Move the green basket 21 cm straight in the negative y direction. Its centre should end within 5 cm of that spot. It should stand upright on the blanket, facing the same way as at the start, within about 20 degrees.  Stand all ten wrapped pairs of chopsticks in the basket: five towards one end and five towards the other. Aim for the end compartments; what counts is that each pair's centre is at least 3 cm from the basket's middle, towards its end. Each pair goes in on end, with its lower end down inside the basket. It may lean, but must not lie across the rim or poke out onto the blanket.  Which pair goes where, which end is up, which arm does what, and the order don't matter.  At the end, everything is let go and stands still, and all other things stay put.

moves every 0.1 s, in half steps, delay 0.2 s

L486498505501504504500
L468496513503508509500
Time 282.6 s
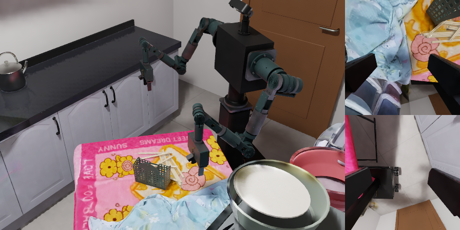C535 R457795748502600498463503593080e512777780 L531793556501600500466500594080e591777572

L437490526508522523500
L411484536511534536500
L396480544508544550500
L389478545508552561500
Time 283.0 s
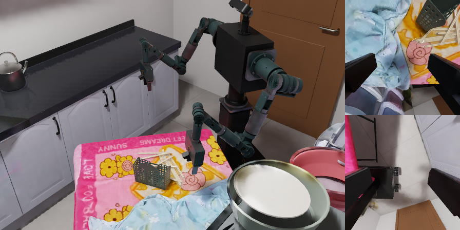C535 R457795748502600498463503593080e512777780 L520792560486599506482491598080e591778573

L393482547502552564500e533522521
L394482544498546565500e536522527
L408486542497534549500
L425488534496522537500
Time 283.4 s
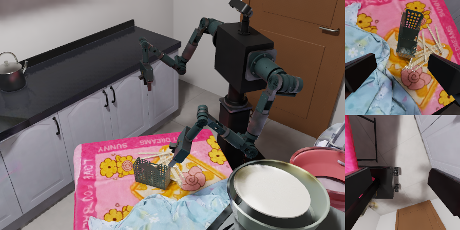C535 R457795748502600498463503593080e512777780 L495786569446581521526492596080e595780575

L447490525496514523500
L470496517498508510500
L484498509
L494498505
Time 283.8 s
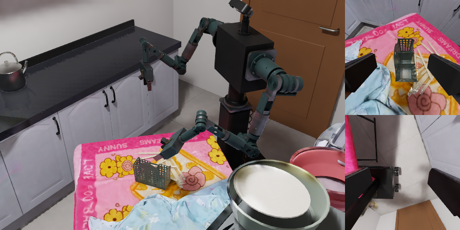C535 R457795748502600498463503593080e512777780 L484785573435572526537500593080e598782577

L496498504
L496498504
L498498504
L498498504
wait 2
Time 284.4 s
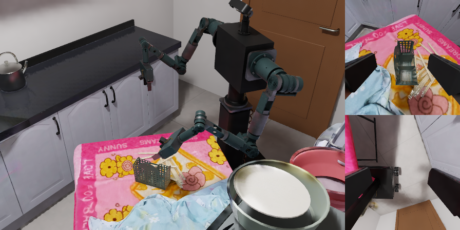C535 R457795748502600498463503593080e512777780 L483785574435571526538501593080e597782577

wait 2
L489512497503498500463
L479526492504498499463
L462558489512498495484
L447582487517498492500
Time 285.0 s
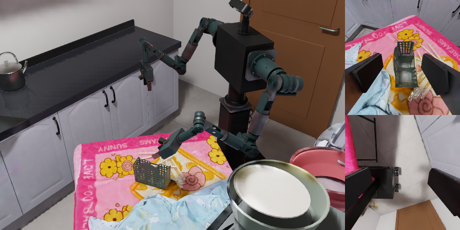C535 R457795748502600498463503593080e512777780 L481787574435571527538500593054e597781577

L455580493512498495500
L466568502
L479550506
L488534505
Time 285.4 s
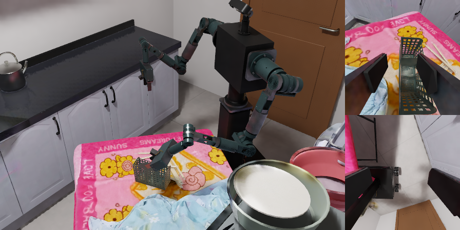C535 R457795748502600498463503593080e512777780 L471803572436570532536491593045e593780577

L494516503
L499504501
L500500500
hold
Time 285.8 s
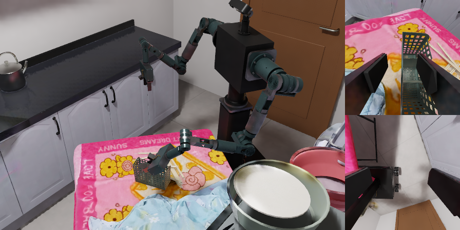C535 R457795748502600498463503593080e512777780 L470807573437570532536490593044e593780578

L500500500500500500460
L500500500500500500460
L501500499500500500477
hold
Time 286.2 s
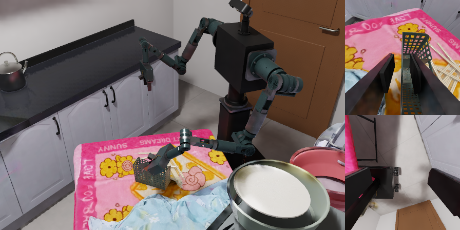C535 R457795748502600498463503593080e512777780 L470807573437570532536490593003e593780578

hold
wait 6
L497486500
L493470501
L456460503
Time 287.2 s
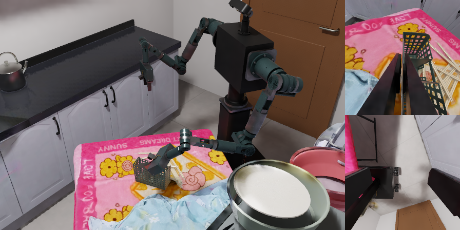C535 R457795748502600498463503593080e512777780 L470807573437571532536490593002e591779578

L423458503
L401470505499496501498
L391488506499494501498
L388496508500494500499e418432486
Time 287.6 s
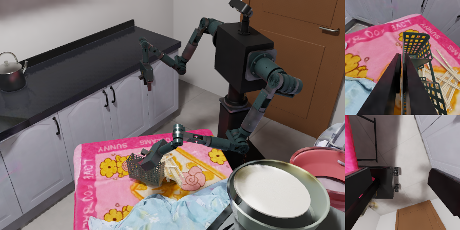C535 R457795748502600498463503593080e512777780 L456800573436571531534491593002e580772576

L387494507500494500498e416420483
L392500504
L396506506500496500498
L430520504
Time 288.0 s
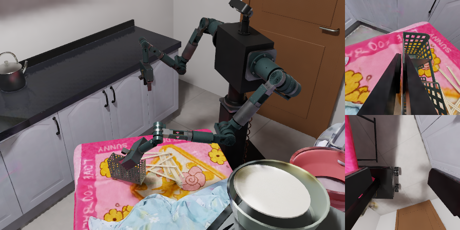C535 R457795748502600498463503593080e512777780 L433801574435571528531490595002e564757575

L460530504
L483530502
L494516500
L499508499
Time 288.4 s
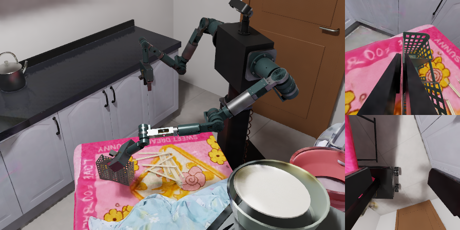C535 R457795748502600498463503593080e512777780 L422807576435571528530490595002e552742576

hold
hold
hold
L501502501499502501540
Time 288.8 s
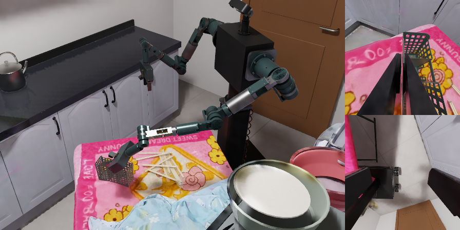C535 R457795748502600498463503593080e512777780 L422807575435570527529490595002e551739575

L499500501499502501540
L500502500500500500540
L500498500500500500538
L500500500500500500525
L500500500500500500506
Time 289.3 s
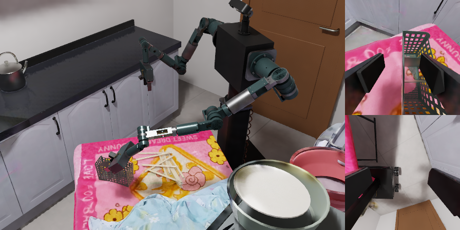C535 R457795748502600498463503593080e512777780 L422808575434570528530490595074e551739575

hold
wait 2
L504486499
L506474497
L520448498
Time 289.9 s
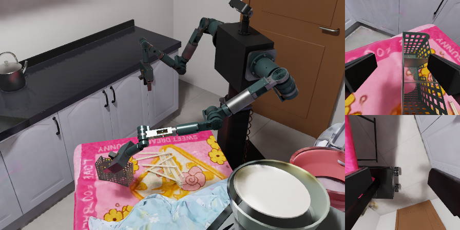C535 R457795748502600498463503593080e512777780 L422807575434570528530490595079e552741575

L534420498500498497500
L569436515497492491500
L598458535496488487500e567586495
L614496550496484481500e571582500
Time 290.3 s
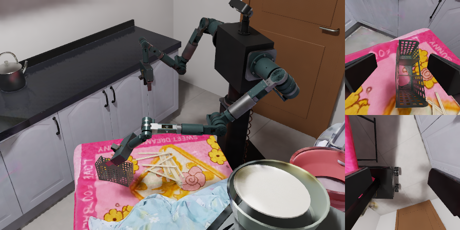C535 R457795748502600498463503593080e512777780 L430792576436573525527490596079e560753576

L618514551495484480500
L618520557495482477500
L615516557495478477500
L614514558494478479500e543540520
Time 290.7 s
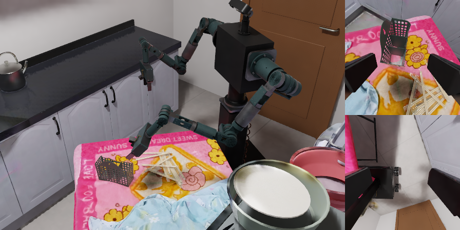C535 R457795748502600498463503593080e512777780 L452793584444581516514490599079e571766577

L617516558494478479500e541534511
L617516555492480480500
L615516557492480483500
L600514552495484488500
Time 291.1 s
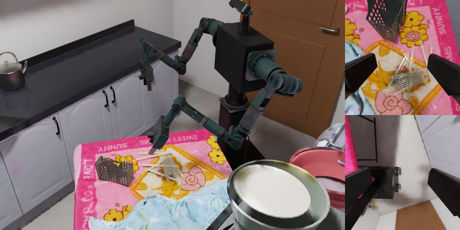C535 R457795748502600498463503593080e512777780 L480796597459591501493496600079e581776584

L589512546496490490500e535520503
L560508532497494494500e522510485
L535504517497498497500
L517502506
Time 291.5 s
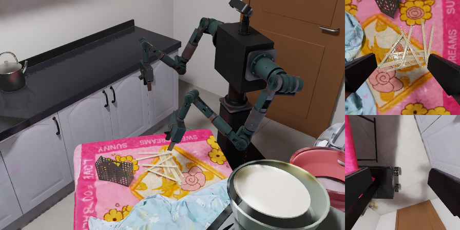C535 R457795748502600498463503593080e512777780 L498798607466594495484500599079e587780588

L504502502
hold
hold
L489510502501500499460
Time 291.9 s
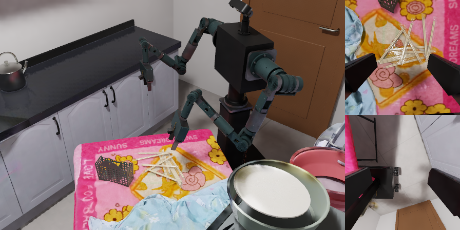C535 R457795748502600498463503593080e512777780 L500799607467594494484500599079e588781587

L473520503500502497460
L443542504499510490473
L419562507498518483488e430456478
L405570506499522479495e409436475
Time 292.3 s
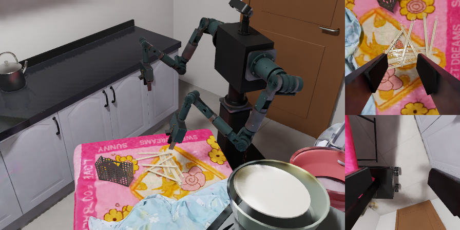C535 R457795748502600498463503593080e512777780 L494804608470595495487501599037e583777587

L398570502499526476500
L408562501501522480500
L418552505501516486500
L446536504500510492500e436428505
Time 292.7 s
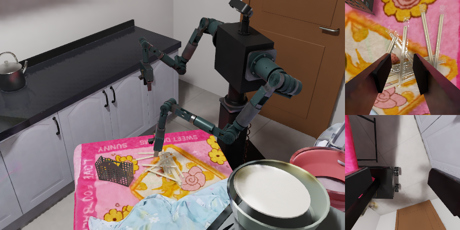C535 R457795748502600498463503593080e512777780 L474820609485599500505501600032e567764585

L466518502500504494500e458446496
L483506497
L494500500
hold
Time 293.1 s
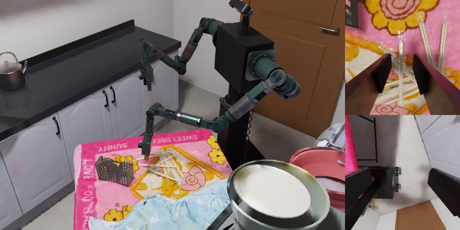C535 R457795748502600498463503593080e512777780 L466826609490600501509500600032e556753587

hold
hold
L497510500501500501495
L493520501501500501495
L487538501
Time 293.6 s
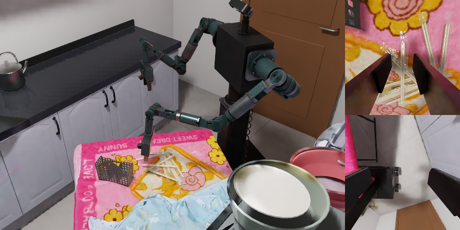C535 R457795748502600498463503593080e512777780 L465826610490599501510500600029e555752588

L481554504e477468516
L487550504e477466513
L492538497
L496528498
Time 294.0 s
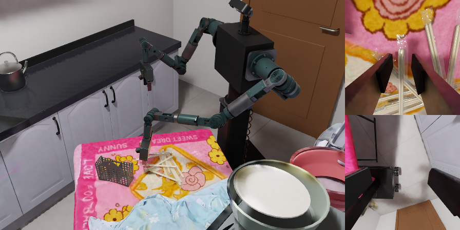C535 R457795748502600498463503593080e512777780 L462836611490599502510499600028e552749590

L500518500
L501510501
hold
hold
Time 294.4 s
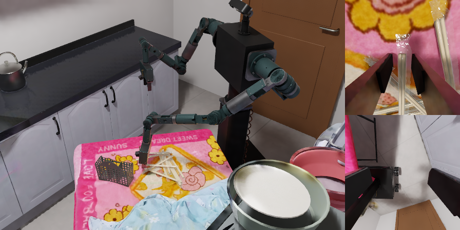C535 R457795748502600498463503593080e512777780 L462841611490599501510500600028e551746593

hold
hold
L500500500500500500472
L500500500499500499472
L500500500500500500491
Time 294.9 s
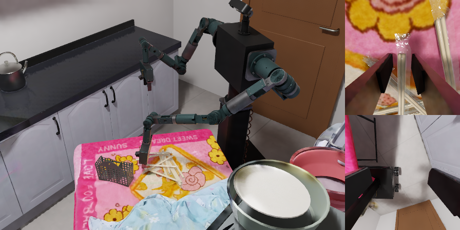C535 R457795748502600498463503593080e512777780 L462841611490599501510500600009e551746593

L500498500500502500491
L500500500500500500491
L499480499
L499464496
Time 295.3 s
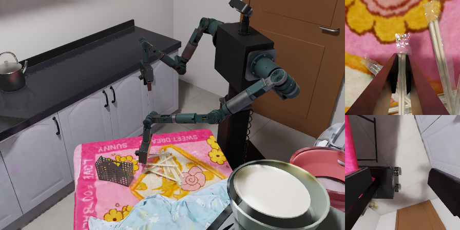C535 R457795748502600498463503593080e512777780 L462841612490599502510500599009e551747592

L489424488501500513491
L481390479501500524491
L476382465503500541491e558546395
L470378462505500553491e571548394
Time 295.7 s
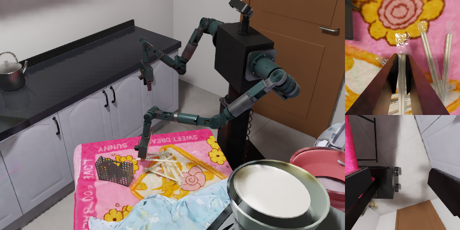C535 R457795748502600498463503593080e512777780 L459824610481598502510500600009e556751583

L473380454504500557491
L472376458506500560491
L477390464504500548491
L481404465503500535491
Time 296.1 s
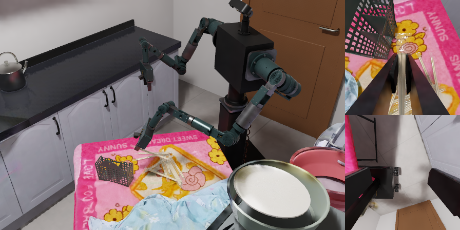C535 R457795748502600498463503593080e512777780 L452797602442581505510500600009e568759566

L487436477503500521491
L492460486502500511491e509506497
L496482493e504506504
L499494499
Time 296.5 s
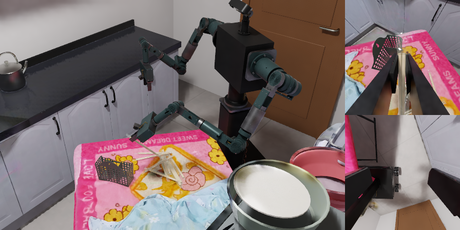C535 R457795748502600498463503593080e512777780 L449783596428569507509500600009e575762560

hold
hold
L485492498498500504491
L469486496498500507491
L435466492501500518491
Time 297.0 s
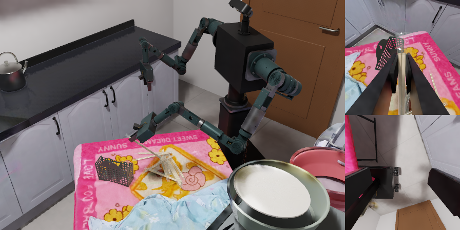C535 R457795748502600498463503593080e512777780 L448781595427568506509500600009e574762560

L409444487503500530491
L400432481505500544491
L400426478505500555491
L410444477505498553491
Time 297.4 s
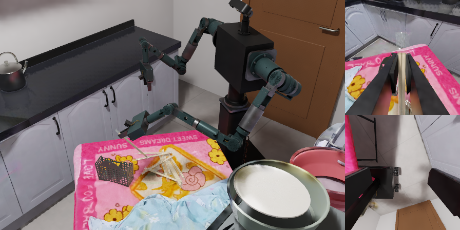C535 R457795748502600498463503593080e512777780 L430769593413548508510501600009e571761564

L417460481507500548491
L428480485504500537491
L435492486505498526491e463488572
L444502492505500517491
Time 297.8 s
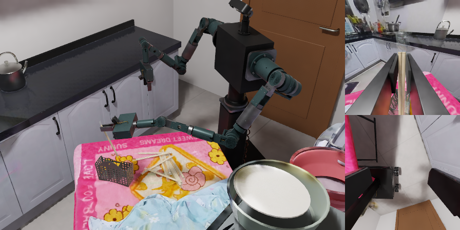C535 R457795748502600498463503593080e512777780 L412760588401515509509501600009e568762574

L452514495502500511491
L468540495
L483560499
L500582497
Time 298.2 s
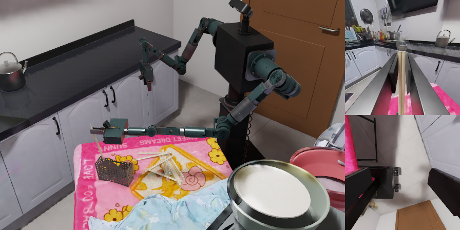C535 R457795748502600498463503593080e512777780 L402764586400504509509501600009e561759586

L510596499
L513598499
L511590498
L507562499
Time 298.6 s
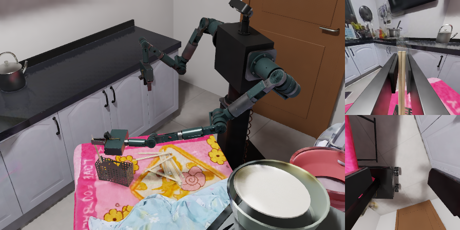C535 R457795748502600498463503593080e512777780 L403781586400504509509501600009e558755590

L503534500e475462485
L499510499
L499508501
hold
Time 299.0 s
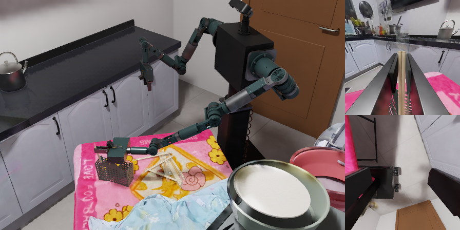C535 R457795748502600498463503593080e512777780 L404792587401505509509499600009e551745590

hold
hold
hold
L500498500500500500523
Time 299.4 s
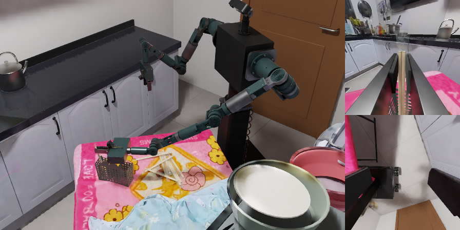C535 R457795748502600498463503593080e512777780 L404792587401506509509500600009e551746589

L500498500500500500523
L514492498500500500511
L528486498e588618489
L572486493499498490500e624634483
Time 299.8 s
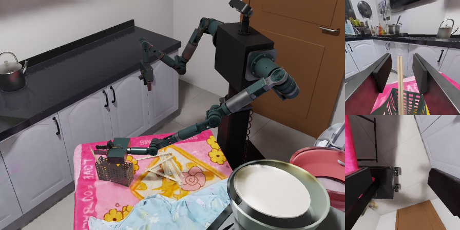C535 R457795748502600498463503593080e512777780 L404791588401505510510501600032e554749588

L599478504492502480500
L621496513486502464500
L625520523482506448500
L619544523480510437500
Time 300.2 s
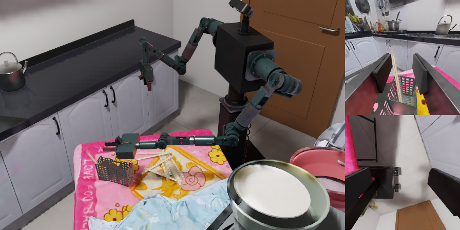C535 R457795748502600498463503593080e512777780 L423788588403523509510504599032e577772582

L611552520476514433500
L604562518476516430500
L597564516477518428500
L594566516483520431500
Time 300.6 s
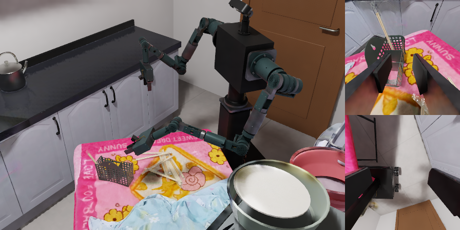C535 R457795748502600498463503593080e512777780 L449801594429570511524510596032e581772571

L591566516487520436500
L576564514492516450500
L558558512494512464500
L535546503497506479500
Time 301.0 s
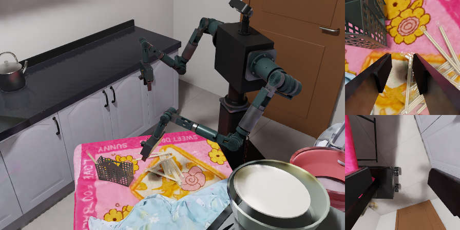C535 R457795748502600498463503593080e512777780 L469817598470595510542504591032e572764568

L514530501498502489500
L503514497
hold
L499498496
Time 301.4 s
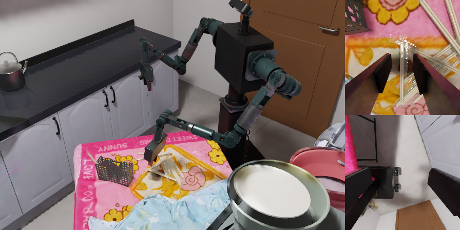C535 R457795748502600498463503593080e512777780 L474824599482598509546500589032e569762570

L499498496
L497498497
hold
L496508498500500500495
L493520501500500500495
L488540505
L486554508500502500500
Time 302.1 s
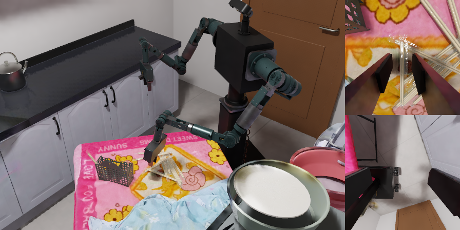C535 R457795748502600498463503593080e512777780 L474827599483598509546500589028e568762571

L491550505
L496542504
L497530503
L499520501
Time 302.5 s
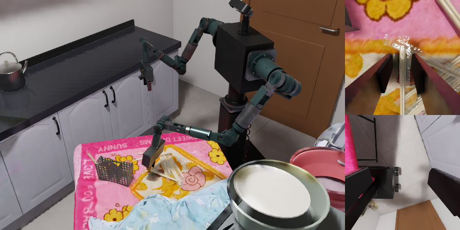C535 R457795748502600498463503593080e512777780 L471837600482598509546500589028e567762574

L500510500
hold
hold
hold
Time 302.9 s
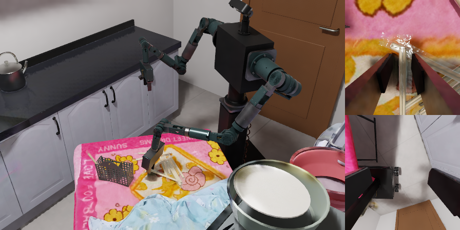C535 R457795748502600498463503593080e512777780 L471839600482598509546500589028e567762575

L500504500500500500472
L500506500500500500472
L500502500500500500491
L500500500500500500491
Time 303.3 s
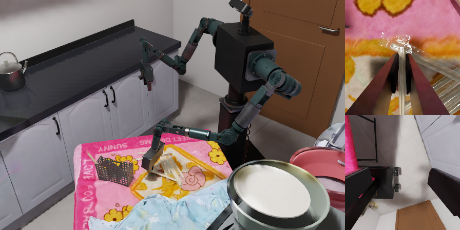C535 R457795748502600498463503593080e512777780 L471839600482598509546500589009e567762575

L500482500500500500491
L500462500
L490422498501494513491
L480388496502488523491
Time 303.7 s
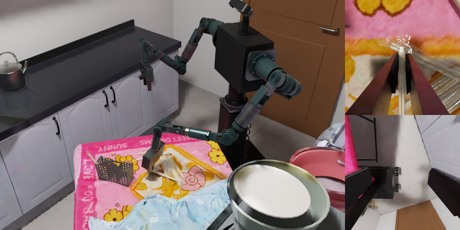C535 R457795748502600498463503593080e512777780 L471836601482598509547500588009e568763574

L469376490506480538491
L458374487508474550491
L452378484511476553491
L445378485514478553491
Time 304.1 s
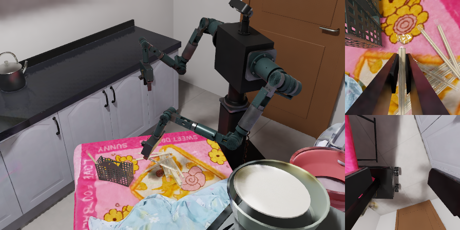C535 R457795748502600498463503593080e512777780 L464810600456589508532508594009e574767570

L451394485511484544491
L457406488509490536491
L469436490503494521491
L483460494501498510491
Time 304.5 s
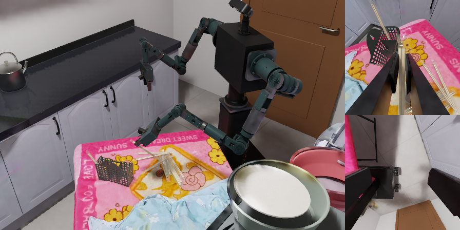C535 R457795748502600498463503593080e512777780 L454789597429570507518508598009e580771569

L492480497
L497494497
hold
hold
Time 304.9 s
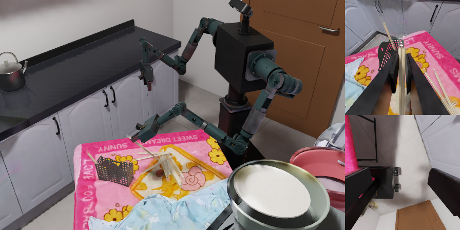C535 R457795748502600498463503593080e512777780 L451782595424565506516509598009e580770569

hold
L480492499501500504491
L462486500503500509491
L428462496505498526491
L401440491508496541491
L399432485512496554491
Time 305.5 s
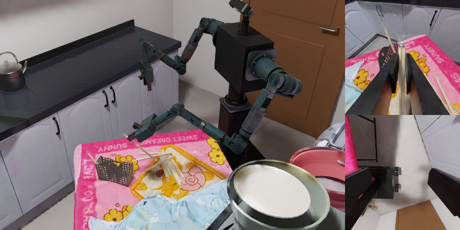C535 R457795748502600498463503593080e512777780 L441777595418556507515508599009e578770571

L399430482514496566491
L414456484515496557491
L425478487514498547491
L435490492510500534491
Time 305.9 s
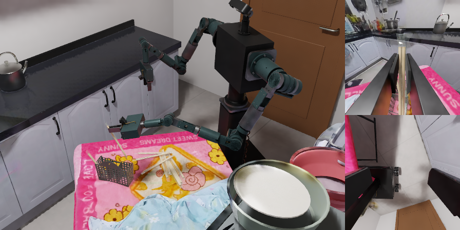C535 R457795748502600498463503593080e512777780 L420762591401514508509505599009e575770580

L442498496506500521491
L452518498504500510491
L460540499503500506491
L483570497
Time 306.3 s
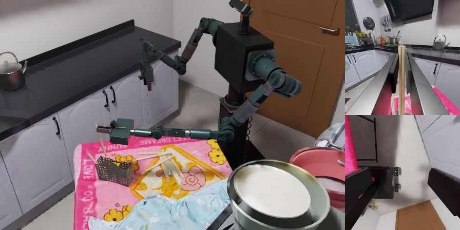C535 R457795748502600498463503593080e512777780 L408763590401495509509501600009e567765590

L501588499
L510600499
L513598499
L510570499
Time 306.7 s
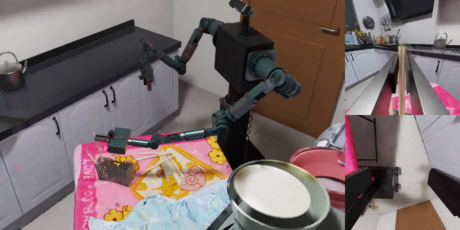C535 R457795748502600498463503593080e512777780 L406778589401493509509501600009e561759592

L504542499e465452489
L499512501e488482492
L497504503
hold
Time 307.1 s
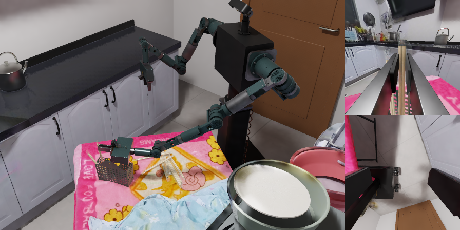C535 R457795748502600498463503593080e512777780 L408790590401494508509500600009e553749591

hold
hold
hold
L500500500500500500523
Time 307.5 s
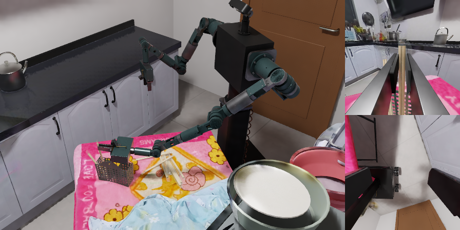C535 R457795748502600498463503593080e512777780 L408791591401494509509500600009e553749590

L500498500500500500523
L518490499500500500511
L535486497e606628491
L587506488509496478500e653648497
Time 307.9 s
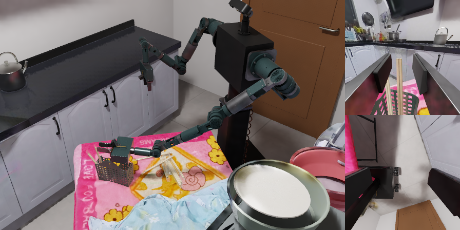C535 R457795748502600498463503593080e512777780 L408789593401494511511501599031e560755590

L617522509516500452500
L631546521527492423500e614582544
L625568532535486405500e540530555
L618576530537474392500e474486554
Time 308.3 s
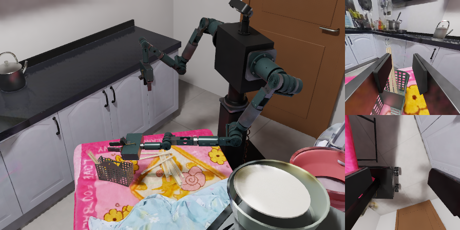C535 R457795748502600498463503593080e512777780 L428795591404526508505489599031e579775592

L615568533533468388500
L615566533526460386500e394424524
L608558534517456392500e381398504
L584554526505466417500
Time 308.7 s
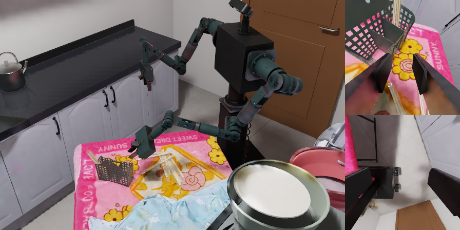C535 R457795748502600498463503593080e512777780 L449810597441580505473474593031e576773600

L573558520500472435500
L548548513499482457500
L517528501496490481500
L504514499497496494500e485480484
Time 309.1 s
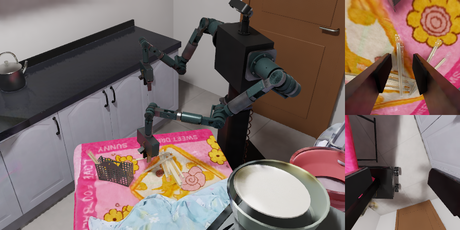C535 R457795748502600498463503593080e512777780 L469825605498600502441497580031e557755600

L501504499e493492487
L500500494
hold
hold
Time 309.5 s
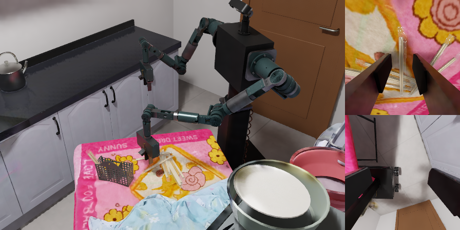C535 R457795748502600498463503593080e512777780 L469826605501600501439500579031e554751598

hold
hold
L497510497
L492518494
L491538487
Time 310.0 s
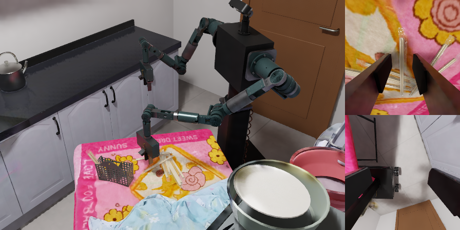C535 R457795748502600498463503593080e512777780 L469827604501600501439500579031e554750598

L487554483e468448483
L493550487e465440489
L494538484
L497528494e467434511
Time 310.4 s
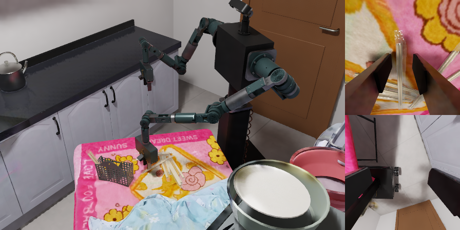C535 R457795748502600498463503593080e512777780 L467836603500600502439499579031e550745596

L497514497e481462504
L499510501e487474498
L501504499e487474498
Le487476498
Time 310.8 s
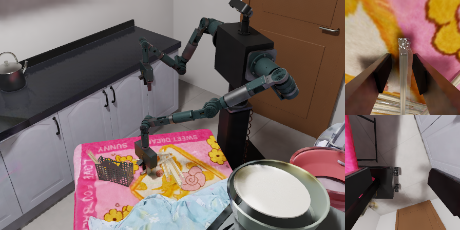C535 R457795748502600498463503593080e512777780 L466842600500600501439499579032e547738597

Le487476498
L500500500500500500468
L500500500500500500468
L500500500500500500489
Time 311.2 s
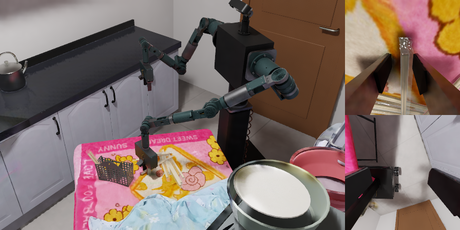C535 R457795748502600498463503593080e512777780 L466842600500600500439500579011e547738597

L500500500500500500491
L500500500500500500491
L500500500500500500491
L500482500
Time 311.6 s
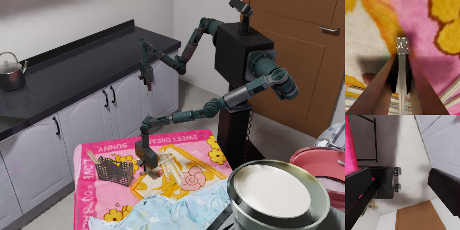C535 R457795748502600498463503593080e512777780 L466842600500600500439500579009e547739596

L499462499
L489428497502510514491
L479394492500520527491
L475382488500530547491e577590418
L465376486498540559491e582574403
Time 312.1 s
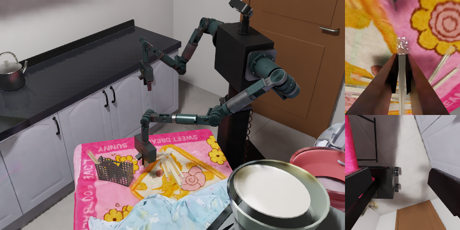C535 R457795748502600498463503593080e512777780 L463825601490599502446493584009e556752589

L470380482489542565491
L464374484486538567491
L474390486485530555491
L476400486487522542491
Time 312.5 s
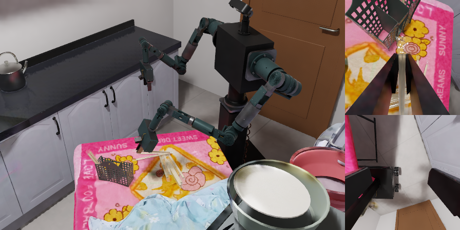C535 R457795748502600498463503593080e512777780 L455798598445584506480480596009e570765575

L483432491491512525491
L490460493495506513491
L496482498
L499496499
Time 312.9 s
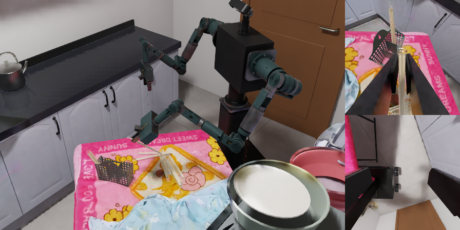C535 R457795748502600498463503593080e512777780 L451783596430571507494485599009e576768569

hold
hold
L485492498500500503491
L468484497498500507491
L438462498496504520491
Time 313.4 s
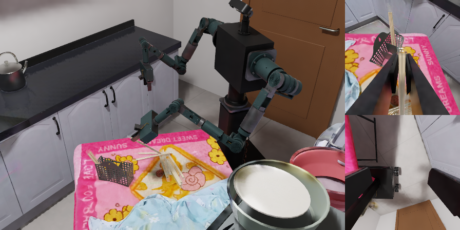C535 R457795748502600498463503593080e512777780 L450781595429570507495485599009e575767568

L412442500496506531491
L404430496493506545491
L404424499491508555491
L415446500491508552491
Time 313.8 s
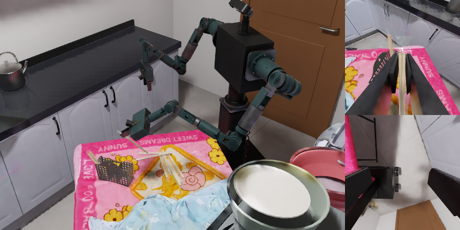C535 R457795748502600498463503593080e512777780 L432769595414551508502488599009e572765570

L422464498490504548491
L432484497492502535491
L441494501496502525491
L448506497497500517491
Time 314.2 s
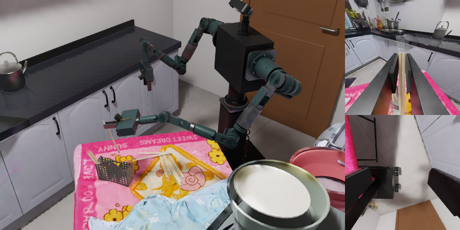C535 R457795748502600498463503593080e512777780 L415760595402519509509498600009e570765577

L455520498498500510491
L472542496
L486562497
L501586499
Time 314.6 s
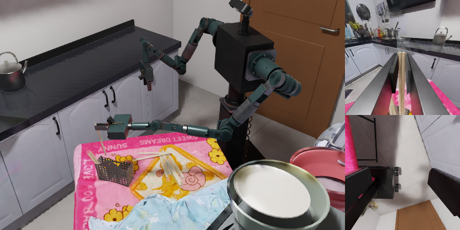C535 R457795748502600498463503593080e512777780 L406763593401509510510501600009e565763586

L511598500
L513600499
L513592499
L510566499
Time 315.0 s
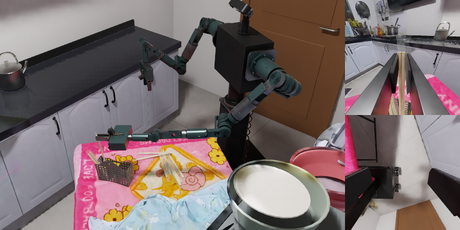C535 R457795748502600498463503593080e512777780 L407783593401509509510501600009e564763593

L506540500
L501516499
hold
hold
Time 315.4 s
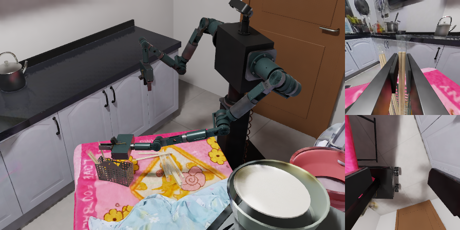C535 R457795748502600498463503593080e512777780 L409793593401510509509501600009e563762595

hold
hold
L500498500501500499523
L500498500500500500523
L516492499500500500511
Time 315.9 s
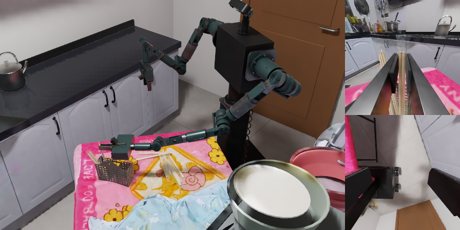C535 R457795748502600498463503593080e512777780 L409792593401510509509500600021e564763595

L531488498
L570492514483502494500
L601498524467504487500
L609522547439514475500
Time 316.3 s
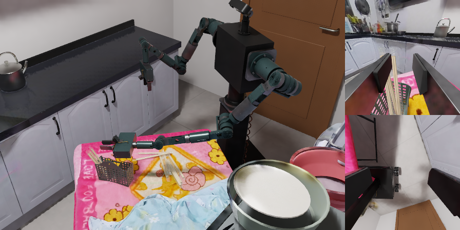C535 R457795748502600498463503593080e512777780 L415789594401512509510504599032e572769590

L601542559415522464500
L590542556409534464500e500454358
L580534551411540463500e469432387
L573530544414548463500
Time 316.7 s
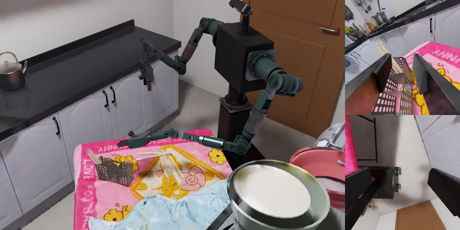C535 R457795748502600498463503593080e512777780 L437797605409540510531551580032e582771570

L568526546419554463500
L565524538424560465500e441430478
L565526541429566462500e457470518
L566528545438570459500
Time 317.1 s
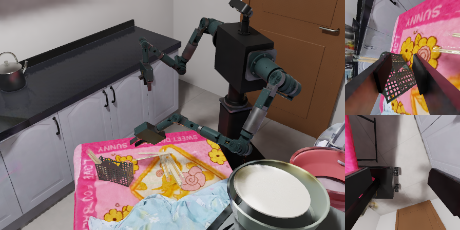C535 R457795748502600498463503593080e512777780 L452804612429570506570569518032e571756556

L566524551444576460500
L568526544452580460500e461488549
L570530549459584459500e464494558
L576534552466586458500
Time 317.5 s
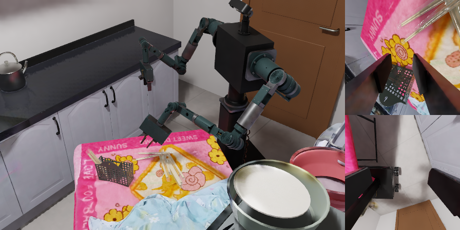C535 R457795748502600498463503593080e512777780 L467811621458591504577538448032e562750562

L579534555473588457500
L575540548482578463500e482510566
L570546547490564468500e493522563
L548542532497540479500
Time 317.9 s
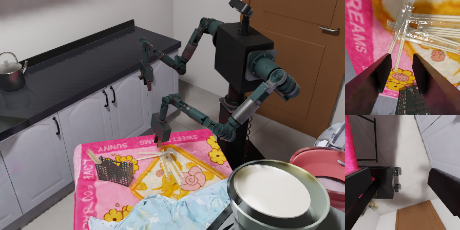C535 R457795748502600498463503593080e512777780 L483819631489599500533504406032e556749574

L522530515498520489500
L510516505499510496500e508518523
L504504502e509518516
L506504503
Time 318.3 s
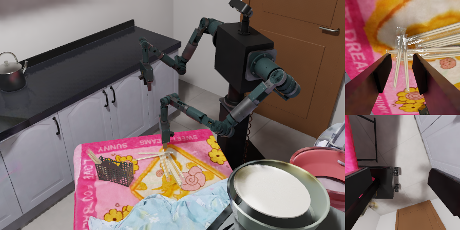C535 R457795748502600498463503593080e512777780 L489825634500600499514499401032e555752581

hold
hold
hold
hold
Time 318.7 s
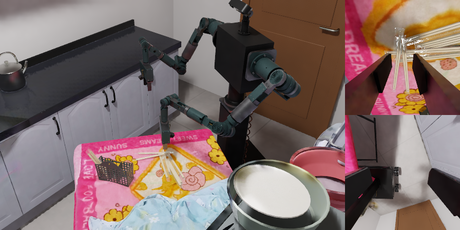C535 R457795748502600498463503593080e512777780 L490826635500600499513499401032e556753582

hold
L504510502
L507518505
L517538506e526540525
L521556508499504499500e536552532
L522556512
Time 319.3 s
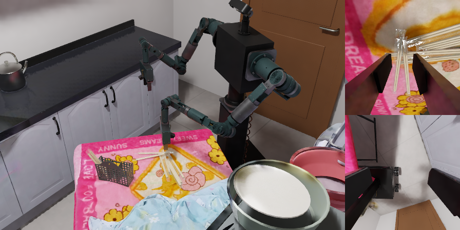C535 R457795748502600498463503593080e512777780 L491829635499600499513499401032e558756584

L512544508
L507530502e523528525
L504522502e524530529
L505512506
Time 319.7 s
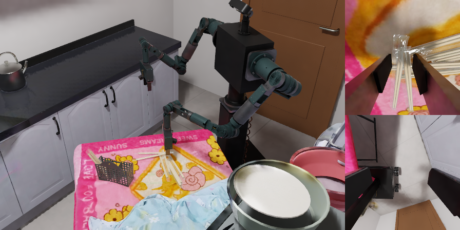C535 R457795748502600498463503593080e512777780 L493839636500600498511498401032e563762588

L503504503
hold
hold
L500500500500500500468
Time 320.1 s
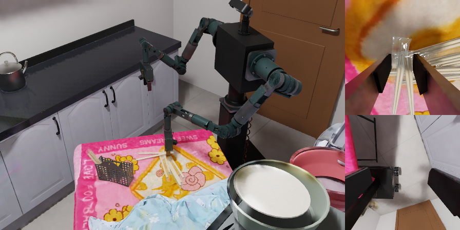C535 R457795748502600498463503593080e512777780 L494840637501600499512499401032e565765591

L500500500500500500468
L500500500500500500489
L500500500500500500491
L500500500500500500491
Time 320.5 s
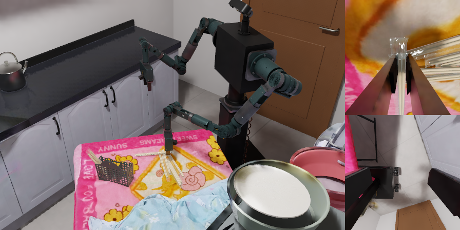C535 R457795748502600498463503593080e512777780 L494840637501600498512498401010e565765591

L500500500500500500491
L499482499
L499464499
L486426491503472506491
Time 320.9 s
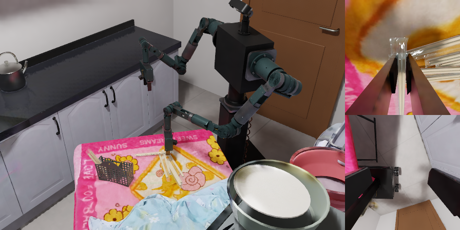C535 R457795748502600498463503593080e512777780 L494840636501600498512498401010e565765591

L475396482504446513491e509508497
L461400473509422522491e520518498
L457418469513404526491
L455434463519400526491
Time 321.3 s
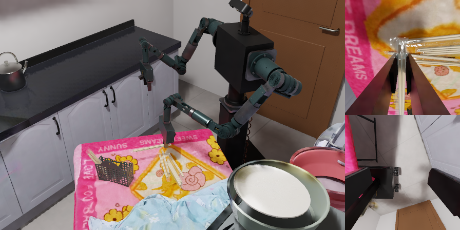C535 R457795748502600498463503593080e512777780 L489820634491600501547505412010e567766590

L452444463524402526491
L453448461532402525491e522516488
L453450464536404527491e519512482
L451448456539408527491
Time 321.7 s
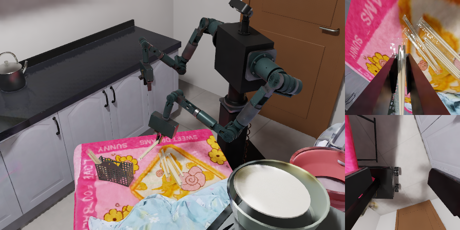C535 R457795748502600498463503593080e512777780 L478807626470595504591530472010e572771592

L451448459546410526491
L445442455554412526491e520514506
L440436452557416529491e514508495
L438436445543440526491
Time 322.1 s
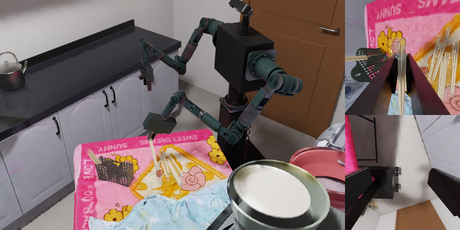C535 R457795748502600498463503593080e512777780 L467796617448585507577543548010e577774593

L442440450529466522491
L459456464514484515491e488486454
L475472476504496507491e486482434
L488486484
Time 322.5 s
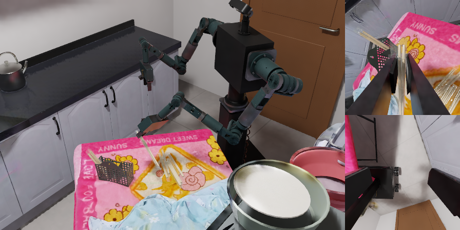C535 R457795748502600498463503593080e512777780 L455783607433574507550538578010e577774591

L496496496
hold
hold
hold
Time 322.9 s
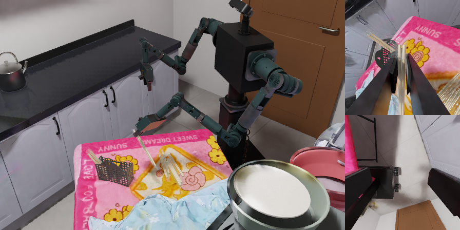C535 R457795748502600498463503593080e512777780 L454782604432573506549539578010e575772585

L483494499503498503491
L467488500505496506491
L435466492512490516491e475476479
L406450484520484525491e468470475
L399438465528478534491
L401430458537476540491
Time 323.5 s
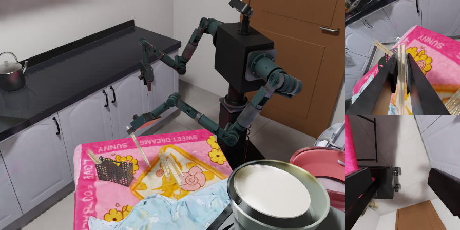C535 R457795748502600498463503593080e512777780 L440775604423564508539536585010e572769584

L407438453545478543491e494494497
L411446446548480546491e495492491
L427470453537486534491
L439484467529492525491
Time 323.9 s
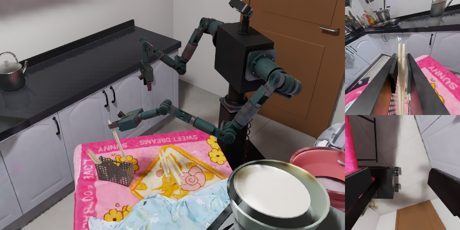C535 R457795748502600498463503593080e512777780 L419761594406531510515515598010e569766585

L447498484519496518491
L454516491512498510491
L469542499506500503491e482482495
L484560501e492492497
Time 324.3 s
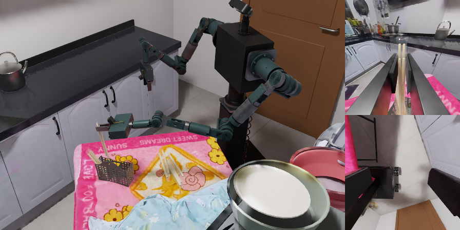C535 R457795748502600498463503593080e512777780 L408761589402516509510501600010e565763586

L501584501
L511598500
L514602498
L514594498
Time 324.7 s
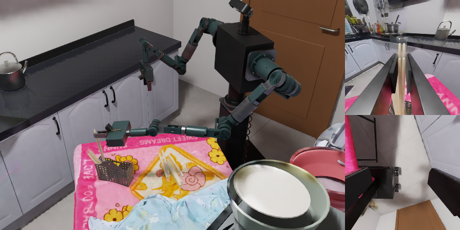C535 R457795748502600498463503593080e512777780 L407777589402516510510500600010e564762586

L510566499
L506542500
L503520500
hold
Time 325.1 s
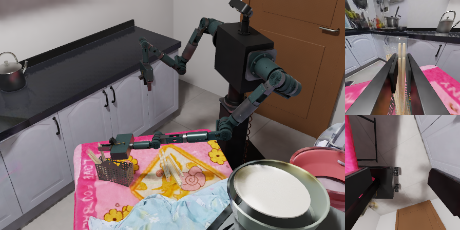C535 R457795748502600498463503593080e512777780 L409792589402516510510501600010e565763587

hold
hold
L500498500500500500523
L499496499500500500523
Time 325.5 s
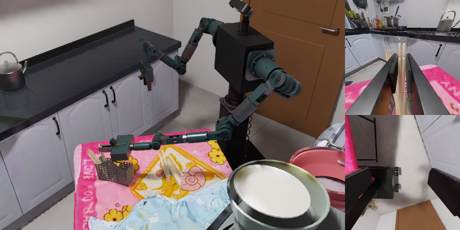C535 R457795748502600498463503593080e512777780 L409792589402516510510501600010e565764587

L516492499500500500510
L533486497
L572494513493500493500
L601498526485500487500
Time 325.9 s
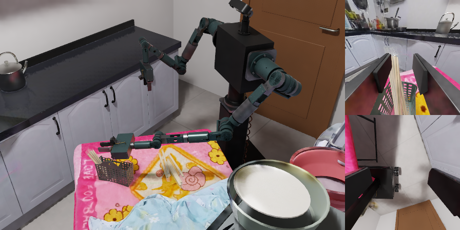C535 R457795748502600498463503593080e512777780 L412789590402516510510500599032e570768588

L609524549470506471500
L605546566455512457500
L602546575447520448500
L602550575443526441500e481482441
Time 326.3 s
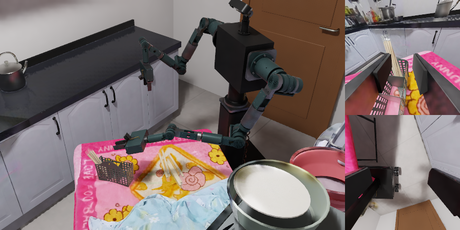C535 R457795748502600498463503593080e512777780 L433794598408539508516520597032e582777588

L598542573446536439500e446458436
L598542567444542434500
L596540569452548433500
L595538573460552433500
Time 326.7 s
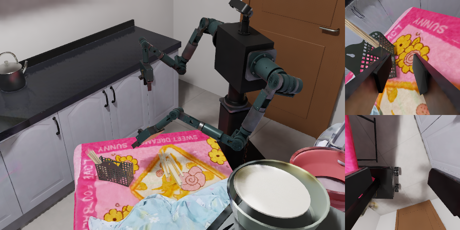C535 R457795748502600498463503593080e512777780 L456806613440580501554540574032e576772583

L594538571468550437500
L595540573475548438500
L583544563485538451500
L567544552491530464500
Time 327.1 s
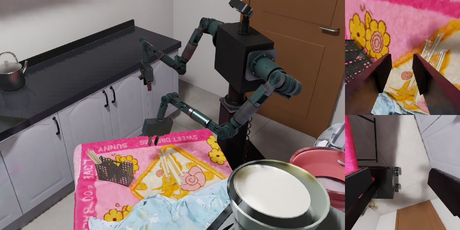C535 R457795748502600498463503593080e512777780 L478817628485599493591516537032e563762589

L543540531495518477500
L519530515498508489500
L508514506499504496500
L503504503
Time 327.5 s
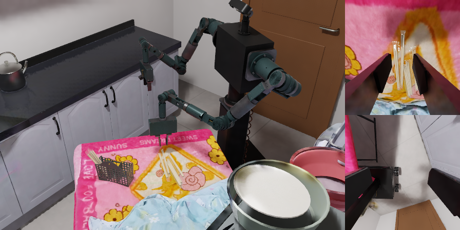C535 R457795748502600498463503593080e512777780 L488825636503599490597500523032e558758597

hold
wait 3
L498510504
L495520510
L492540518
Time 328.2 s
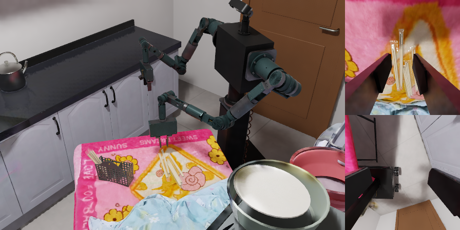C535 R457795748502600498463503593080e512777780 L488826636503599490597499523032e558757599

L492556524500502500500
L496552520
L498544513
L500532506
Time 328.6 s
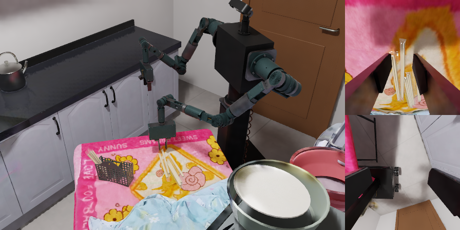C535 R457795748502600498463503593080e512777780 L486835640503599490598499522032e557757602

L500520500
L500510500
L499502499
hold
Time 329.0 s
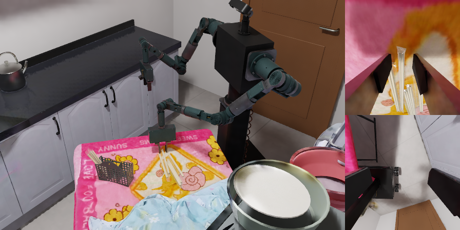C535 R457795748502600498463503593080e512777780 L487841641503599490598499521032e556755604

hold
hold
hold
L500500500500500500468
L500500500500500500468
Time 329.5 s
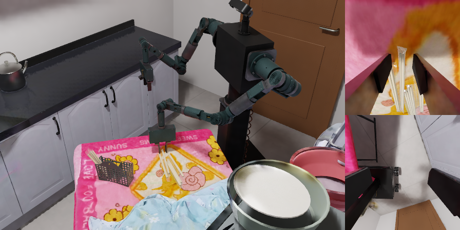C535 R457795748502600498463503593080e512777780 L486841641503599490598499521032e556755604

L500500500500500500489
L500500500500500500493
L500500500500500500493
L500500500500500500493
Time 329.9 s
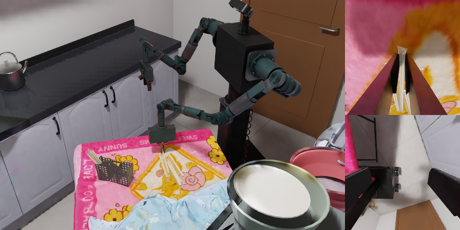C535 R457795748502600498463503593080e512777780 L486841641503599490598499521008e556755603

L499480499
L499462496
L485426475504492507493
L476400457508482514493
L464394435516470529493e536538418
L460396425523462539493e551548411
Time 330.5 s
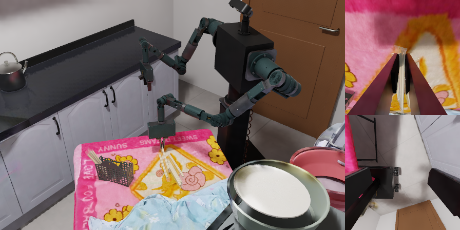C535 R457795748502600498463503593080e512777780 L484826638499600493596503527008e559757596

L462400418530456541493
L461398419535454544493
L462398418538456541493
L463398419541460538493
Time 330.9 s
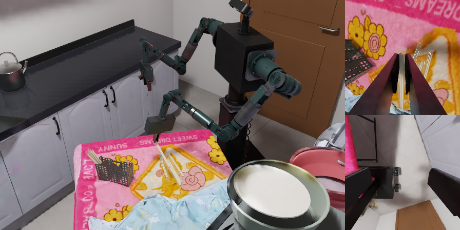C535 R457795748502600498463503593080e512777780 L475803622467594509578522559008e568765581

L466408428534468531493
L471420434528476521493
L479444454518486513493
L487464471510492507493
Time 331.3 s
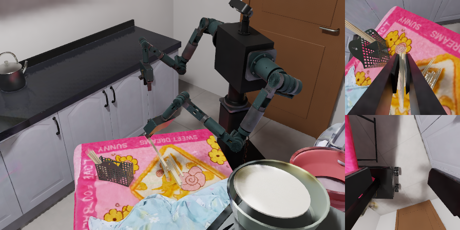C535 R457795748502600498463503593080e512777780 L467784606444580520556519581008e577771573

L495486488
L499496496
hold
hold
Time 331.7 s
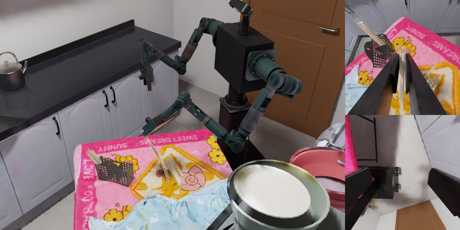C535 R457795748502600498463503593080e512777780 L465779602440577522552517584008e578771572

L484490501503500506493
L470482500505498512493
L451452488521490535493
L433424478539486557493
L451436453546488561493
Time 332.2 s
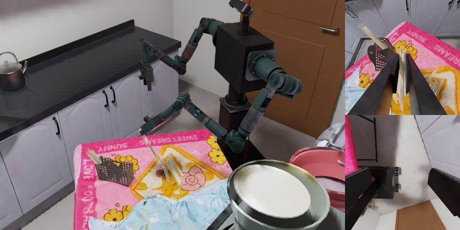C535 R457795748502600498463503593080e512777780 L458772602429566525547518586008e582773573

L464450432547488563493
L478474414539490548493
L487494406528496534493
L489508412519498526493
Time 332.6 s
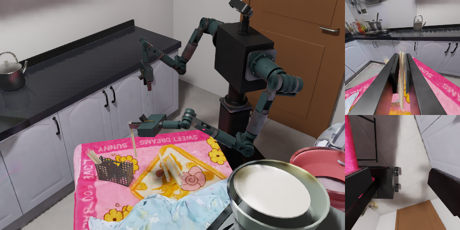C535 R457795748502600498463503593080e512777780 L449760591408518534535505593008e594779573

L490524422513498517493
L488546454505498506493
L484562480
L485582498
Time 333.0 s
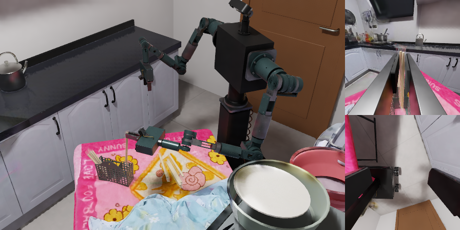C535 R457795748502600498463503593080e512777780 L447764574406501533533501594008e599778564

L486596502
L487596504
L489590502
L491560503
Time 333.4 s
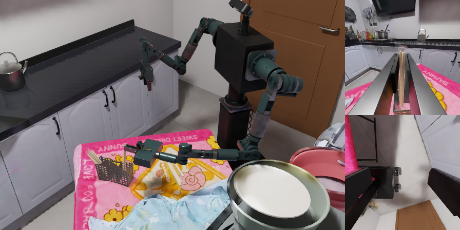C535 R457795748502600498463503593080e512777780 L444783575406502534534502594008e596778569

L493536501
L497514500
L499504499
hold
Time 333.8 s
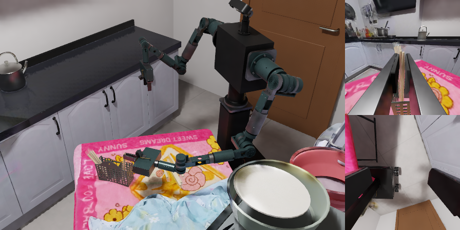C535 R457795748502600498463503593080e512777780 L442793575406502533533501594008e593779575

hold
hold
hold
L500500500500500500525
L500498500500500500525
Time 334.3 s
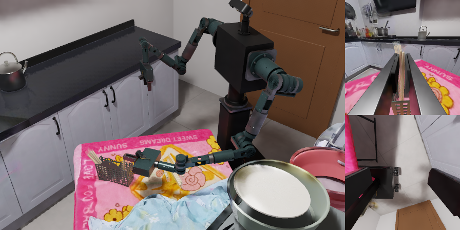C535 R457795748502600498463503593080e512777780 L442792575406502533533501594008e592779575

L501482501500500500512
L501468501
L516444523492500494500
L528432539485500490500
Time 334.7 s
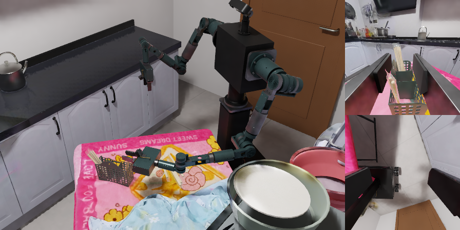C535 R457795748502600498463503593080e512777780 L442790576406501534534500594032e594779574

L524454538487504495500
L529492549482506487500
L532502547477502481500
L551500573463502472500e508534588
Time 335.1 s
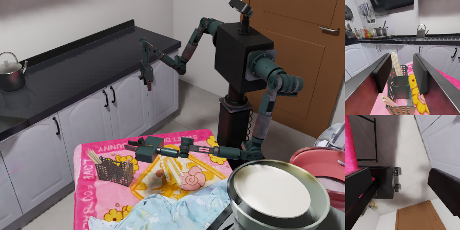C535 R457795748502600498463503593080e512777780 L447780582407514533534508594032e600780568

L566520592445508455500e483522587
L568532600438514448500
L562552590437524444500
L556566584437530438500
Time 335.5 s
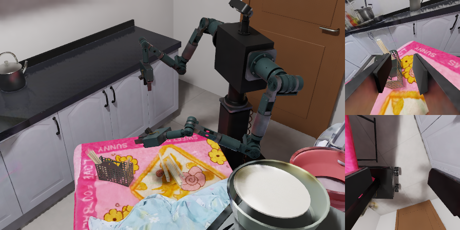C535 R457795748502600498463503593080e512777780 L461787600420554526547529584032e595781578

L550576574440536435500
L545580572446540436500
L546584567454538439500
L545584570463536442500
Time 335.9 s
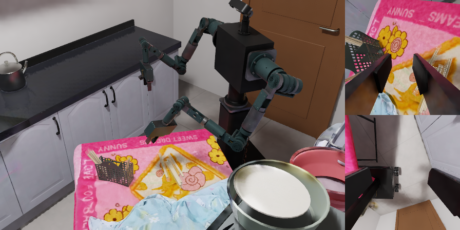C535 R457795748502600498463503593080e512777780 L473805616462592508580528553032e575771581

L537576558475530452500e424432557
L529568546482522463500e444442554
L515548522488514478500
L507532513495508488500
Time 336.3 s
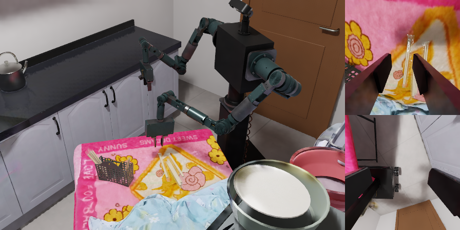C535 R457795748502600498463503593080e512777780 L482822628499600492596503529032e559758592

L503516506
hold
hold
hold
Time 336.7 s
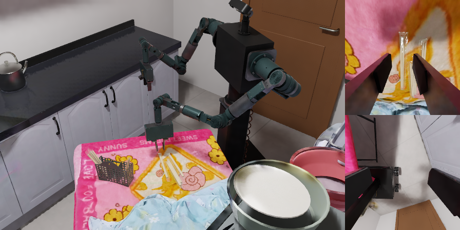C535 R457795748502600498463503593080e512777780 L484827629504599490597498526032e556754597

L497508503
L497518506
L498538513
L495554518
L498550513
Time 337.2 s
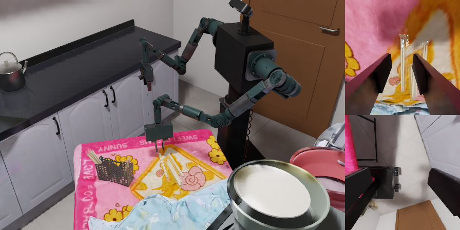C535 R457795748502600498463503593080e512777780 L482831631504599490597499526032e555754599

L500540508
L500530503
L501520501
L500510500
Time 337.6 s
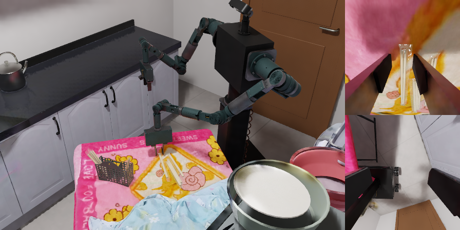C535 R457795748502600498463503593080e512777780 L482840633504599490597499526032e555753603

hold
hold
hold
hold
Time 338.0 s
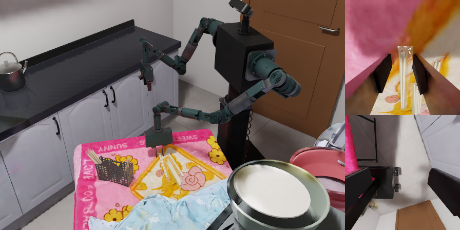C535 R457795748502600498463503593080e512777780 L482841633504599490597499525032e554753603

L500500500500498500468
L500500500500498500468
L500500500500500500489
L500500500500500500491
L500500500500500500491
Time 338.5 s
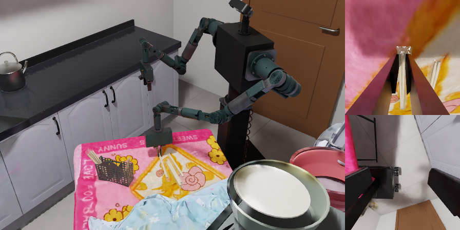C535 R457795748502600498463503593080e512777780 L482841633504599490597499526009e554753603

L500500500500500500491
L499482499
L499464496
L489428480504492510491
L480400464508484517491
L470396444516472529491
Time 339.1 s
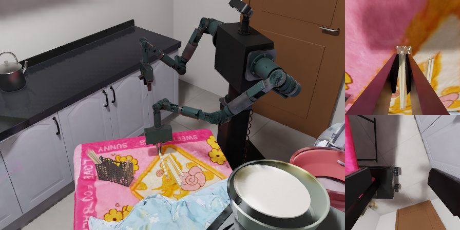C535 R457795748502600498463503593080e512777780 L481832633501600492596501528009e556754598

L463396433523464539491
L466398425531458545491
L466396428536456548491
L467398427539458543491
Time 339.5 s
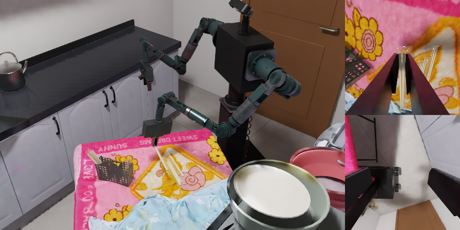C535 R457795748502600498463503593080e512777780 L474809620475597505583519553009e565762582

L466396428542462540491
L470408435536470532491
L475420441527478524491
L483444461518488513491
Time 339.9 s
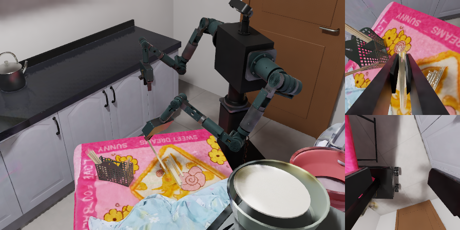C535 R457795748502600498463503593080e512777780 L467789607447583518560522577009e576769572

L488466475508494506491
L493486490
L499496496
hold
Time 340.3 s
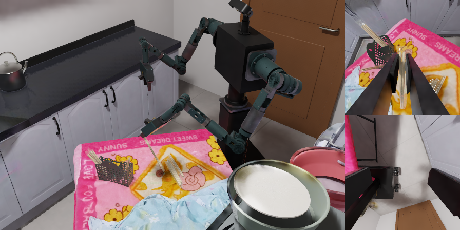C535 R457795748502600498463503593080e512777780 L463779600438575522552518584009e579771570

hold
L483488502505498509491
L469476504509496516491
L461444490529490544491
L454414477547486571491
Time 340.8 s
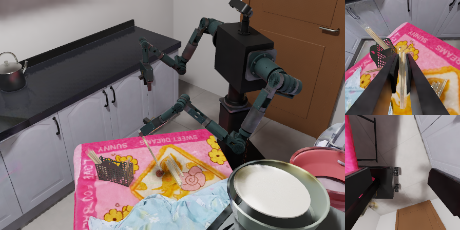C535 R457795748502600498463503593080e512777780 L460776600433570524549518585009e583773572

L472440449550488568491
L485466437549492561491
L489484423536494545491
L489500417524496532491
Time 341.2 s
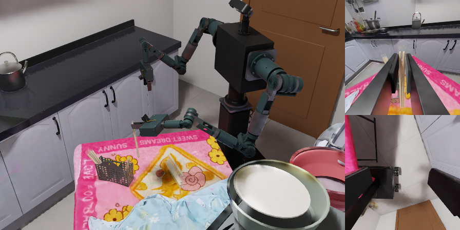C535 R457795748502600498463503593080e512777780 L452759593407515535536507593009e596780572

L486522432513498520491
L483552450505498509491
L485574475
L486586494
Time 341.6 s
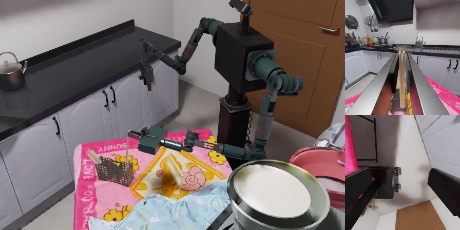C535 R457795748502600498463503593080e512777780 L450762580406496534534502594009e603778562

L486594502
L484596504
L489570502
L493540501
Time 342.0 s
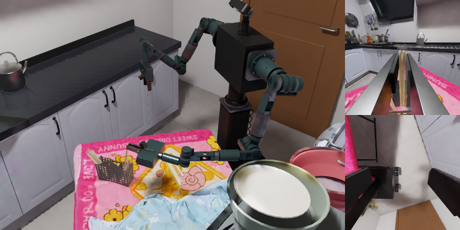C535 R457795748502600498463503593080e512777780 L446784578406495534533502594009e598781573

L497516500
L500506500
hold
hold
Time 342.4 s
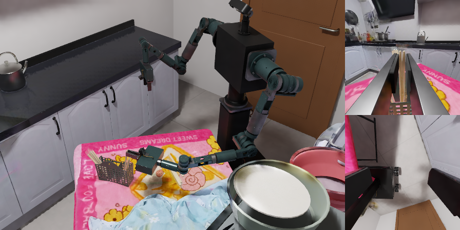C535 R457795748502600498463503593080e512777780 L445789578406495533533501594009e595781578

hold
L500498500500500500523
L500498500500500500523
L501482501500500500511
L504466504
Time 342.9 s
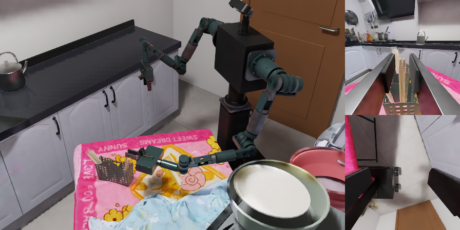C535 R457795748502600498463503593080e512777780 L445789578406494533533501594031e597781577

L534484537489500488500
L563510562478500479500
L550512554486504488500
L536520548484508485500
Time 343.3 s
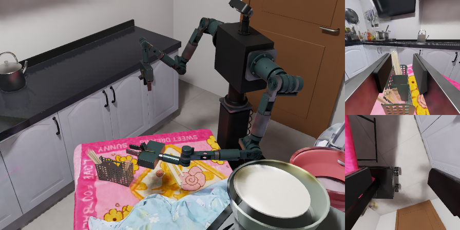C535 R457795748502600498463503593080e512777780 L451785585405504532532505595031e603782573

L537530537473502473500
L563548559454504456500e516542632
L582564574436508437500e485530625
L590566583428514425500e445502567
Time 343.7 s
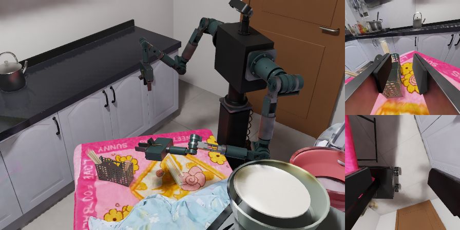C535 R457795748502600498463503593080e512777780 L461793594410530532539519590031e607784573

L585556582432524424500
L579552582436532423500
L578552581445536423500
L576552582453538426500e366428523
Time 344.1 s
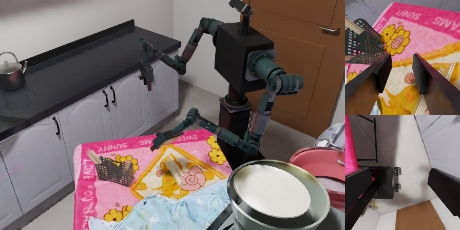C535 R457795748502600498463503593080e512777780 L481810611452587513568528568031e593782586

L565554573466532439500e399436523
L553552554475524452500
L534542534487514471500
L513530520495508486500
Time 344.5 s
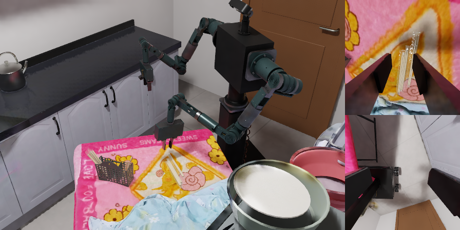C535 R457795748502600498463503593080e512777780 L496822626499600493590504544032e572771591

L504516507497504494500e487488498
L501504501e492492491
hold
hold
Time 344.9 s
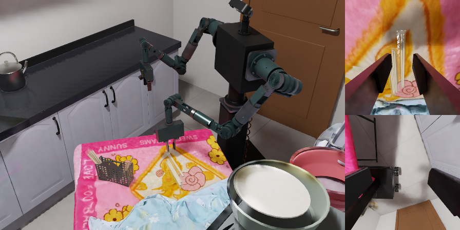C535 R457795748502600498463503593080e512777780 L498826629505599491592499540032e568768594

hold
L499510501500498500495
L498520504500498500495
L497542508
L498558513
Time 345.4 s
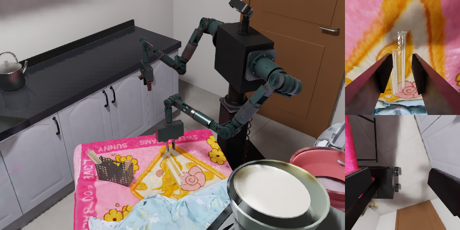C535 R457795748502600498463503593080e512777780 L498827629505599491591499541028e568768594

L500552508
L500542506
L500530503
L501522501e497498494
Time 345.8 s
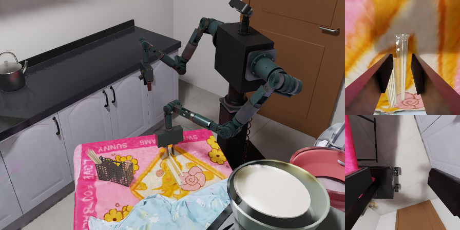C535 R457795748502600498463503593080e512777780 L497838630505599491591499541027e568768596

L500510500e496496493
hold
hold
hold
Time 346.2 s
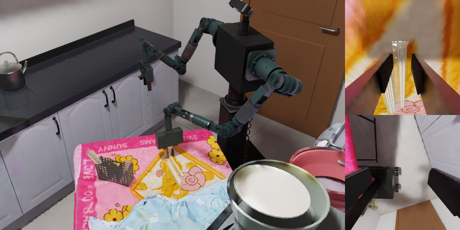C535 R457795748502600498463503593080e512777780 L498841632505599491591499541027e568768596

hold
L500502500500500500472
L500504500500500500472
L500504500500500500491
L500502500500500500491
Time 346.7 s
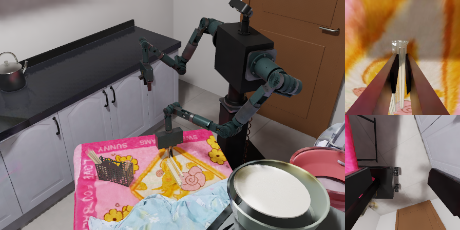C535 R457795748502600498463503593080e512777780 L498841632505599491591499541009e568768596

L499482499500500500491
L497462497
L479426481503492509491
L463398466508486517491
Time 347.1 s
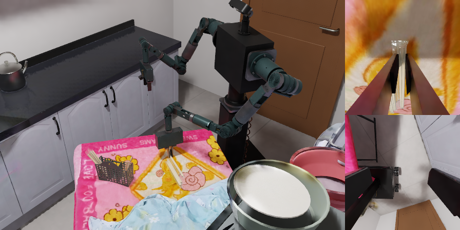C535 R457795748502600498463503593080e512777780 L497838631505599491591499541009e568768594

L447390448514478530491
L440392438521470540491
L439394434528464545491
L440396435534462548491e548520434
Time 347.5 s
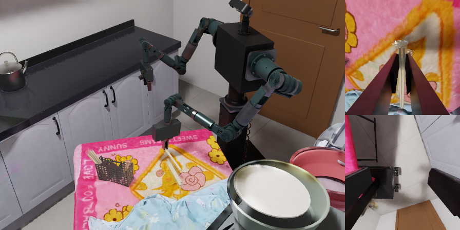C535 R457795748502600498463503593080e512777780 L487815622485599501582512556009e571769585

L440396435536466545491e546516444
L442396431535470541491
L447406440530474532491
L454416447526480525491
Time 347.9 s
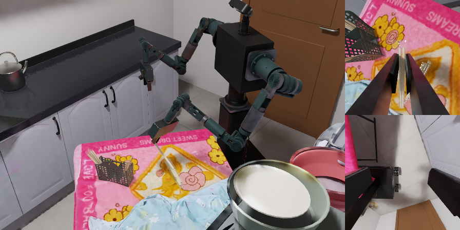C535 R457795748502600498463503593080e512777780 L475795609455588515562519576009e579772575

L467442465516490515491
L480464478508496509491
L490484490
L499496496
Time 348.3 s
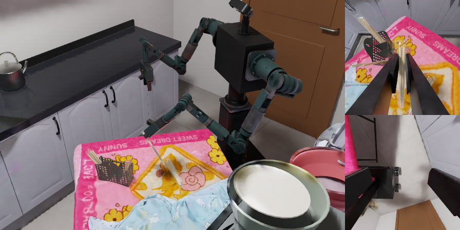C535 R457795748502600498463503593080e512777780 L466779600439576522549514586009e581773573

hold
hold
L482488501504498507491
L466476502508496514491
L458442487528492545491
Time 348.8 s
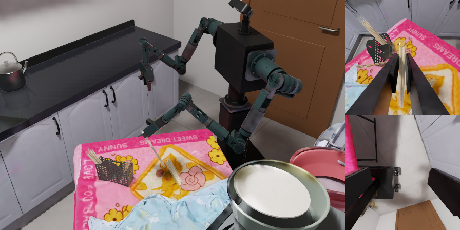C535 R457795748502600498463503593080e512777780 L465778600437574523548515586009e582773574

L453412473547488574491
L471440454547488571491
L484468447543492564491
L485488440532496547491
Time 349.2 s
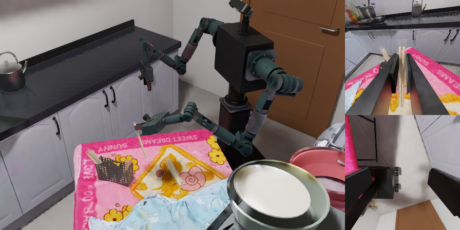C535 R457795748502600498463503593080e512777780 L455761596410529533537509593009e593779575

L483500434522498529491
L481522447512498516491
L480548458505498509491
L482574481
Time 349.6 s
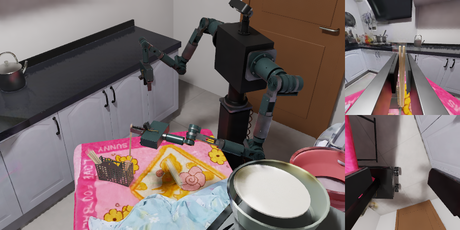C535 R457795748502600498463503593080e512777780 L452759585406499534534501594009e603781569

L483588494
L486596502
L487598504
L490570504
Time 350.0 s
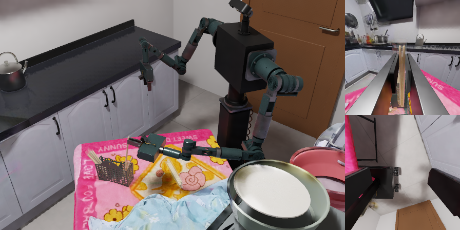C535 R457795748502600498463503593080e512777780 L448775581406496534534502594009e601780569

L491542503
L496518498
L499506499
hold
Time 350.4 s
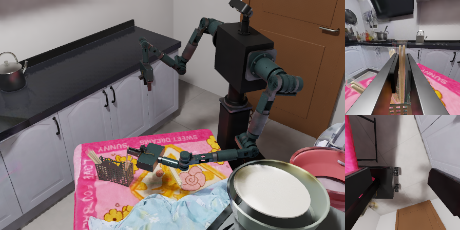C535 R457795748502600498463503593080e512777780 L446790582406496534534501594009e597782578

hold
hold
L500498500500500500523
L500496500500500500523
L501482501500500500511
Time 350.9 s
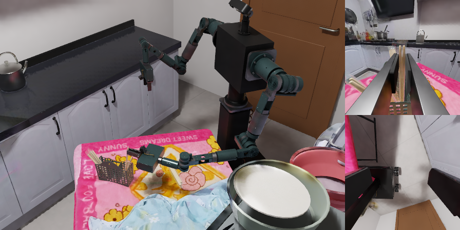C535 R457795748502600498463503593080e512777780 L446789582406496533533501594021e597782578

L503468503
L529464522489500491500
L532478522488500490500
L540486531486504488500
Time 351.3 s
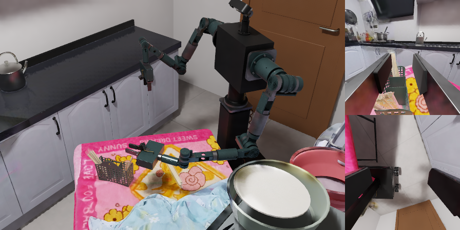C535 R457795748502600498463503593080e512777780 L448783583405500532532501595031e600782575

L535482523489500488500
L565508546464504470500e534532572
L590546564443506447500e520540615
L598574562428510428500e483518576
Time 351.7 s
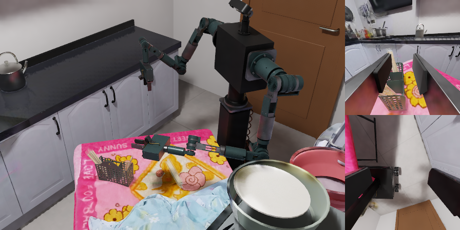C535 R457795748502600498463503593080e512777780 L457782590408516535537512592031e607782569

L596582550421514421500e438490522
L582576547426526424500
L570572549436534425500
L569578548445536426500
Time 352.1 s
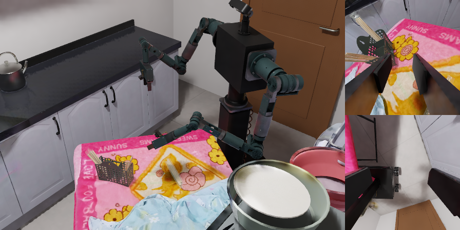C535 R457795748502600498463503593080e512777780 L475798600433571522556529577031e601783579

L569578551453538426500
L559574543466534439500
L545568537476526454500
L530554521486514470500
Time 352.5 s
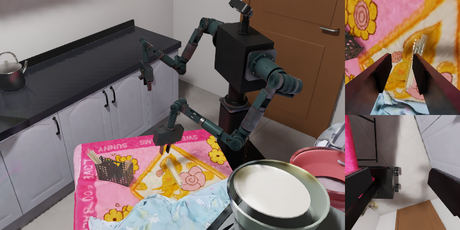C535 R457795748502600498463503593080e512777780 L492817612489599498589511545031e576772581

L512532510494506484500e474480505
L503514503497504494500e485486492
L497502497
L500500500
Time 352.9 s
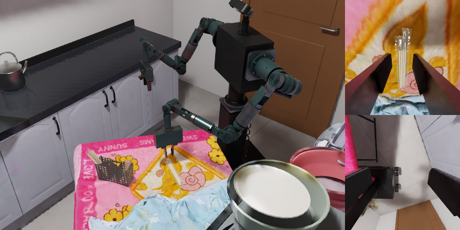C535 R457795748502600498463503593080e512777780 L496826616505600491593499538031e569767585

hold
hold
L497510508
L495518515
L493536534
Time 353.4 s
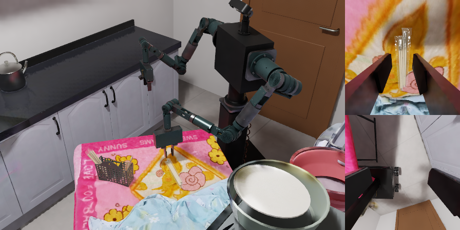C535 R457795748502600498463503593080e512777780 L496827615505599491593499538031e568767586

L490552548500498500500
L493552539
L496546525
L500534511
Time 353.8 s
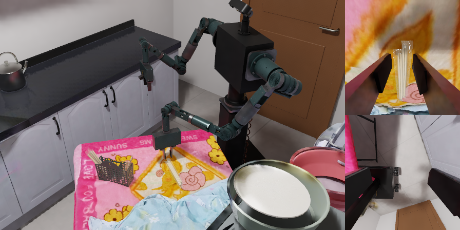C535 R457795748502600498463503593080e512777780 L494836623505599491592499538031e567767590

L501524504
L499512501
hold
hold
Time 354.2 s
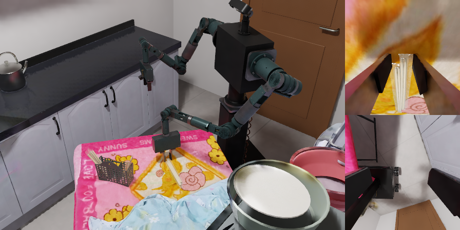C535 R457795748502600498463503593080e512777780 L494841624505599491592499539031e567767593

hold
L500500500500500500468
L501500501500500500468
L500498500500500500489
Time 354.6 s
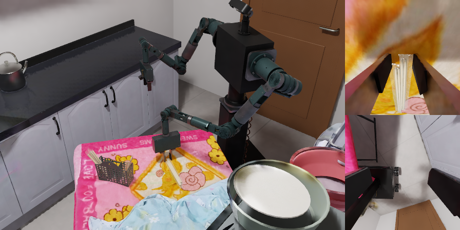C535 R457795748502600498463503593080e512777780 L493841624504599490592500539011e566766593

L500500500500500500491
L500500500500500500491
L500500500500500500491
L499482499
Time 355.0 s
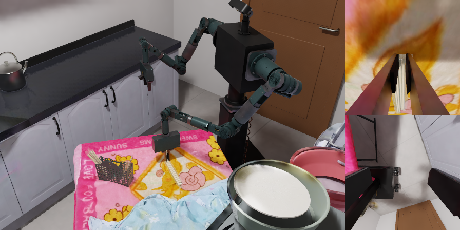C535 R457795748502600498463503593080e512777780 L493841624504599491592500539009e566766592

L497462497
L482428484505492509491
L467400470508486517491
L454392453514476530491
L443390447521468540491
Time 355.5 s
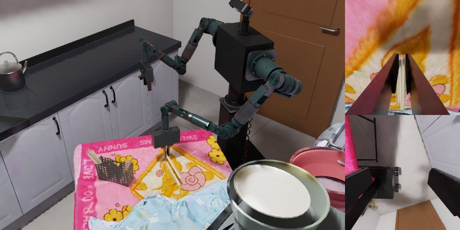C535 R457795748502600498463503593080e512777780 L491827622500600494590503543009e568767588

L444394440528464545491e542516428
L444394443534462548491e549520435
L446394439535464544491
L446394441538466541491
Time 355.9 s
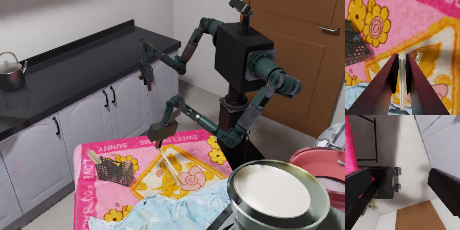C535 R457795748502600498463503593080e512777780 L478804610466594509571519567009e574770577

L451406447531474534491
L456418453526482525491
L470442468516490515491
L482464478507494507491
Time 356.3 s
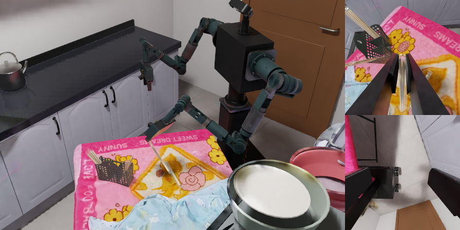C535 R457795748502600498463503593080e512777780 L467784600441578521552516584009e581772573

L492484491
L497494497
hold
hold
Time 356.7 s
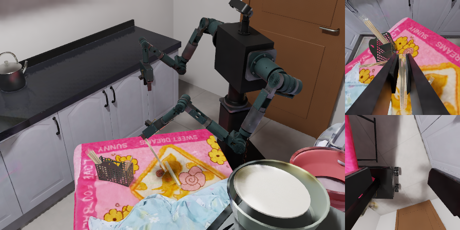C535 R457795748502600498463503593080e512777780 L465779597438576522549515586009e580772572

L486490502505498506491
L472478505508498512491
L455444498523494536491
L444414492536488559491
L463428475541488565491
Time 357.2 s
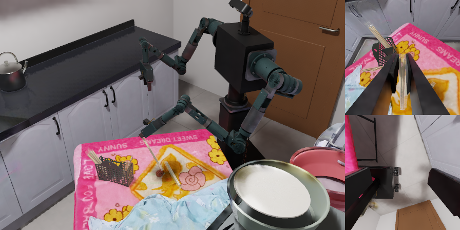C535 R457795748502600498463503593080e512777780 L458772597427563527545515588009e584774574

L479444468544492565491
L483472455536494551491
L478490450527496538491
L478502441519498526491
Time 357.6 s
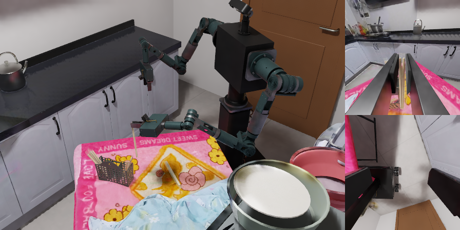C535 R457795748502600498463503593080e512777780 L452757593408518534535506593009e595781578

L483514434512500516491
L482538457505500509492
L482560481
L485582498
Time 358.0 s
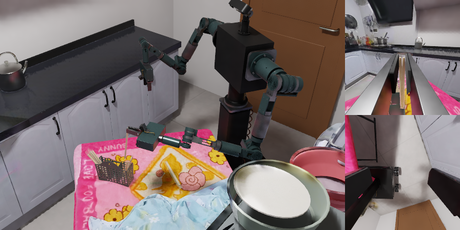C535 R457795748502600498463503593080e512777780 L447759580406495533533501594009e599779568

L484594501
L486594502
L487590504
L491562503
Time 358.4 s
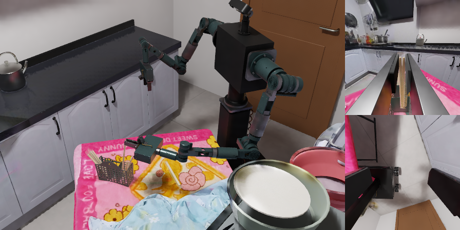C535 R457795748502600498463503593080e512777780 L444776581406495534534502594009e597780572

L493538501
L496516498
L499504499
hold
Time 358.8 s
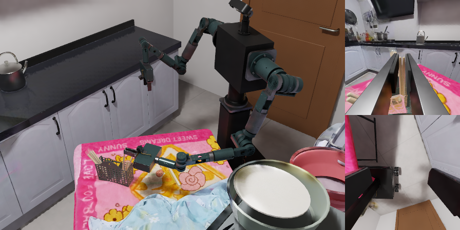C535 R457795748502600498463503593080e512777780 L443789581406496534534501594009e593780579

hold
L500498500500500500523
L500498500500500500523
L501484501500500500511
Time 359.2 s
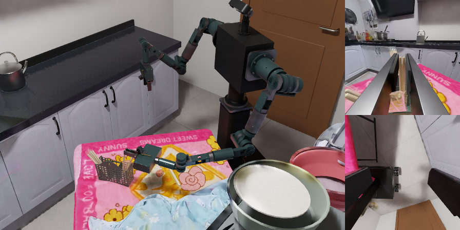C535 R457795748502600498463503593080e512777780 L443789581406496534534500594021e593780580

L503468503
L533460521488500490500
L535476523488500490500
L541484533485502490500
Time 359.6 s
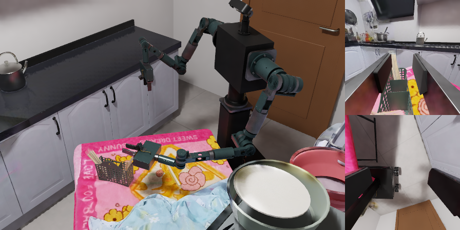C535 R457795748502600498463503593080e512777780 L444782582405499532532501595031e596781576

L536484524489500488500
L551500546475508482500
L550522533471502475500
L569534537458500460500e515528581
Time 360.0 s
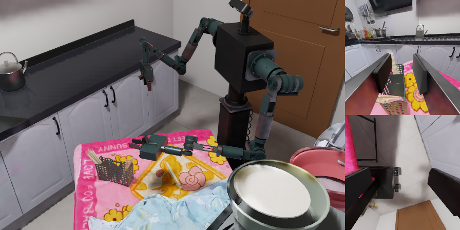C535 R457795748502600498463503593080e512777780 L453782588407515534536511593031e605782571

L586562549439510440500
L584572553433518431500
L579576553435528427500
L573574549436534425500
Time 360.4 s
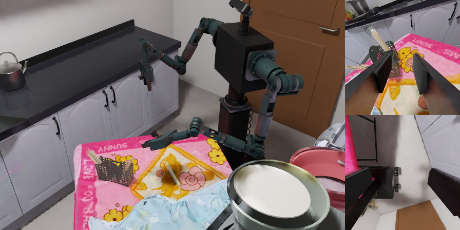C535 R457795748502600498463503593080e512777780 L468793597422557526548527584031e603784579

L573578547443538424500
L573578549452538425500
L564576542466532439500
L551570537478526452500
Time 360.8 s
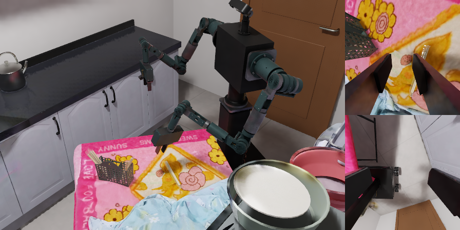C535 R457795748502600498463503593080e512777780 L488814607480598501584516551031e580774578

L532554520486514470500
L512534510492508486500e477482505
L504516504497504494500e489488494
hold
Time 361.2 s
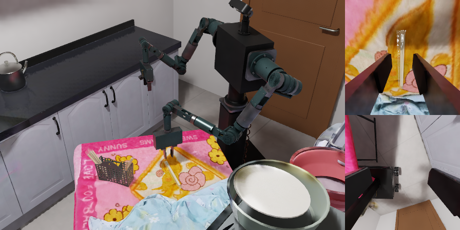C535 R457795748502600498463503593080e512777780 L496826613504600491592500539031e570768584

hold
hold
L497510503
L494520505
L491538508
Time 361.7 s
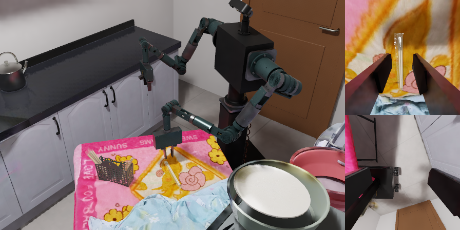C535 R457795748502600498463503593080e512777780 L496827614505599491593499538031e568766584

L488554511500498500500
L493552510
L497542506
L498530504
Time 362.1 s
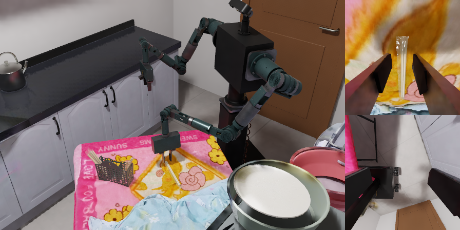C535 R457795748502600498463503593080e512777780 L494835614505599491592499539031e568766586

L500520503
L500510500
hold
hold
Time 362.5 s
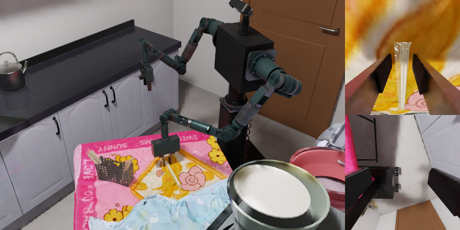C535 R457795748502600498463503593080e512777780 L493841615505599491592499539031e568767587

hold
L500500500500500500468
L500500500500500500468
L500500500500500500489
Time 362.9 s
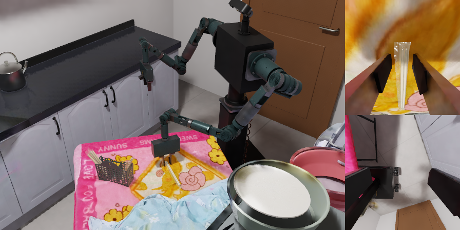C535 R457795748502600498463503593080e512777780 L493841615505599490592500539011e568767587

L500500500500500500491
L500500500500500500491
L500500500500500500491
L499482499
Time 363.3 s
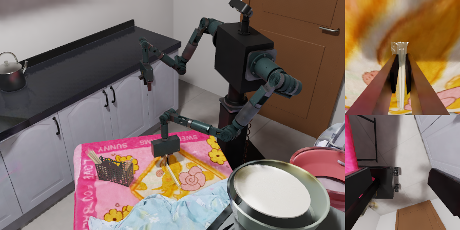C535 R457795748502600498463503593080e512777780 L493841615505599490592499539009e567766587

L497464497
L481430488503494509491
L468400478506486516491
L453390464514476530491
L441390457522468542491
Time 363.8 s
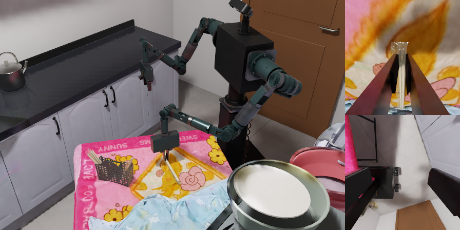C535 R457795748502600498463503593080e512777780 L490828614500600493590503543009e569767583

L442394453529464546491e545518439
L442392453534462548491e550522451
L444392448536464545491
L442392453539466543491
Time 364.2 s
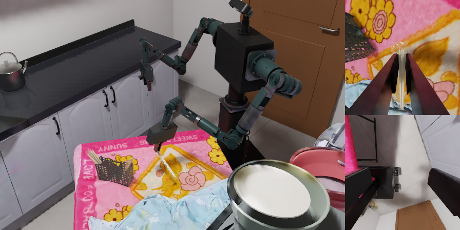C535 R457795748502600498463503593080e512777780 L477804604466594509571519567009e575769575

L451406459533474532491
L458418463526482525491
L471442475516490515491
L482466484507494507491
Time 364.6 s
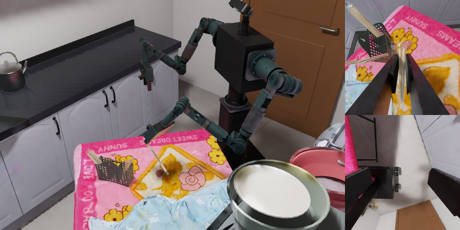C535 R457795748502600498463503593080e512777780 L466784596441578521552516584009e581772572

L490482493
L499494499
hold
hold
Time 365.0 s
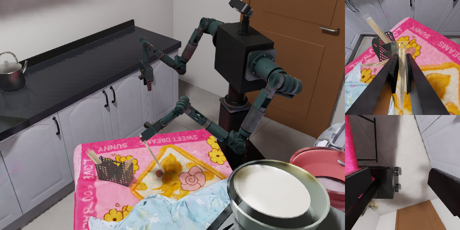C535 R457795748502600498463503593080e512777780 L464779593438575522549515586009e580771571

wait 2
L486490505504498504491
L470480512507498510491
L453448517521494535491
L440420518533490556491
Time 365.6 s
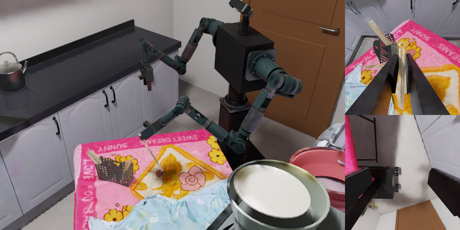C535 R457795748502600498463503593080e512777780 L461777595435572523548515587009e582773574

L455432501540490561491
L468444486544492565491
L475468452536494554491
L477488428528496539491e539498431
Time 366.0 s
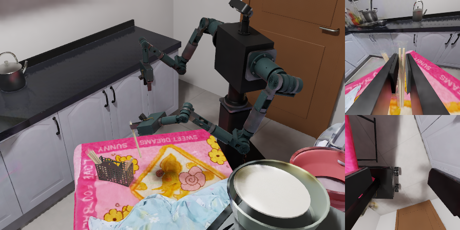C535 R457795748502600498463503593080e512777780 L450761597411532533537510592009e588778578

L483500417520498528491
L490514416512498519491
L488536440505498509491
L484556465503500503491
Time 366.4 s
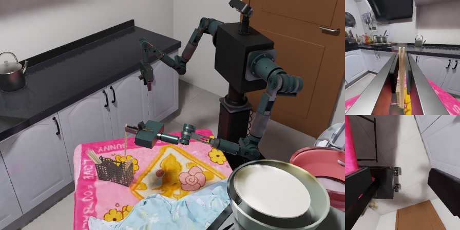C535 R457795748502600498463503593080e512777780 L446758581406496534534501594009e597779569

L485578490
L485592498
L487594504
L487590504
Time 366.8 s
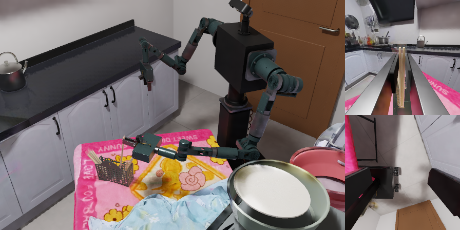C535 R457795748502600498463503593080e512777780 L443774577406495534534501594009e595778569

L489562502
L493536501
L497516500
L500504500
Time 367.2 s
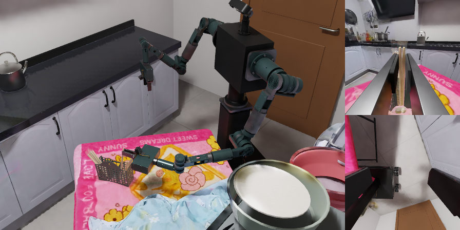C535 R457795748502600498463503593080e512777780 L441788577406495534534501594009e590779577

hold
hold
L500500500500500500540
L499498499500500500540
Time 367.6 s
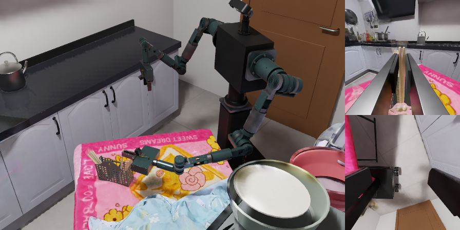C535 R457795748502600498463503593080e512777780 L441788577406495534534500594009e590778578

L501484501500500500535
L504470502500500500512
L509488497495496483500
L521488505494492473500
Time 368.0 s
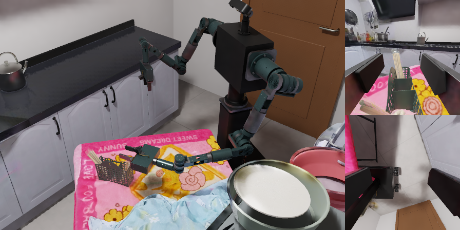C535 R457795748502600498463503593080e512777780 L441784579406494534534500594060e592778575

L530466527498494486500
L532460549499500487500e527524538
L531470531499494476500e507540613
L520478501502486482500
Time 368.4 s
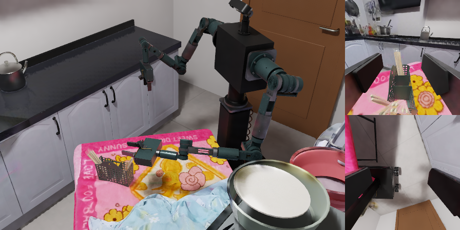C535 R457795748502600498463503593080e512777780 L445781580405508529529498596060e599779567

L550480516497468459500
L590484544493450425500
L606476552496436425500e456482699
L616476540494428432500e462478617
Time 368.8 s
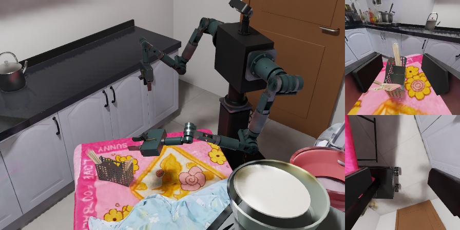C535 R457795748502600498463503593080e512777780 L453779587408537516515496599060e597784593

L590486526496446457500e481488547
L545494519496472484500
L514506509497492494500
L501502504e501502486
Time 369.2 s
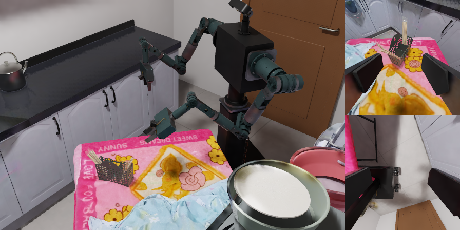C535 R457795748502600498463503593080e512777780 L469777592424563485480500598060e592782611

Le499502482
hold
hold
hold
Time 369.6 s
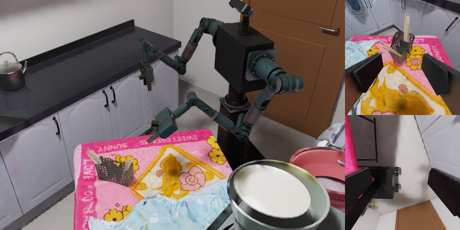C535 R457795748502600498463503593080e512777780 L470777593425564484479499598060e592782610

hold
hold
hold
hold
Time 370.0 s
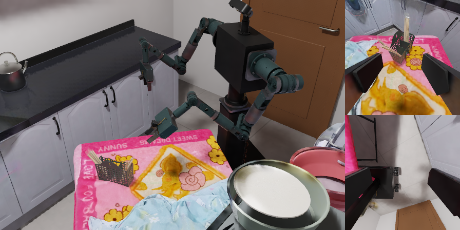C535 R457795748502600498463503593080e512777780 L470777593425564484479499598060e592782610

hold
hold
hold
hold
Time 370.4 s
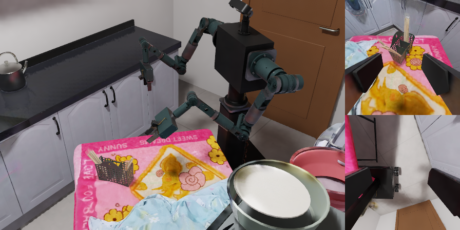C535 R457795748502600498463503593080e512777780 L470777593425564484479499598060e592782610

hold
hold
hold
hold
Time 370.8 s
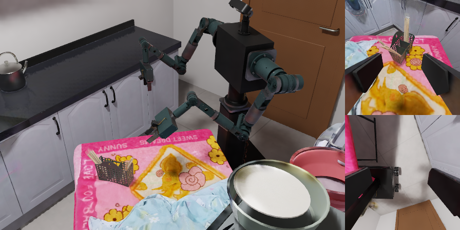C535 R457795748502600498463503593080e512777780 L470777593425564484479499598060e592782610

done
